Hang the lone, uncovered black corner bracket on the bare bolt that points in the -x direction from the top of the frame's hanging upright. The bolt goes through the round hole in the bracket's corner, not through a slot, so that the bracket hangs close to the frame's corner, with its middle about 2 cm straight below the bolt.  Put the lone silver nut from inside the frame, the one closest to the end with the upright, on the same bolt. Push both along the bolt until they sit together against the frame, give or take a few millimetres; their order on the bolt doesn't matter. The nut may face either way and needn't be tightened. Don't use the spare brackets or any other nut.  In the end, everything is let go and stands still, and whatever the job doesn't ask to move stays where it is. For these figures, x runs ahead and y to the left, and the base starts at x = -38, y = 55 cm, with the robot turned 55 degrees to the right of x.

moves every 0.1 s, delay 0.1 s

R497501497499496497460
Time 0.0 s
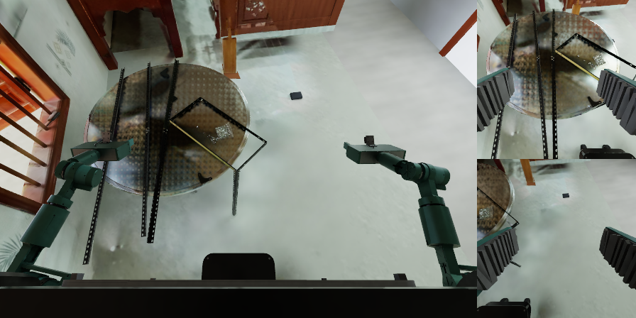C562 R619696367501570572600498501080e623641242 L386692368500567574600499501080e385641241 E500561

R496499495499492494460
R490499488499484489464
R484501483498477484475
R482502480497474481487
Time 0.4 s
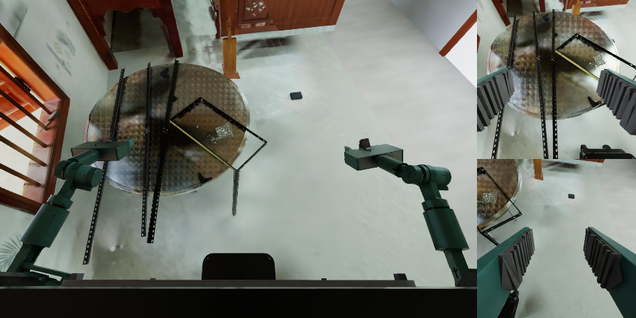C562 R615696363496571570597485521042e630640241 L386692368500567574600499501080e385641241 E500561

R482501479497473480500
R482501479497472481500
R481501480497472481500
R481501481497473481500
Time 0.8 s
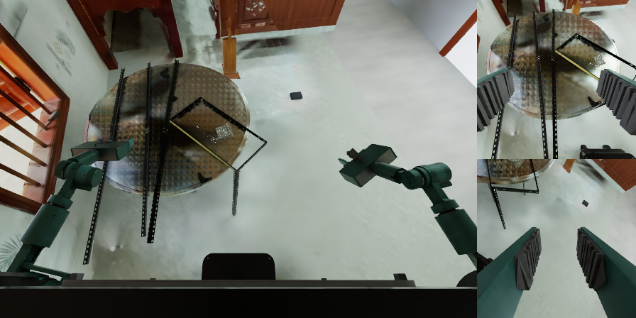C562 R605697352488577563571462560034e643636242 L386692368500567574600499501080e385641241 E500561

R481501480497473481500
R482500481498472481500
R481500482498473481500
R481500482498473481500
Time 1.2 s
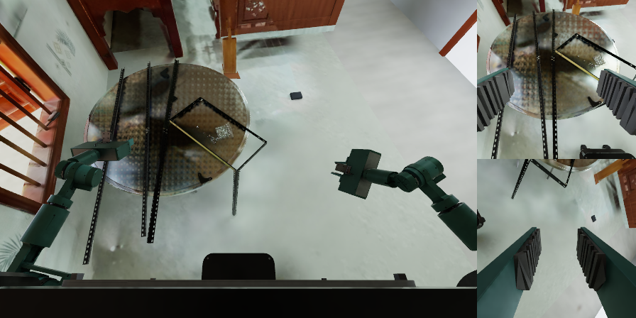C562 R595699341485584553525452584034e651632248 L386692368500567574600499501080e385641241 E500561

R481500482498473481500
R481500482497473480500
R480499483497473481500
R479499483498473482500
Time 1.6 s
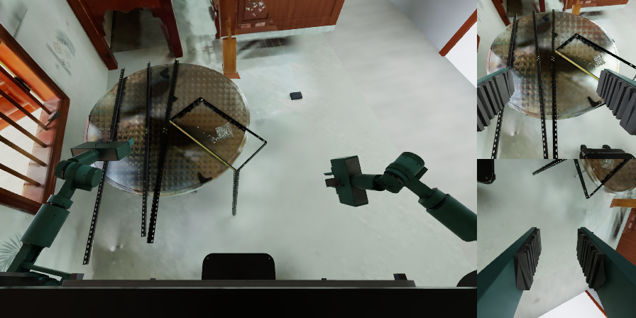C562 R586700331491590543472457586034e649631258 L386692368500567574600499501080e385641241 E500561

R479500482498473482500
R479500483498473481500
R478499483498473481500
R479499485498475483500e475501523
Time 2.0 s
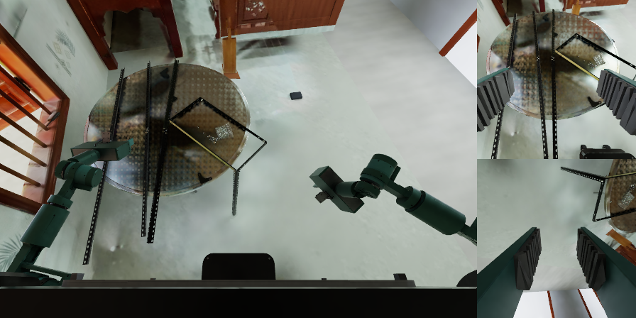C562 R576701321499593536427475564034e641632267 L386692368500567574600499501080e385641241 E500561

R481499487498477485500e475500521
R486499491499482488500
R488499493500486490500
R493499496500491493500
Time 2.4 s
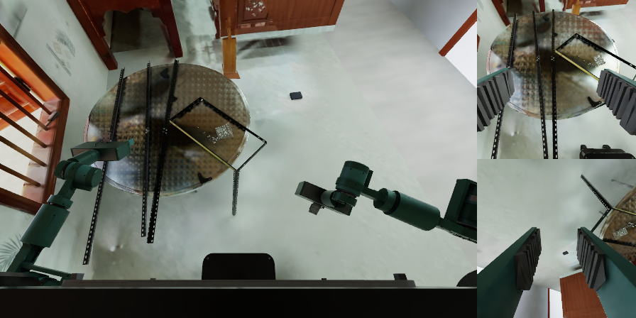C562 R569701314508594534407494536034e631632273 L386692368500567574600499501080e385641241 E500561

R495499499500495496500
R498499502
R500498504
R501498505
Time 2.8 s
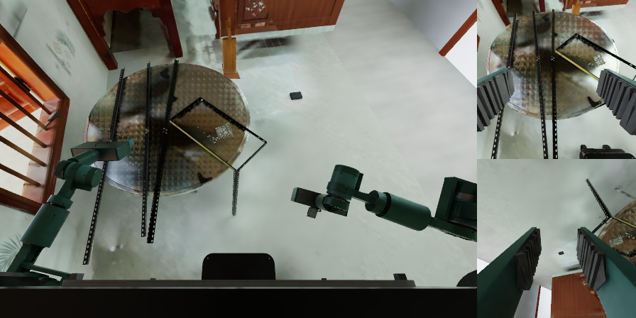C562 R567701312510593534404500529034e627633275 L386692368500567574600499501080e385641241 E500561

R501499504
R501499504
R501498504
R501498504
R501499504
R501499504 B503502507
R501499504 B506503512
R501499504 B509505516
R501498504 B511506520
R501498504 B512507521
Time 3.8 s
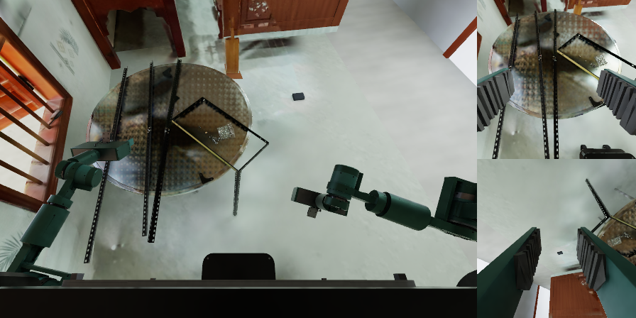C561 R565700317510593534404500529034e626631280 L384691373500567574600499501080e384640246 E500561

R501499504 B512507521
R501499504 B512507520
R501499504 B512506520
R501499504 B512506520
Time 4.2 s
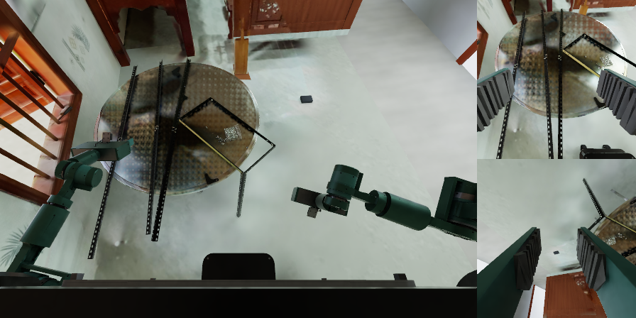C561 R563699317510593534404500528034e624630280 L382690372500567574600499501080e382639245 E500561

R501498504 B512506521
R501499503 B512507521
B512507521
B512507521
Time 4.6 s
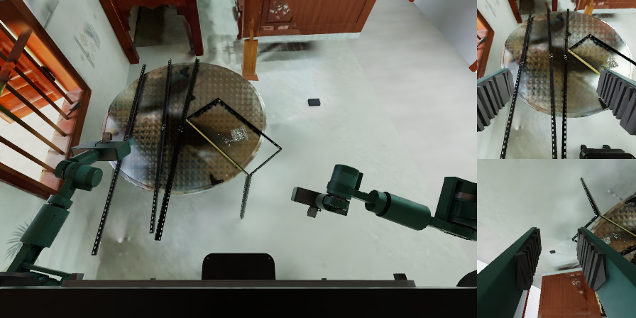C561 R562699317511593534404500529034e623630279 L382690374500567574600499500080e381639247 E500561

B512507521
B512506521
B512506520
B512506520
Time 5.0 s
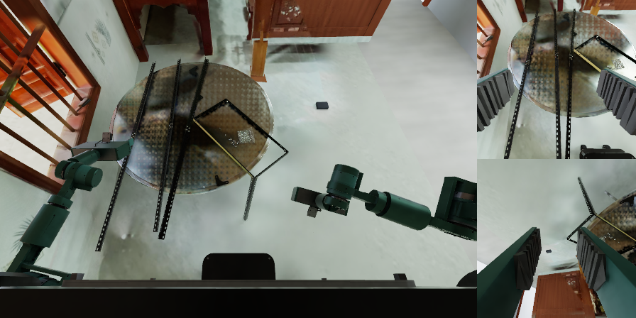C561 R562698319510593535404500529034e622629281 L381689374500567574600499501080e380638248 E500561

B512507520
B512507521
B512507521
B512506521
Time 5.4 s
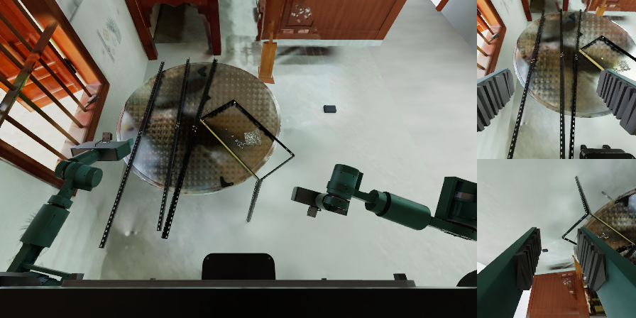C561 R566698319511593534405500530034e626629280 L386689377501567574600499499080e383638250 E500561

B512506521
B512506521
B512507521
B512507521
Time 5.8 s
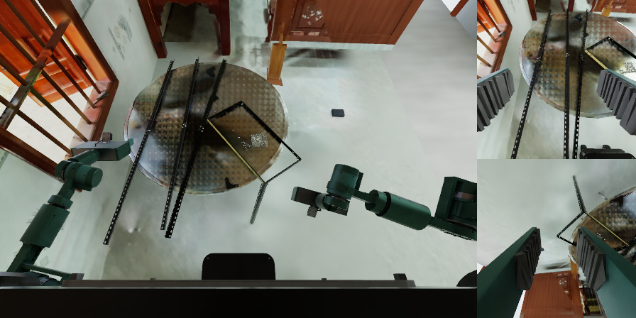C561 R560697316511593535405500530034e620629277 L380688373501567574600499500080e378637246 E500561

B512507520
B512506520
B512506521
B512506521
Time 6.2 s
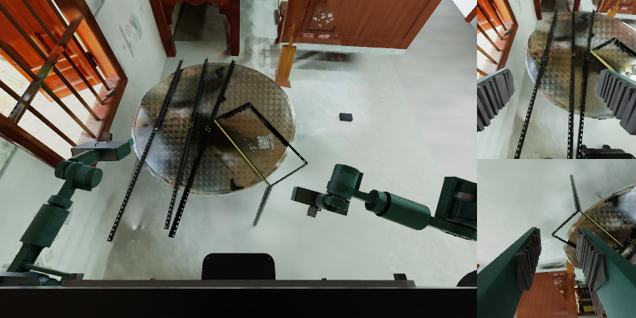C561 R566702319511593535404500529034e626634281 L385693375501567574600499500080e384642249 E500561

B512506521
B512506521
B512506521
B512506521
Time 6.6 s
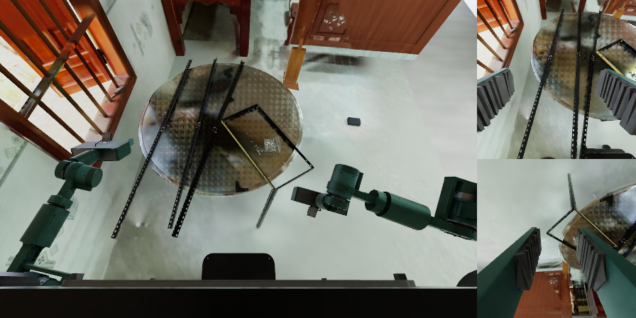C562 R565699317511593535404500529034e625630279 L384690373500567574600499500080e383639246 E500561

B512507521
B512507520
B512507520
B512506520
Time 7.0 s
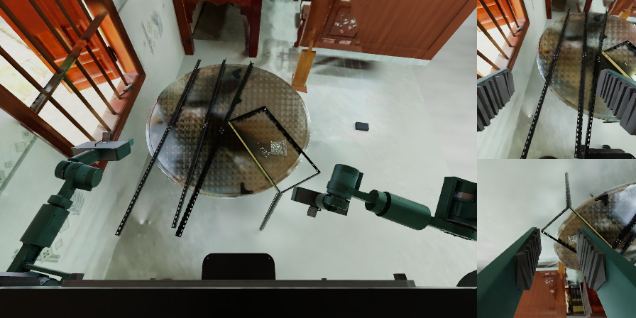C562 R564700320511593535404500529034e624631282 L383691377501567574600499500080e382640250 E500561

B512506521
B512506521
B512506521
B513506521
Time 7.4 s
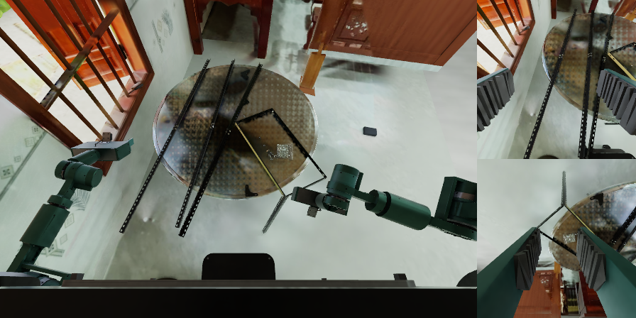C561 R561696318511593535404500529034e621628280 L380688374500567574600499500080e379637247 E500561

B513506521
B513506521
B512506520
B512506520
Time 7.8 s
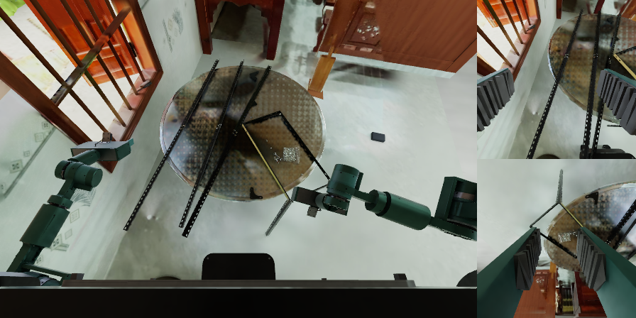C562 R566701321510593535404500529034e626632283 L384692376500567574600499501080e384641249 E500561

B512506520
B512506521
B512506521
B512506521
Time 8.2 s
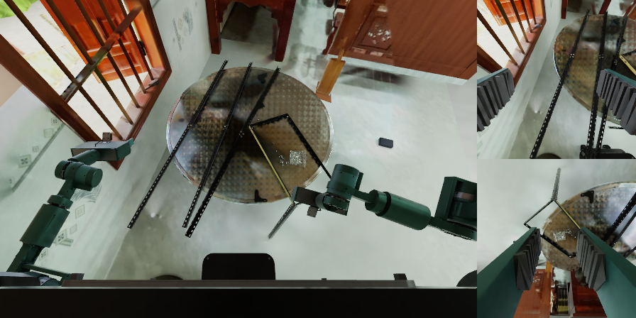C562 R564702316511593535405500530034e623633277 L383693374501567574600499499080e381642247 E500561

B512506521
B512506521
B513506521
B513506521
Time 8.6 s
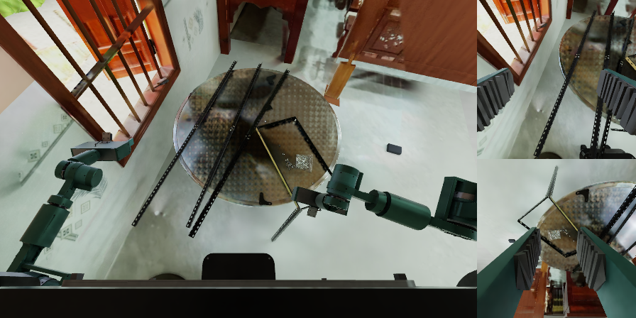C561 R564698318511593535404500529034e624629280 L383689375501567574600499500080e382638248 E500561

B513506521
B512506520
B512506520
B512506520
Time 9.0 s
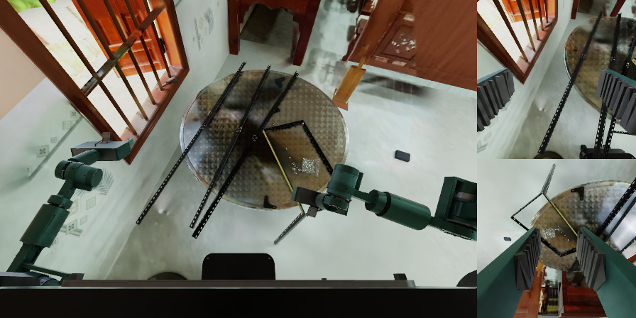C561 R565698317510593535404500529034e625629280 L383689372500567574600499501080e383638245 E500561

B512506521
B512506521
B512506521
B512506521
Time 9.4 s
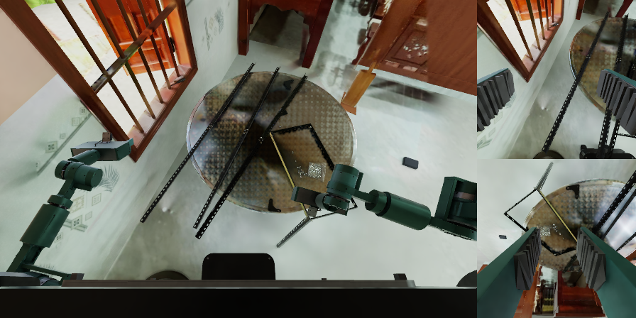C562 R563695313511593535404500530034e623627275 L382687370501567574600499500080e380636243 E500561

B513506521
B513506521
B513506521
B512506520
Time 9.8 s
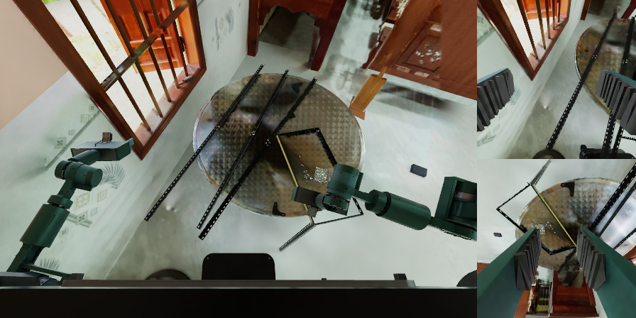C561 R565697318510593535404500528034e626629280 L384688372500567574600499501080e384637246 E500561

B512506520
B512505520
B512505521
B512505521
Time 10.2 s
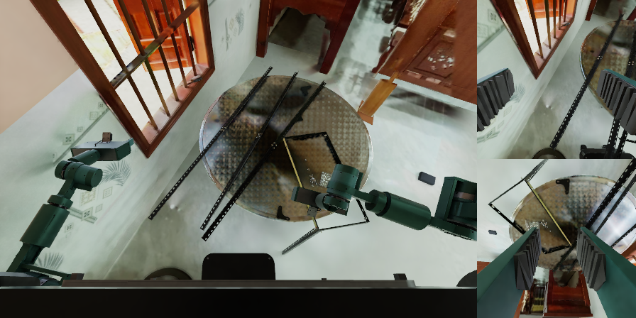C561 R564697320511593535405500530034e624628282 L384688377501567574600499500080e382637251 E500561

B512506521
B513506521
B513506521
B513506521
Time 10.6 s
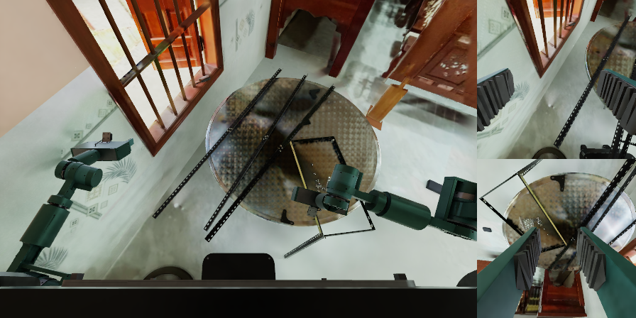C561 R563698321510593535404500529034e623629283 L382689376500567574600499501080e382638249 E500561

B512506521
B509504515
B506502509
hold
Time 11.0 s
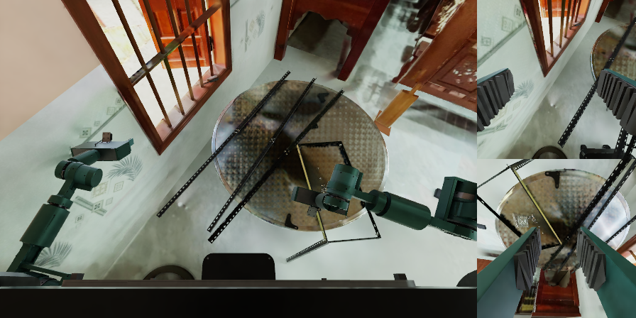C561 R567694318510593535404500529034e627626279 L386685373500567574600499501080e385634246 E500561

hold
hold
hold
R500507500e500507500 L500507500e500507500
R500514500e500514500 L500514500e500514500
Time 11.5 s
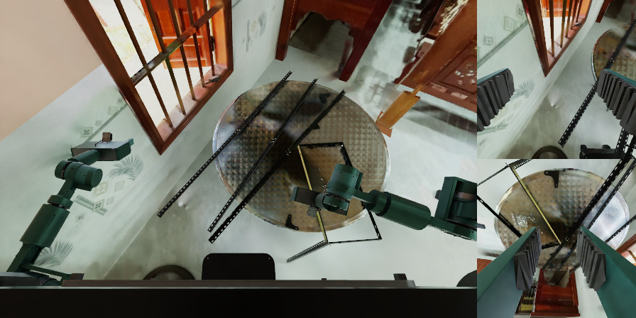C561 R567695317511593535404500529034e627626279 L386686373500567574600499500080e385635246 E500561

R500517500e500518500 L500518500e500518500
R500517500e501518500 L500518500e500518500
R499518500e500517500 L500517500e500517500
R500518500e501517500 L500517500e500517500
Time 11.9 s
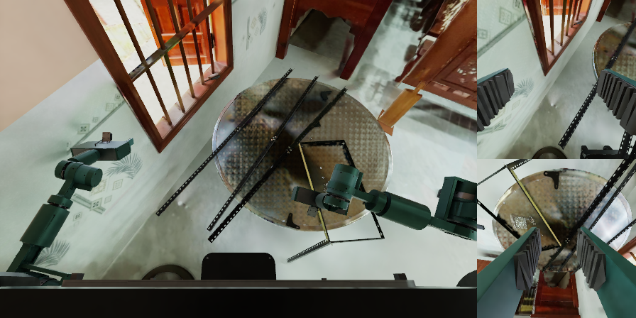C562 R562699315511593534405500531034e621631275 L382690374502567574600499498080e378639247 E500561

R500517500e501517500 L500517500e500517500
R500517500e501518500 L500518500e500518500
R500517500e501518500 L500518500e500518500
R500518500e500517500 L500517500e500517500
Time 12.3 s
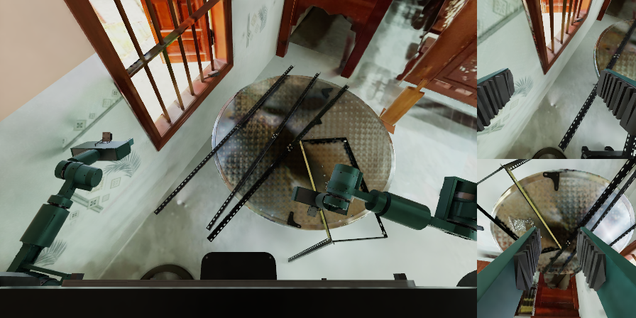C561 R565698322511593535404500529034e625630284 L384689378500567574600499500080e383639251 E500561

R500518500e501517500 L500517500e500517500
R500517500e500518500 L500517500e500517500
R500517500e500518500 L500518500e500518500
R500517500e500517500 L499518500e500517500
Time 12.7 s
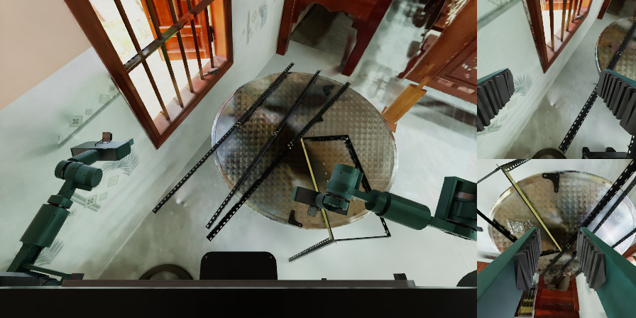C561 R568696321511593535404500529034e627627283 L387687377500567574600499500080e385636250 E500561

R499517500e500517500 L500517500e500517500
R500518500e500517500 L500517500e500517500
R500518500e501518500 L500518500e500518500
R500517500e501518500 L500518500e500518500
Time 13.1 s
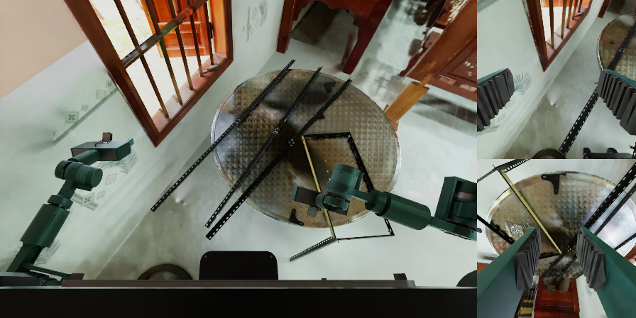C562 R564700317511593535404500529034e624631278 L383691373500567574600499500080e382640246 E500561

R500517500e500517500 L500517500e500517500
R500518500e501517500 L500517500e500517499
R500518500e500518500 L500517500e500518500
R500517500e500518500 L500517500e500518499
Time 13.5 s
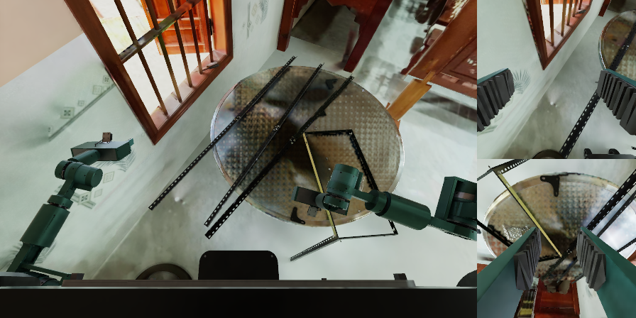C561 R562695324511593535405500531034e621627284 L382686382501567574600499499080e379635255 E500561

R500517500e500517500 L500518499e500517499
R500518500e500517500 L500518499e500517499
R499517500e500517500 L500518500e500517500
R500517500e500518500 L500517500e500518500
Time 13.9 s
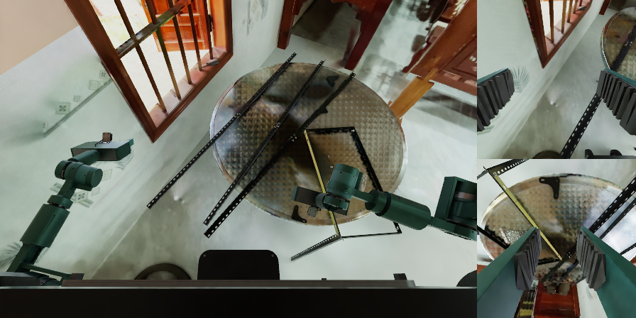C561 R563699316511593535405500530034e623631278 L383690373501567574600499500080e381639246 E500561

R500517500e501518500 L500517500e500518500
R500518500e501517500 L500518500e500517500
R500518500e501517500 L500518500e500517500
R500517500e501518500 L500517500e500518500
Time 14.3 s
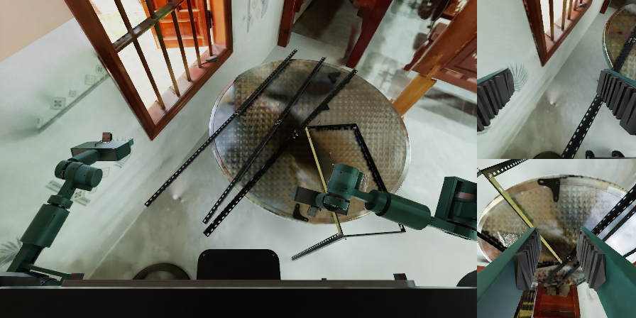C562 R562699317511593535405500530034e622631278 L382691375501567574600499499080e380640248 E500561

R500517500e501518500 L500517500e500518500
R500518501e501517500 L500518500e500517500
R500518500e501517500 L500518500e500517500
R500517500e501517500 L500518499e500517499
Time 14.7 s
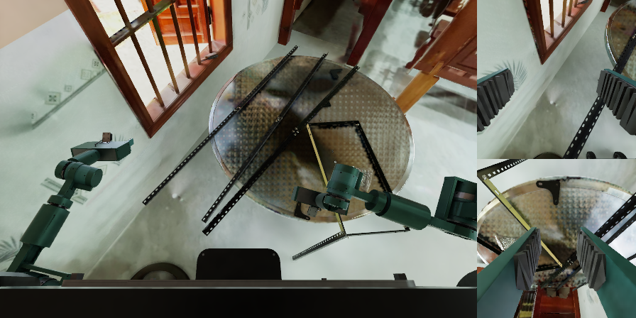C561 R567700317511593535405500531034e627631277 L387691375501567574600499499080e384640248 E500561

R500517500e501518500 L500517499e500518499
R500518500e500518500 L500517500e500518500
R500518500e501518500 L500518500e500517500
R500517500e500517500 L500518500e500517500
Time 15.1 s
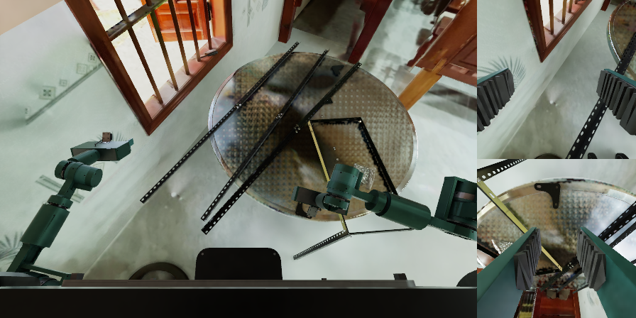C562 R565698315511593535405500530034e625629276 L384689372501567574600499500080e383638245 E500561

R500517500e500517500 L500517500e500517500
R499517500e500518500 L500517500e500518500
R500518500e500518500 L500518500e500518500
R500518500e501517500 L500518500e500517500
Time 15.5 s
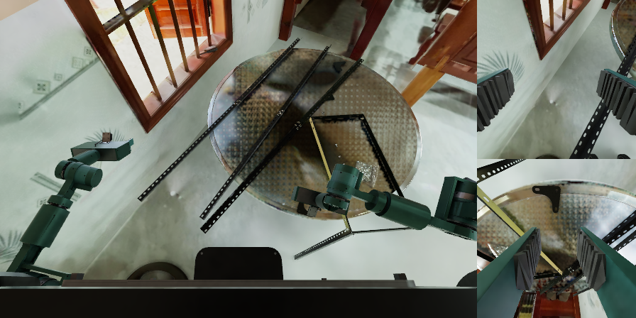C561 R561696320511593535404500530034e621628282 L380688376500567574600499500080e379637249 E500561

R500517500e501517500 L500517500e500517500
R500517500e501518500 L500517500e500517500
R500518500e501518500 L500518500e500518500
R500518500e501517500 L500517500e500517500
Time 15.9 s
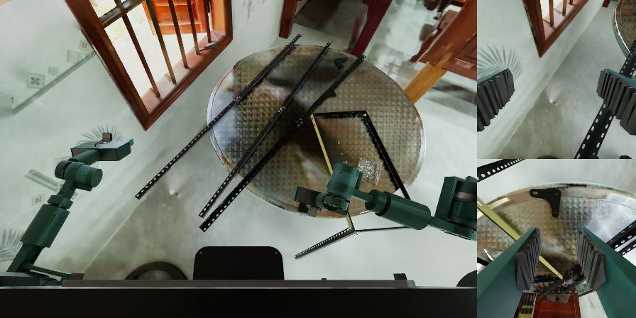C561 R566697319510593535404500528034e626628282 L384688372499567574600499502080e385637245 E500561

R500517500e501517500 L500517500e500517500
R500517500e501518500 L500518500e500518500
R500518500e501518500 L500518500e500518500
R500518500e501517499 L500517500e500517500
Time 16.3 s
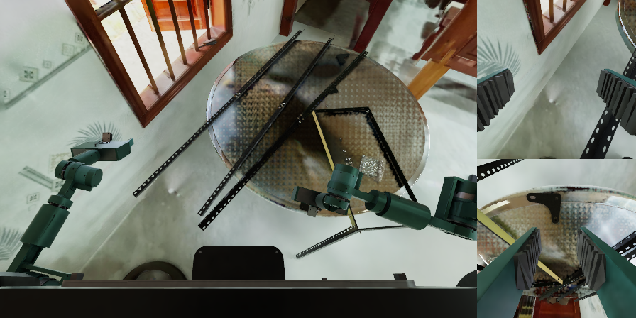C561 R565697319511593535404500530034e625629281 L384688375500567574600499500080e383637248 E500561

R500517500e500517500 L500517500e500517500
R500517500e501517500 L500517500e500518500
R500517500e500518500 L500518499e500518499
R500518499e500518500 L500518500e500517500
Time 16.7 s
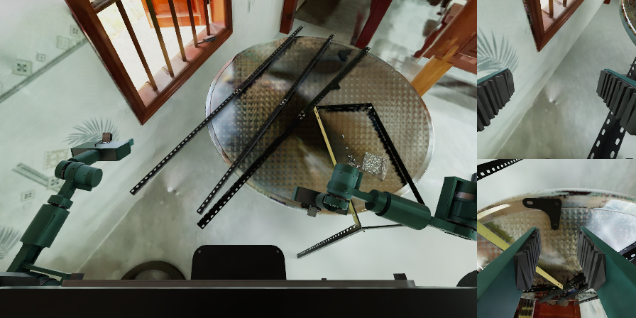C562 R561704313511593535404500529034e621635275 L380695368500567574600499501080e379644241 E500561

R500518500e500517500 L500518500e500517500
R500511500e500511500 L500511500e500511500
R500505500e500506500 L500505500e500506500
R500503500e500503500 L500502500e500504500
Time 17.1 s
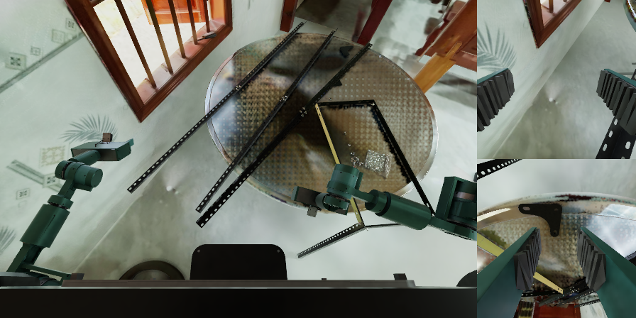C561 R565697320511593535405500530034e624628281 L384688376501568574600499500080e382637250 E500561

R499502501e500504501 L500502500e500504500
R499502500e500505501 L500503500e500505500
R500503500e501506501 L500503500e499506500
R500504500e501504500 L500503500e499505500
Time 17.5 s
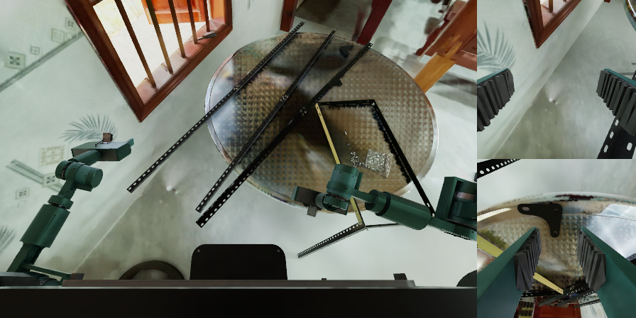C561 R565697320511593535405500530034e624628281 L384689376501567574600499500080e382637250 E500561

R501503500e501503501 L499502500e500504500
R500502500e501504501 L499503500e500505500
R500502500e501505501 L500503500e500506500
R500504500e501504500 L500503500e500504500
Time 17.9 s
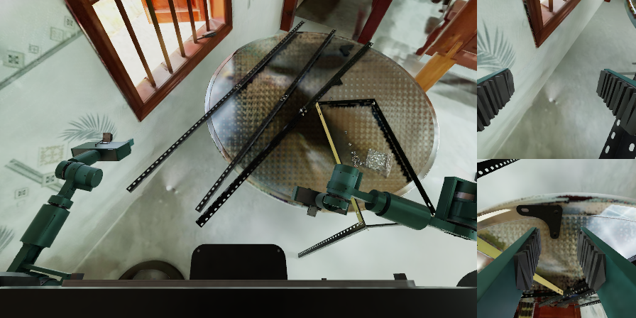C561 R565697320511593535405500530034e624628281 L384689376501567574600499500080e382637250 E500561

R500503500e501503500 L500503500e500503500
R500502500e501504501 L500503500e499504500
R500503500e501505501 L500502500e499505500
R499503500e500506501 L500502500e500506500
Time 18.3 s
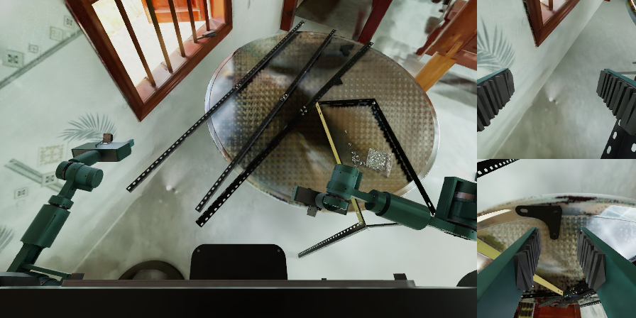C561 R564700317511593535405500530034e624631278 L383691374501567574600499500080e382639247 E500561

R500502500e500503500 L500503500e500503500
Re501501500 Le500501500
Re501501500 Le500501500
Re500501501 Le500501500
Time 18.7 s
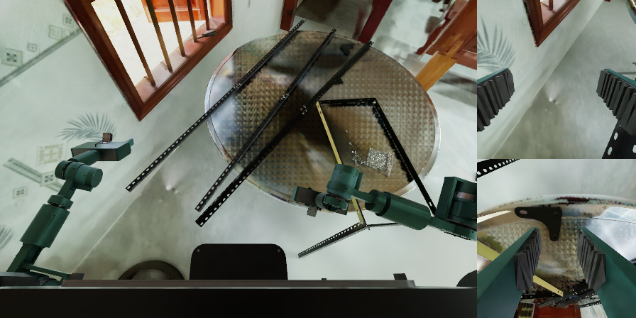C561 R564699317511593535405500530034e624631278 L383691374501567574600499500080e382639247 E500561

Re500501501 Le500501500
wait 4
R501504504
R502507507500501500500
R506513513
R508518519500502501500
R509519520
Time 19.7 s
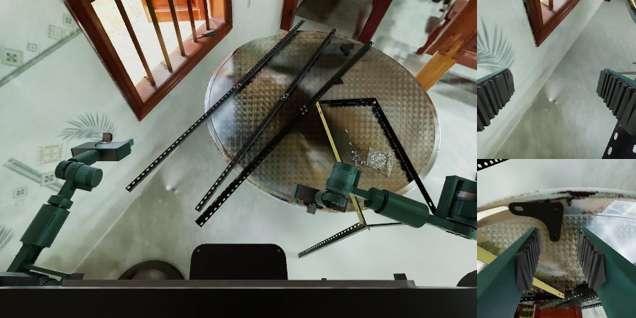C561 R566703321511593535405500532034e625630279 L383691374501567574600499500080e382639247 E500561

R509518519500502500500
R507515515
R504512512
R503508508
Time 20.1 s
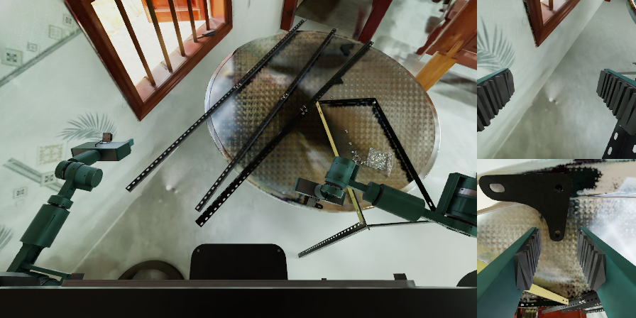C561 R569711329512593535406499534034e625630280 L383691374501567574600499500080e382639247 E500561

R502505505500501500500
R501502503
hold
hold
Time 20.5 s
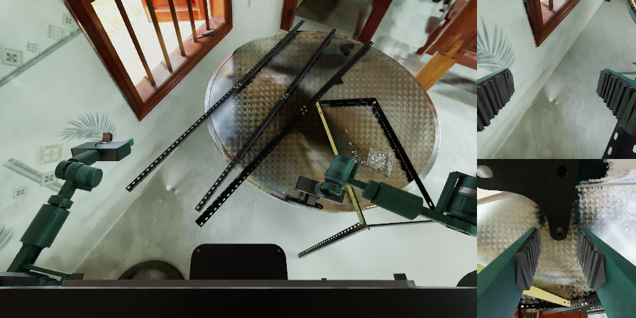C561 R570712331513593534406500535034e625629281 L383691374501567574600499500080e382639247 E500561

hold
R499499499
R498498498
R498497498
R499498499
R500501500
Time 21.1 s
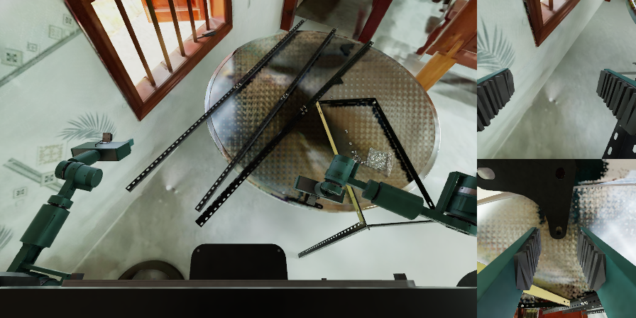C561 R570711330513593534406500535034e625629281 L383691374501567574600499500080e382639247 E500561

R500502500
R500502500
R500502500
R500503500
R500503500
R500502500
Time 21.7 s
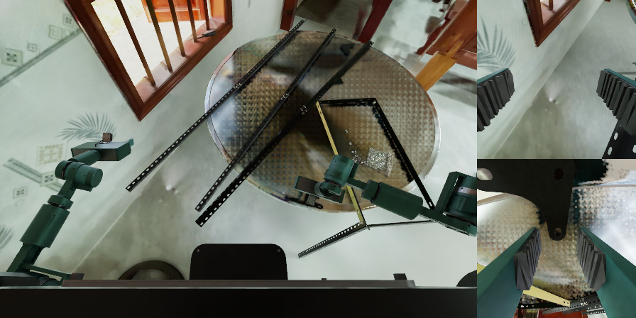C561 R570712331512593534406500535034e625629281 L383691374501567574600499500080e382639247 E500561

R500502500
R500503500
R499503500
R500502500
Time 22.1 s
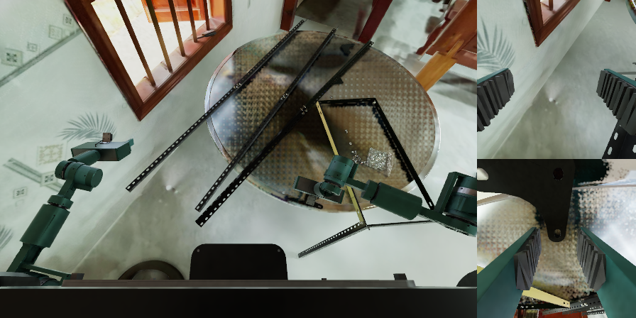C561 R570713331512593534406500535034e625630281 L383691374501567574600499500080e382639247 E500561

R500502500
R500503500
R500503500
R500500500
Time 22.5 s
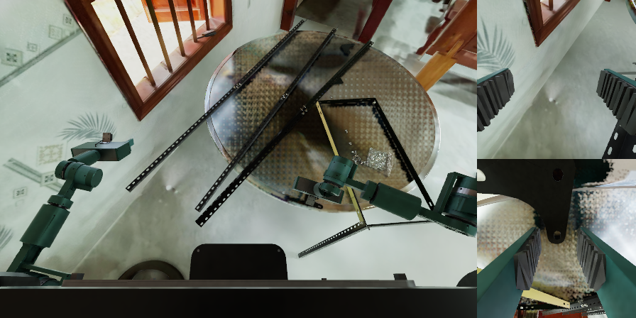C561 R570713331512593534406500535034e624630280 L383691374501567574600499500080e382639247 E500561

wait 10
R500501500
R500501500500500500495
R499501500500500500495
R499501500500500500490
R500501500500500500490
R501501500500500500490
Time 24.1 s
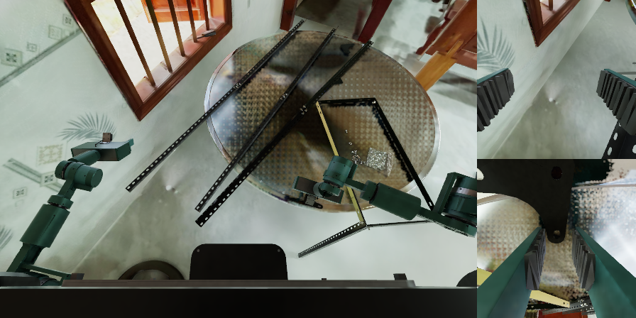C561 R570713331512593535406499535024e624630280 L383691374501567574600499500080e382639247 E500561

R500501500500500500490
R500501500500500500490
R500500499500500500495
R500500500500500500495
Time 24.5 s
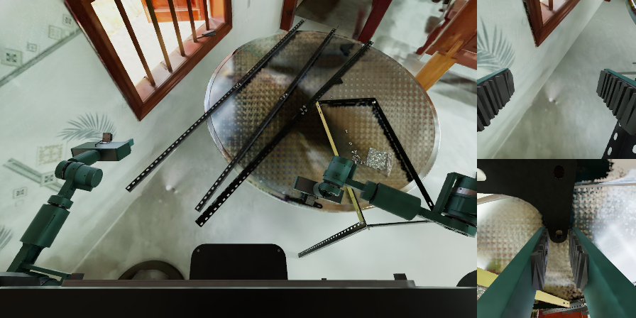C561 R570713331512593535406499535020e624630280 L383691374501567574600499500080e382639247 E500561

R500501500500500500495
R499501500500500500505
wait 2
R500495500
R500490500
R502479498500501501500
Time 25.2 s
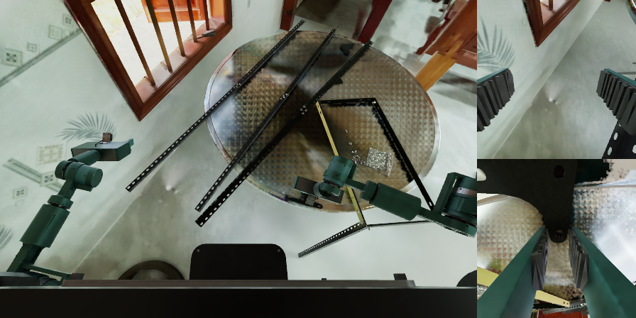C561 R569713331512593535406500535020e625630280 L383691374501567574600499500080e382639247 E500561

R504470496501502502500
R511475491504507506500
R517482486506511510500
R520486483506512510500
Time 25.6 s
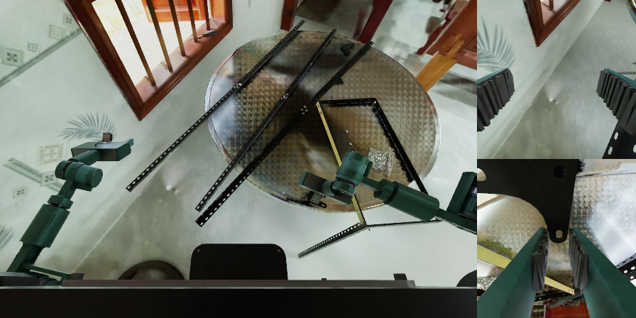C561 R573701326507592538411489544020e634628277 L383691374501567574600499500080e382639247 E500561

R520486483506512510500
R520487483506512510500
R520488483506512510500
R520492482506511510500
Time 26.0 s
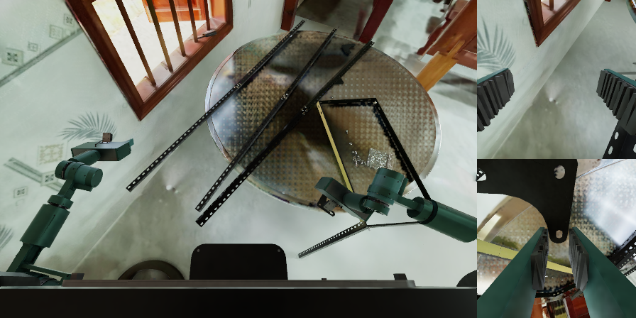C561 R580695320501589545423473557020e646626268 L383691374501567574600499500080e382639247 E500561

R520495482506512510500e529488477
R520498482506512510500e528486477
R520501482506511510500
R520502480506511510500
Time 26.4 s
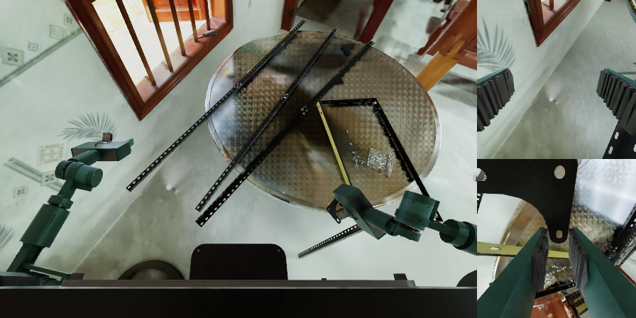C561 R589693313497584554441455567020e658621257 L383691374501567574600499500080e382639247 E500561

R520501481506512510500
R520501482506511510500
R520501482506511509500
R520501481506511509500
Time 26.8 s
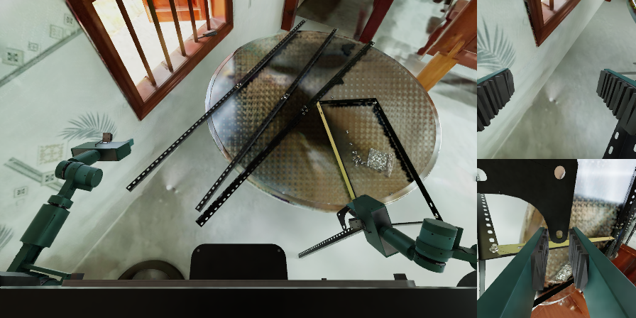C561 R598693306495578563463440571020e667614248 L383691374501567574600499500080e382639247 E500561

R519501482506511510500
R520501481506512510500
R520502481506512510500
R520502480506511510500
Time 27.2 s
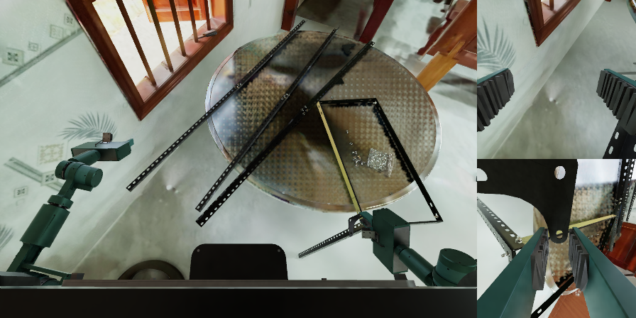C561 R606692298496570571487429569020e671609235 L383691374501567574600499500080e382639247 E500561

R519501481506511510500
R519501481506512510500e499493475
R520501481506512510500e497494478
R519500481507511509500
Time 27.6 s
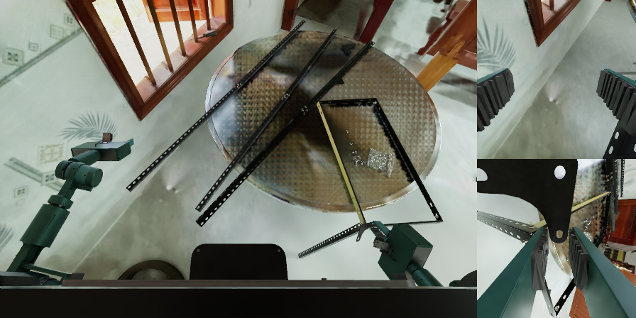C561 R614693291498563578513423562020e671605222 L383691374501567574600499500080e382639247 E500561

R519501480506512509500
R519501481506512510500
R519501482506512510500
R517507484506512510500
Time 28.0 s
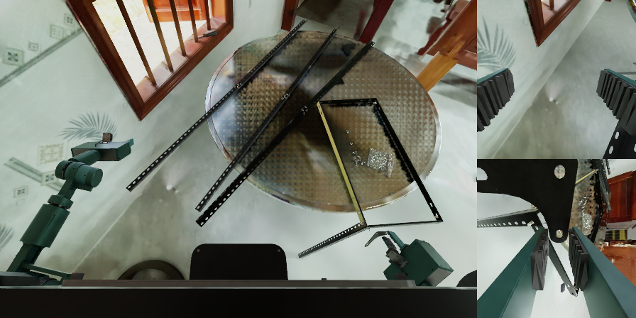C561 R623693283505555583536421550020e668603211 L383691374501567574600499500080e382639247 E500561

R515512486506512510500
R508524492506510509500
R502535497505509508500
R499536500505508507500
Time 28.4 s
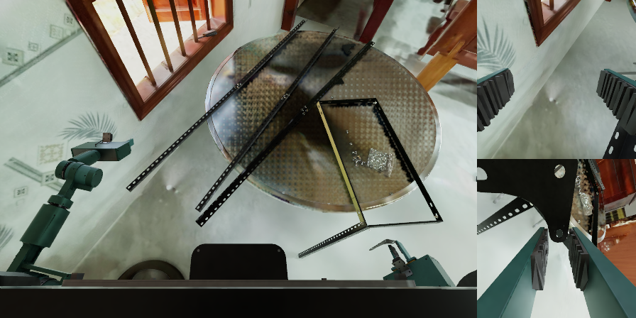C561 R629701278512549586555424535020e660608205 L383691374501567574600499500080e382639247 E500561

R498536501505508507500
R499534501504508506500
R498531502504507506500
R498522508503505504500
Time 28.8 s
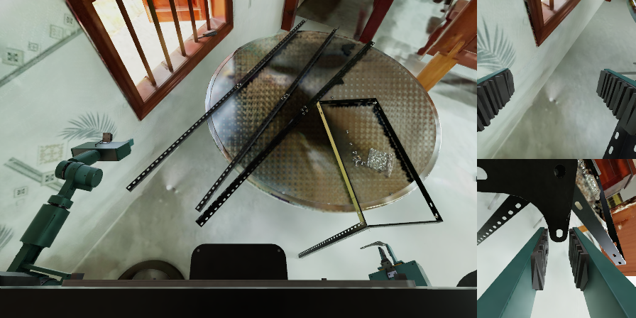C561 R629717278519544588566428522020e646620207 L383691374501567574600499500080e382639247 E500561

R497513515501503502500
R498506512
R499502508
R500501503
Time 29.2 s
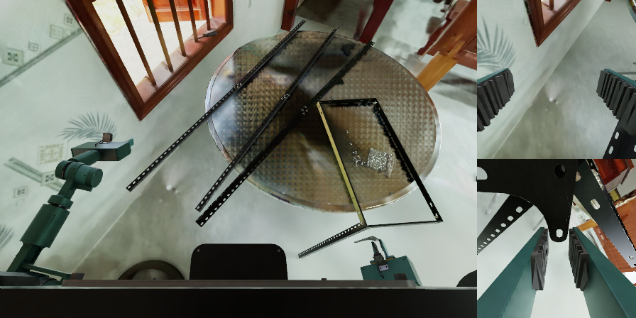C561 R628721283520543588569430518020e640625211 L383691374501567574600499500080e382639247 E500561

hold
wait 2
R502499502
R503498505
R502499505
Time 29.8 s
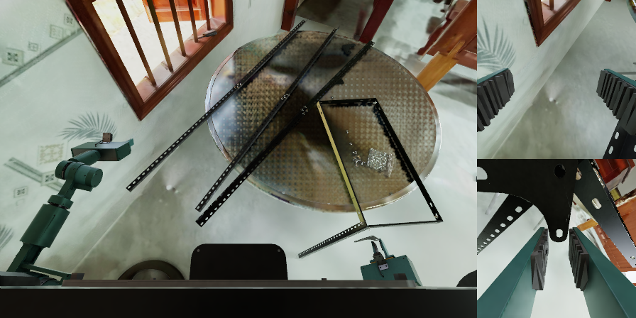C561 R628721283520543588569430518020e640625211 L383691374501567574600499500080e382639247 E500561

R501500505
R500501505
R500501505
R500500505
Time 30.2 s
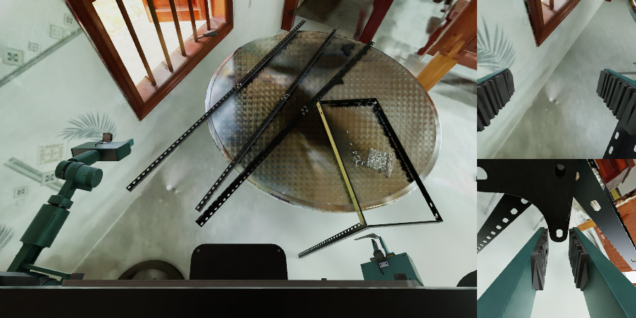C561 R629721285520543588569430518020e641625212 L383691374501567574600499500080e382639247 E500561

R499500503
hold
hold
hold
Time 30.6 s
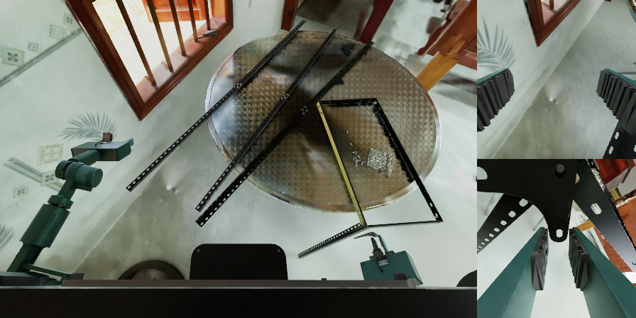C561 R629721286520543588569430518020e641625212 L383691374501567574600499500080e382639247 E500561

hold
R500500502
R500500503
R500500503
R500501504
R500501505
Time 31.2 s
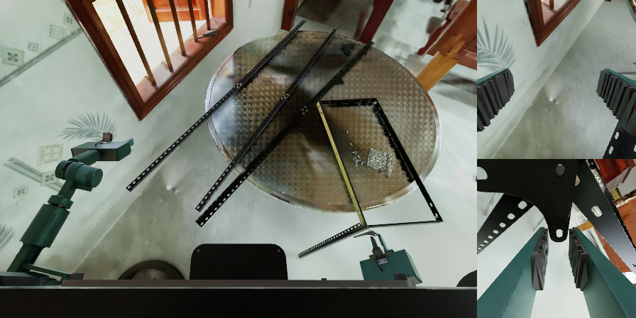C561 R628721287520543588569430518020e641625213 L383691374501567574600499500080e382639247 E500561

R500500504
R500500503
R500500502
hold
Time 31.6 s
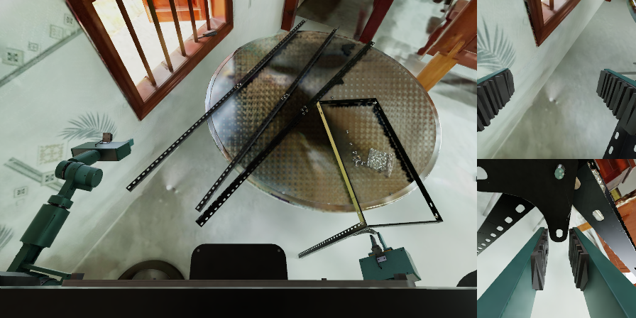C561 R628721289520543588569430518020e641625214 L383691374501567574600499500080e382639247 E500561

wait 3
R500501501
R500501503
R500500503
R500500502
hold
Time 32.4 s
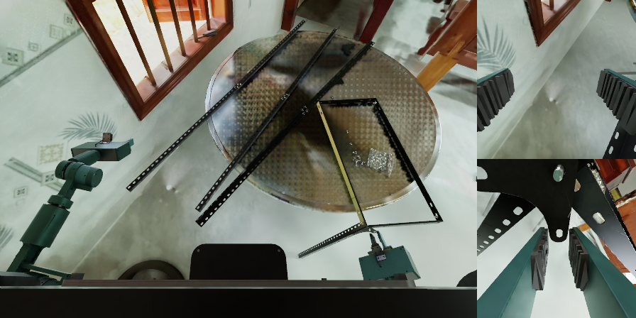C561 R628721290520543588569430518020e641626214 L383691374501567574600499500080e382639247 E500561

hold
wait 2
R500500500501500501514
R500500500500500501514
R500501500500500500507
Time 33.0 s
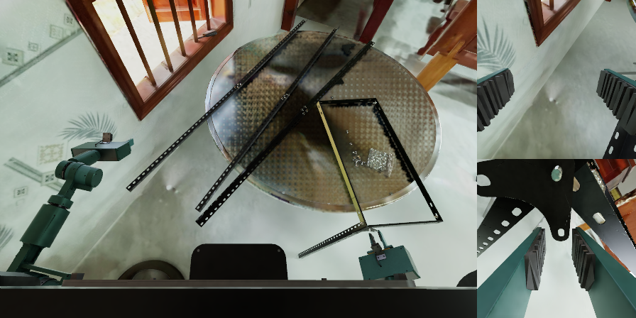C561 R628721290520543588570431518029e641626214 L383691374501567574600499500080e382639247 E500561

hold
hold
hold
hold
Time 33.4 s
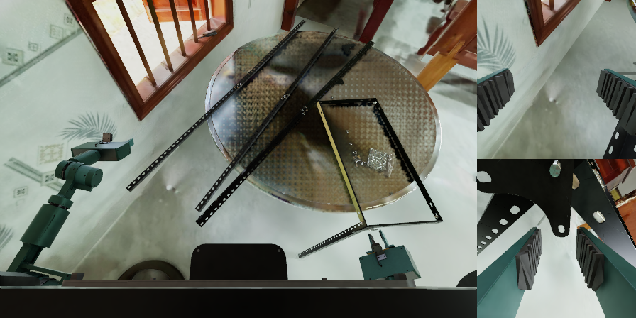C561 R629721290520543588570431518033e641626214 L383691374501567574600499500080e382639247 E500561

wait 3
R500500496
R500500492
R501497483498500500500
R502494475497499500500
R501478482491497502500
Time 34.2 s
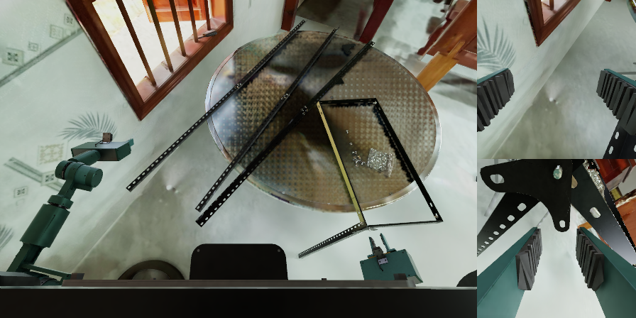C561 R628720286520544588570431519033e644623212 L383691374501567574600499500080e382639247 E500561

R500462492486495504500
R503457497484495506500
R504458500482494506500
R512473519483494507500
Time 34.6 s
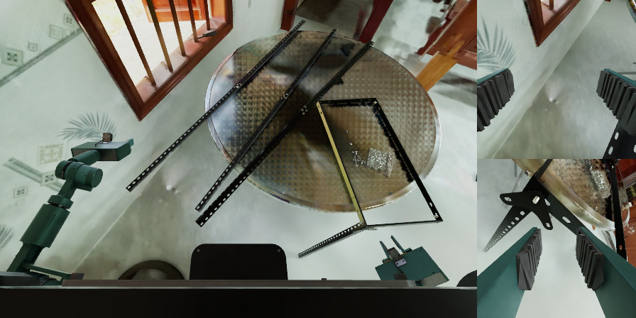C561 R629704282511563577572441537033e665606213 L383691374501567574600499500080e382639247 E500561

R521490533484494506500
R526496541485494504500
R524498541485494505500
R524498542486494505500
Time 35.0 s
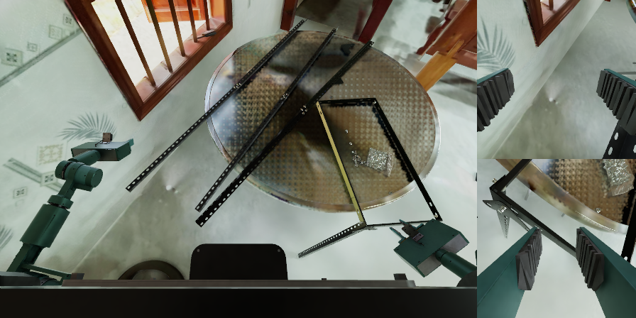C561 R637700295498581559573461556033e685588245 L383691374501567574600499500080e382639247 E500561

R524498543487495504500
R524498543486495505500
R524497543486495505500
R515501525489498503500
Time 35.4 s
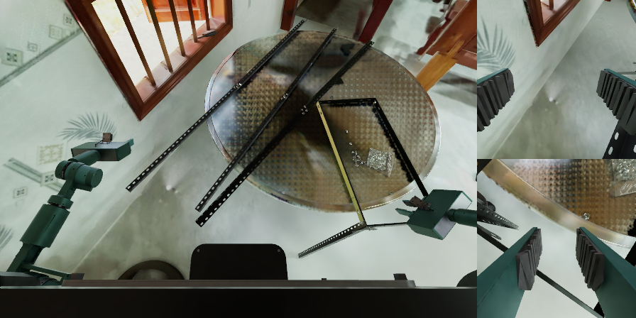C561 R648700312488591539569479569033e688570271 L383691374501567574600499500080e382639247 E500561

R506501519493500504500e496494512
R504498526497501504500
R508500524497501502500
R506502521496501503500
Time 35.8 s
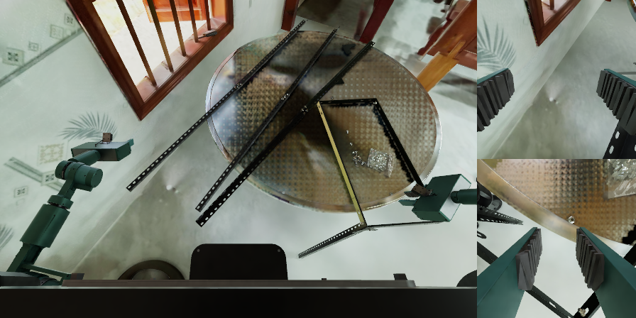C561 R652701319485594530567488573033e687566276 L383691374501567574600499500080e382639247 E500561

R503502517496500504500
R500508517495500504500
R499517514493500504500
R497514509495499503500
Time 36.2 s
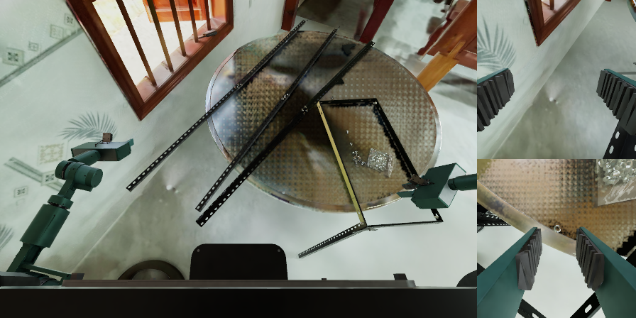C561 R653704326481595523566495575033e686571276 L383691374501567574600499500080e382639247 E500561

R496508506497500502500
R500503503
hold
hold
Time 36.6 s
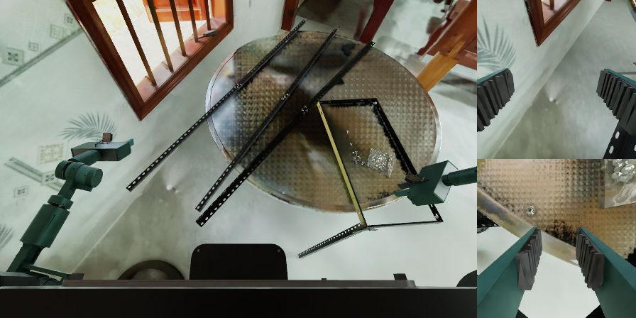C561 R653707328478596519566500575033e684577276 L383691374501567574600499500080e382639247 E500561

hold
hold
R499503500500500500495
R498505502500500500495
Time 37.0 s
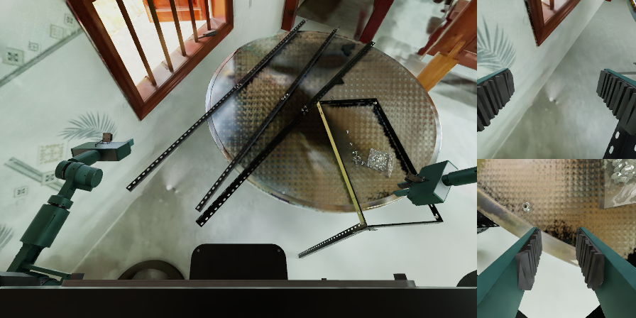C561 R653707328478596519566500575031e684578276 L383691374501567574600499500080e382639247 E500561

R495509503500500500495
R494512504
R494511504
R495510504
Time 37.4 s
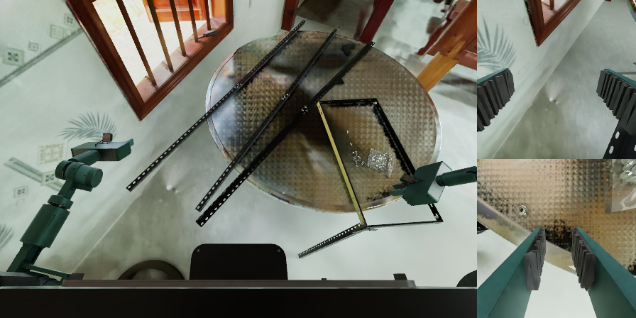C561 R651711329478596519566500575025e682582276 L383691374501567574600499500080e382639247 E500561

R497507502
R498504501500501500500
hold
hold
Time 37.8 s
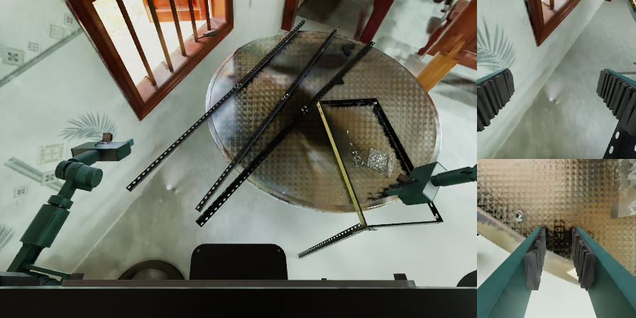C561 R650713330478596519566500575025e681585276 L383691374501567574600499500080e382639247 E500561

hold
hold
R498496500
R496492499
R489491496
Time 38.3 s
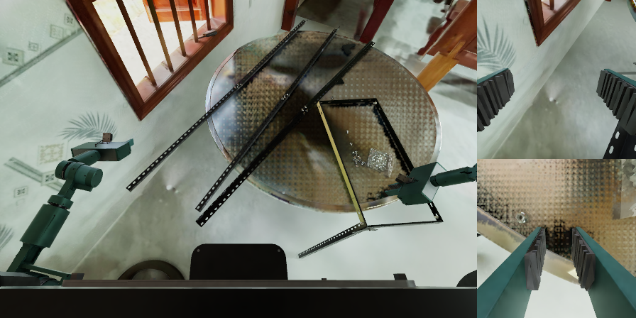C561 R649712330478596519567501574025e681584276 L383691374501567574600499500080e382639247 E500561

R482491493
R478495493
R478499493
R485505496
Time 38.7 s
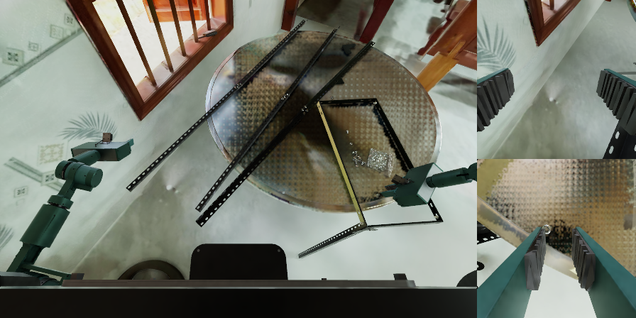C561 R641710327479596519567500574025e682582278 L383691374501567574600499500080e382639247 E500561

R492511498
R497510499
R499506500
R500503500
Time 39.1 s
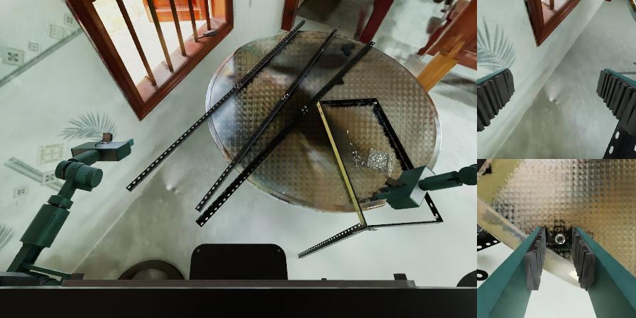C561 R638713326479596519566500575025e680584278 L383691374501567574600499500080e382639247 E500561

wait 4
R500499501
R500498501
hold
R501501500
hold
R500502500
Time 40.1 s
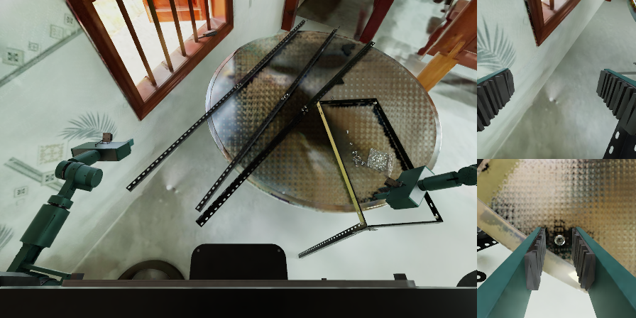C561 R638713326478596519566500575025e680585278 L383691374501567574600499500080e382639247 E500561

R500502500
R500502500
hold
R500502500
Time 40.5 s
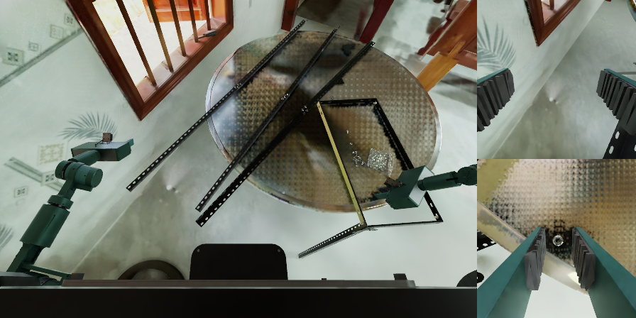C561 R638714327479596519566500575025e680585278 L383691374501567574600499500080e382639247 E500561

hold
R500502500
hold
R500502500
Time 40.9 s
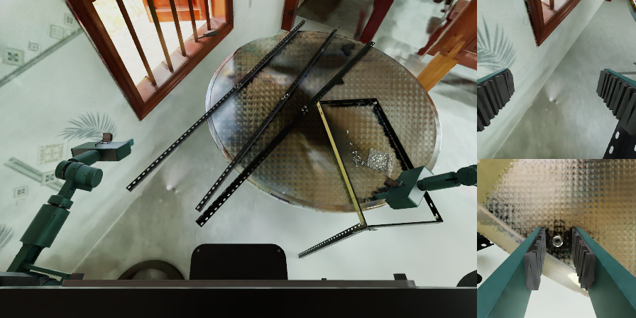C561 R638714327478596519566500575025e680586278 L383691374501567574600499500080e382639247 E500561

R500502500
hold
R500502500
R500502500
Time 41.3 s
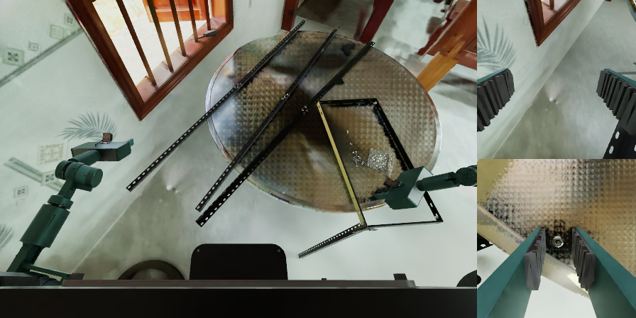C561 R638715327478596519566500575025e679586278 L383691374501567574600499500080e382639247 E500561

R500500500
hold
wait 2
R500501500500500500495
R500500500500500500495
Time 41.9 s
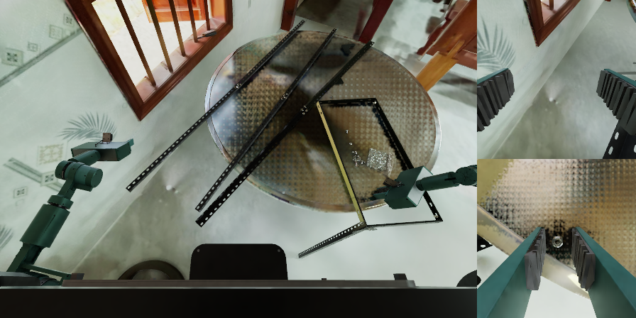C561 R638715327478596519566500575024e679587278 L383691374501567574600499500080e382639247 E500561

R500500500500500500493
R500501500500500500493
R500500500500500500494
R500500499500500500495
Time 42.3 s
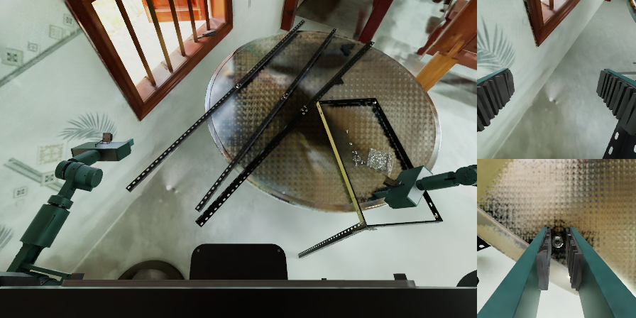C561 R638715328478596520566500575014e679587278 L383691374501567574600499500080e382639247 E500561

R500500499500500500495
R500500500500500500495
R500501500500500500495
R500501500500500500507
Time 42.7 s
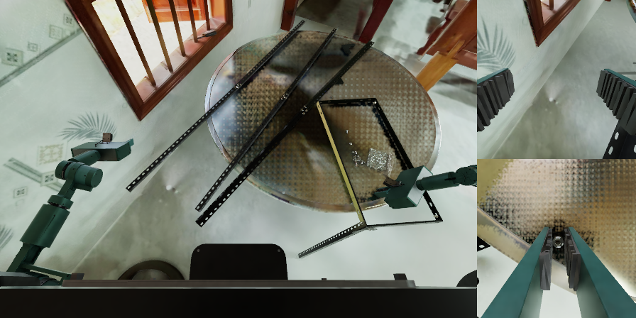C561 R638715328478596520566500575012e679587278 L383691374501567574600499500080e382639247 E500561

hold
hold
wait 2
R500495499
R500490499
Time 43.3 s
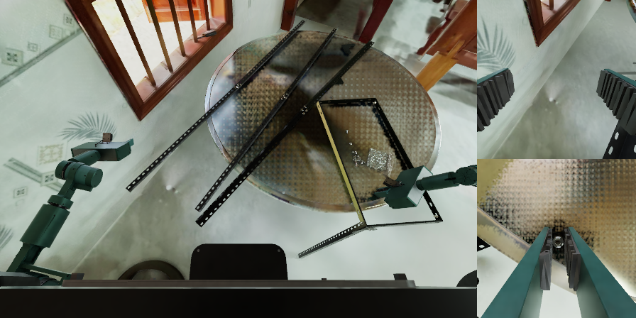C561 R638715327478596520566500575012e680586278 L383691374501567574600499500080e382639247 E500561

R501481500
R501472501
R498476498506489496500
R494483495512480493500
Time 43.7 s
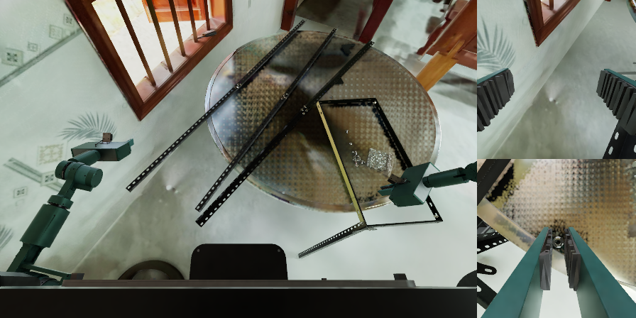C561 R638706327479595521564498577012e682579279 L383691374501567574600499500080e382639247 E500561

R493489494514477492500
R492494493515475491500
R493496492515475490500
R492496490515475489500
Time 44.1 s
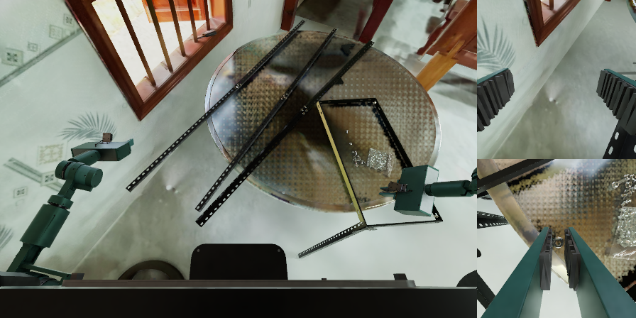C561 R634702324481592533533474591012e684576277 L383691374501567574600499500080e382639247 E500561

R494499483514477485500
R495500478513479482500
R494501475513481481500
R494501475513482481500
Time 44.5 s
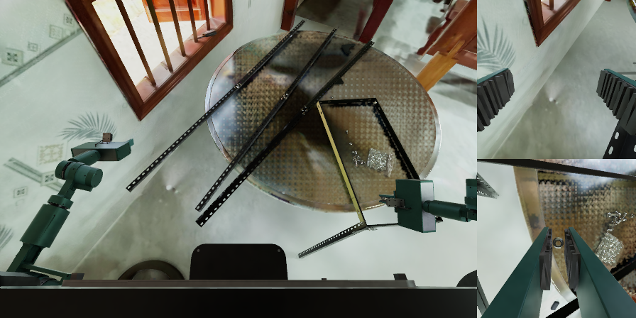C561 R631700317489587547492452587012e685582269 L383691374501567574600499500080e382639247 E500561

R493501474513482481500
R494500475513482481500
R493501473512482481500
R493501474513482481500
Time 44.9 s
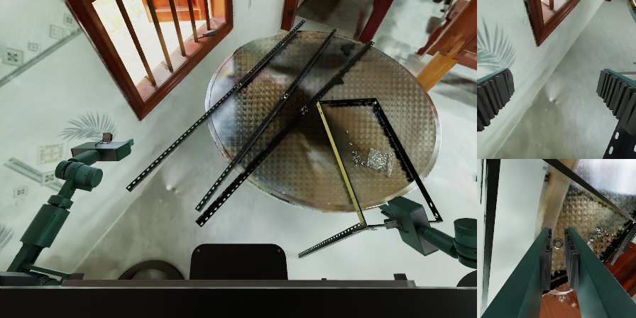C561 R628700307497578563452444568012e682594255 L383691374501567574600499500080e382639247 E500561

R492500474513482482500
R493500474513482481500
R493500474513482481500
R492500474513482481500
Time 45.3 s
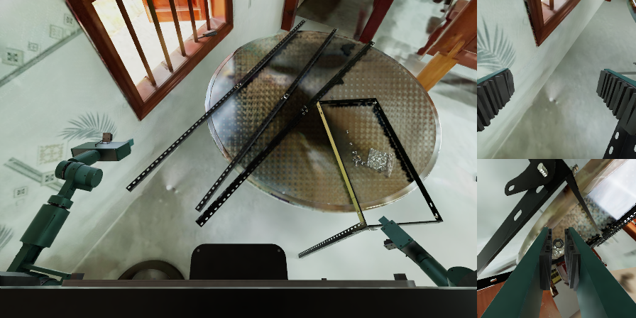C561 R625700297498564577421452538012e676603239 L383691374501567574600499500080e382639247 E500561

R492500474513482481500
R492500475513482481500
R492512481513485481500
R492523486513489481500
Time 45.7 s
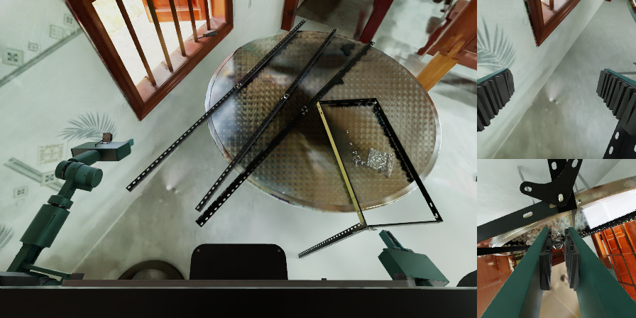C561 R623701286493548587404474506012e669609226 L383691374501567574600499500080e382639247 E500561

R492525492511493484500
R492525497510496487500
R494518505507498492500
R494510512504499496500
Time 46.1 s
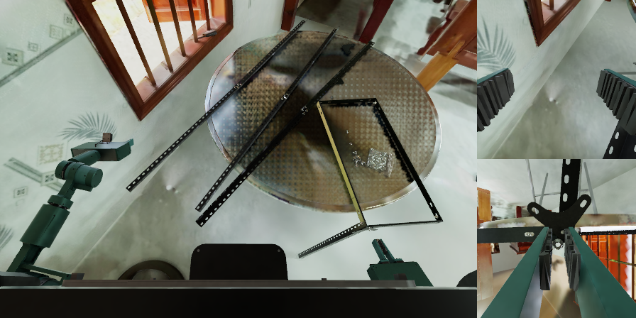C561 R620712282493536593400497494012e653621219 L383691374501567574600499500080e382639247 E500561

R498504511502500498500
R499501507
R499501503
hold
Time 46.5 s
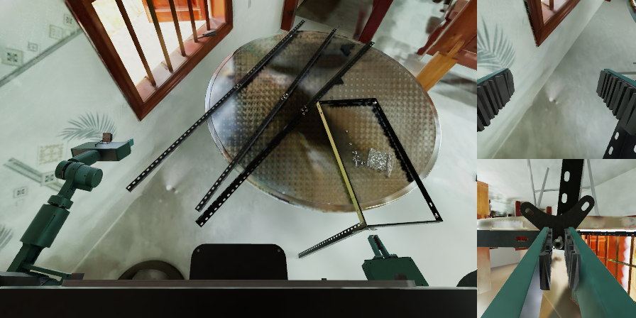C561 R619713286493533594400500493012e649624221 L383691374501567574600499500080e382639247 E500561

hold
hold
R499502502
R498503503
R498502505
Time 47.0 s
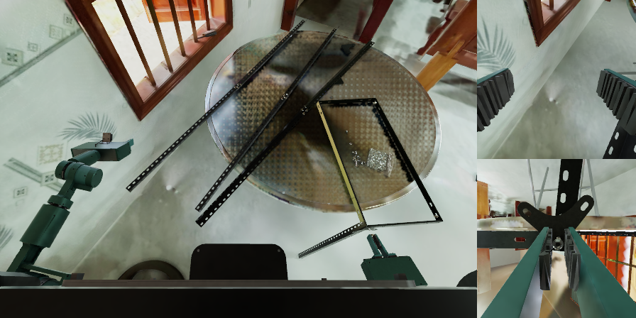C561 R619713287493533594400500493012e648624221 L383691374501567574600499500080e382639247 E500561

R499501505
R500500504
R500500503
hold
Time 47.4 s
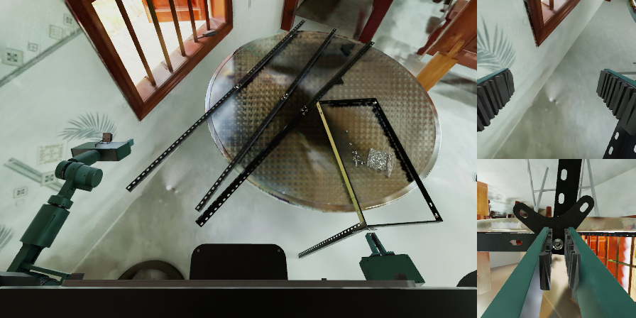C561 R618714288493533594400500493012e648625222 L383691374501567574600499500080e382639247 E500561

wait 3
R501500501
R502500503
R501500504
R500500503
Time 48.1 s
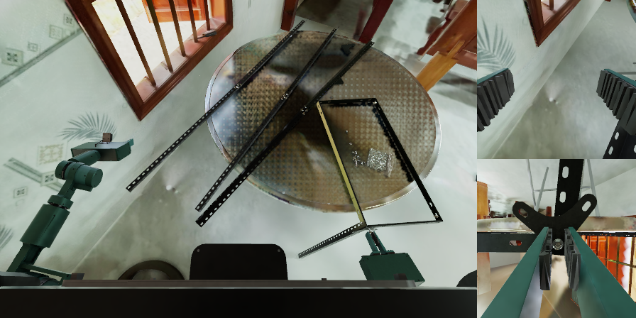C561 R618714289493533594400500493012e648625222 L383691374501567574600499500080e382639247 E500561

R499500503
R499500503
R500500503
R500500502
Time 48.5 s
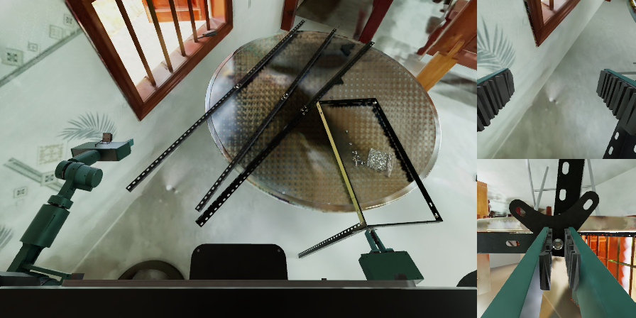C561 R618714291493533594400500493012e648625223 L383691374501567574600499500080e382639247 E500561

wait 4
R500500501
R500500503
R500500503
R500500503
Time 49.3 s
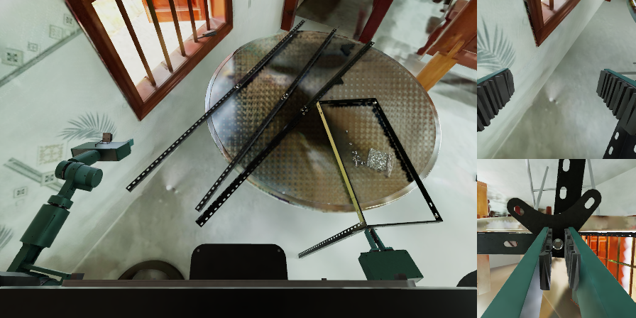C561 R618714292493533594400500493012e649625224 L383691374501567574600499500080e382639247 E500561

R500500503
R500500502
hold
hold
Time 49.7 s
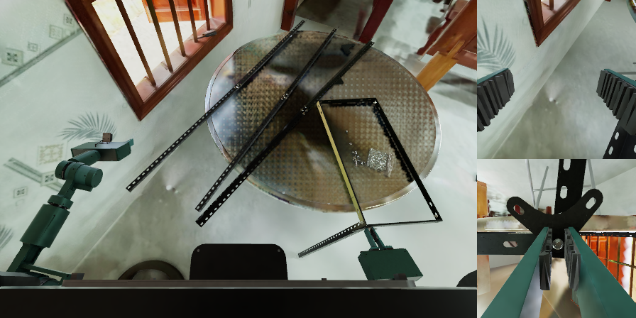C561 R618714293493533594400500493012e649625224 L383691374501567574600499500080e382639247 E500561

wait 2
R500500500500500500514
R500500500500500500513
R500501500500500500506
hold
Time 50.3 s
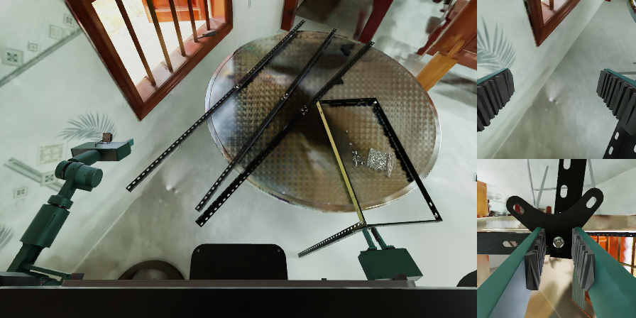C561 R618714293493533594400500493025e649625224 L383691374501567574600499500080e382639247 E500561

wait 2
R500500498
R500500496
R500499490
R501499486
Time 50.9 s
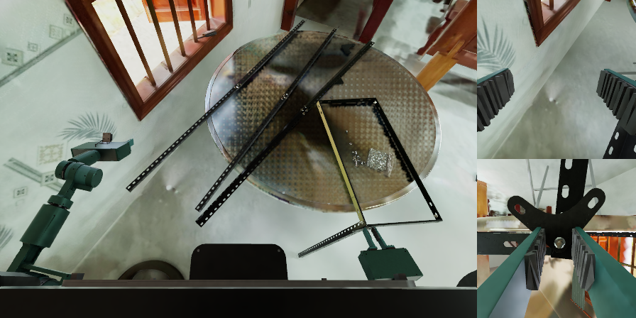C561 R619714292494533594400500493025e649625224 L383691374501567574600499500080e382639247 E500561

R501493484
R501486484
R501484487
R501484491
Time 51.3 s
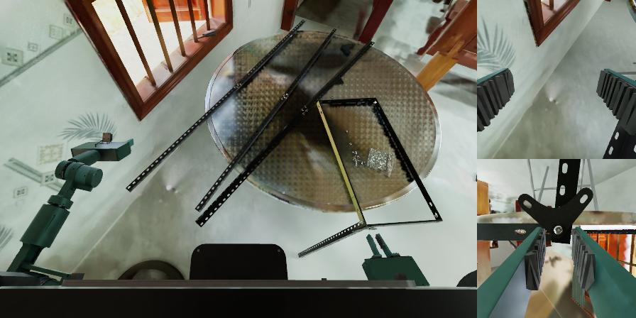C561 R618710286494533594400500493025e651622221 L383691374501567574600499500080e382639247 E500561

R501488495
R501493496
R501497498
hold
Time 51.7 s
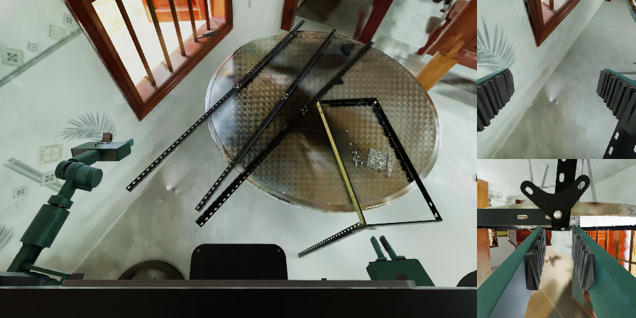C561 R619705284493533594400500493025e655619219 L383691374501567574600499500080e382639247 E500561

hold
hold
hold
hold
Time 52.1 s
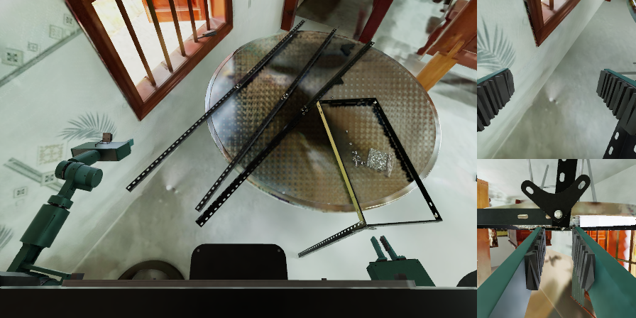C561 R619705284493533594400500493025e655619219 L383691374501567574600499500080e382639247 E500561

hold
hold
hold
hold
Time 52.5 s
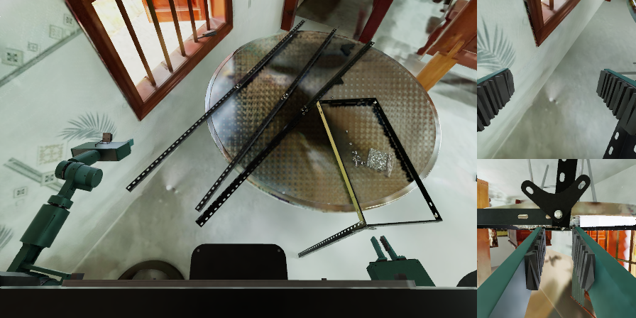C561 R619705284493533594400500493025e655619219 L383691374501567574600499500080e382639247 E500561

hold
hold
hold
hold
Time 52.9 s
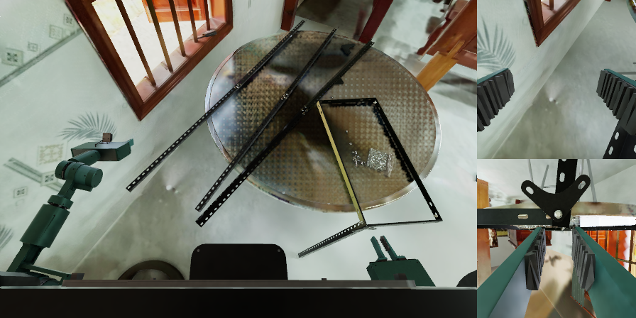C561 R619705284493533594400500493025e655619219 L383691374501567574600499500080e382639247 E500561

done
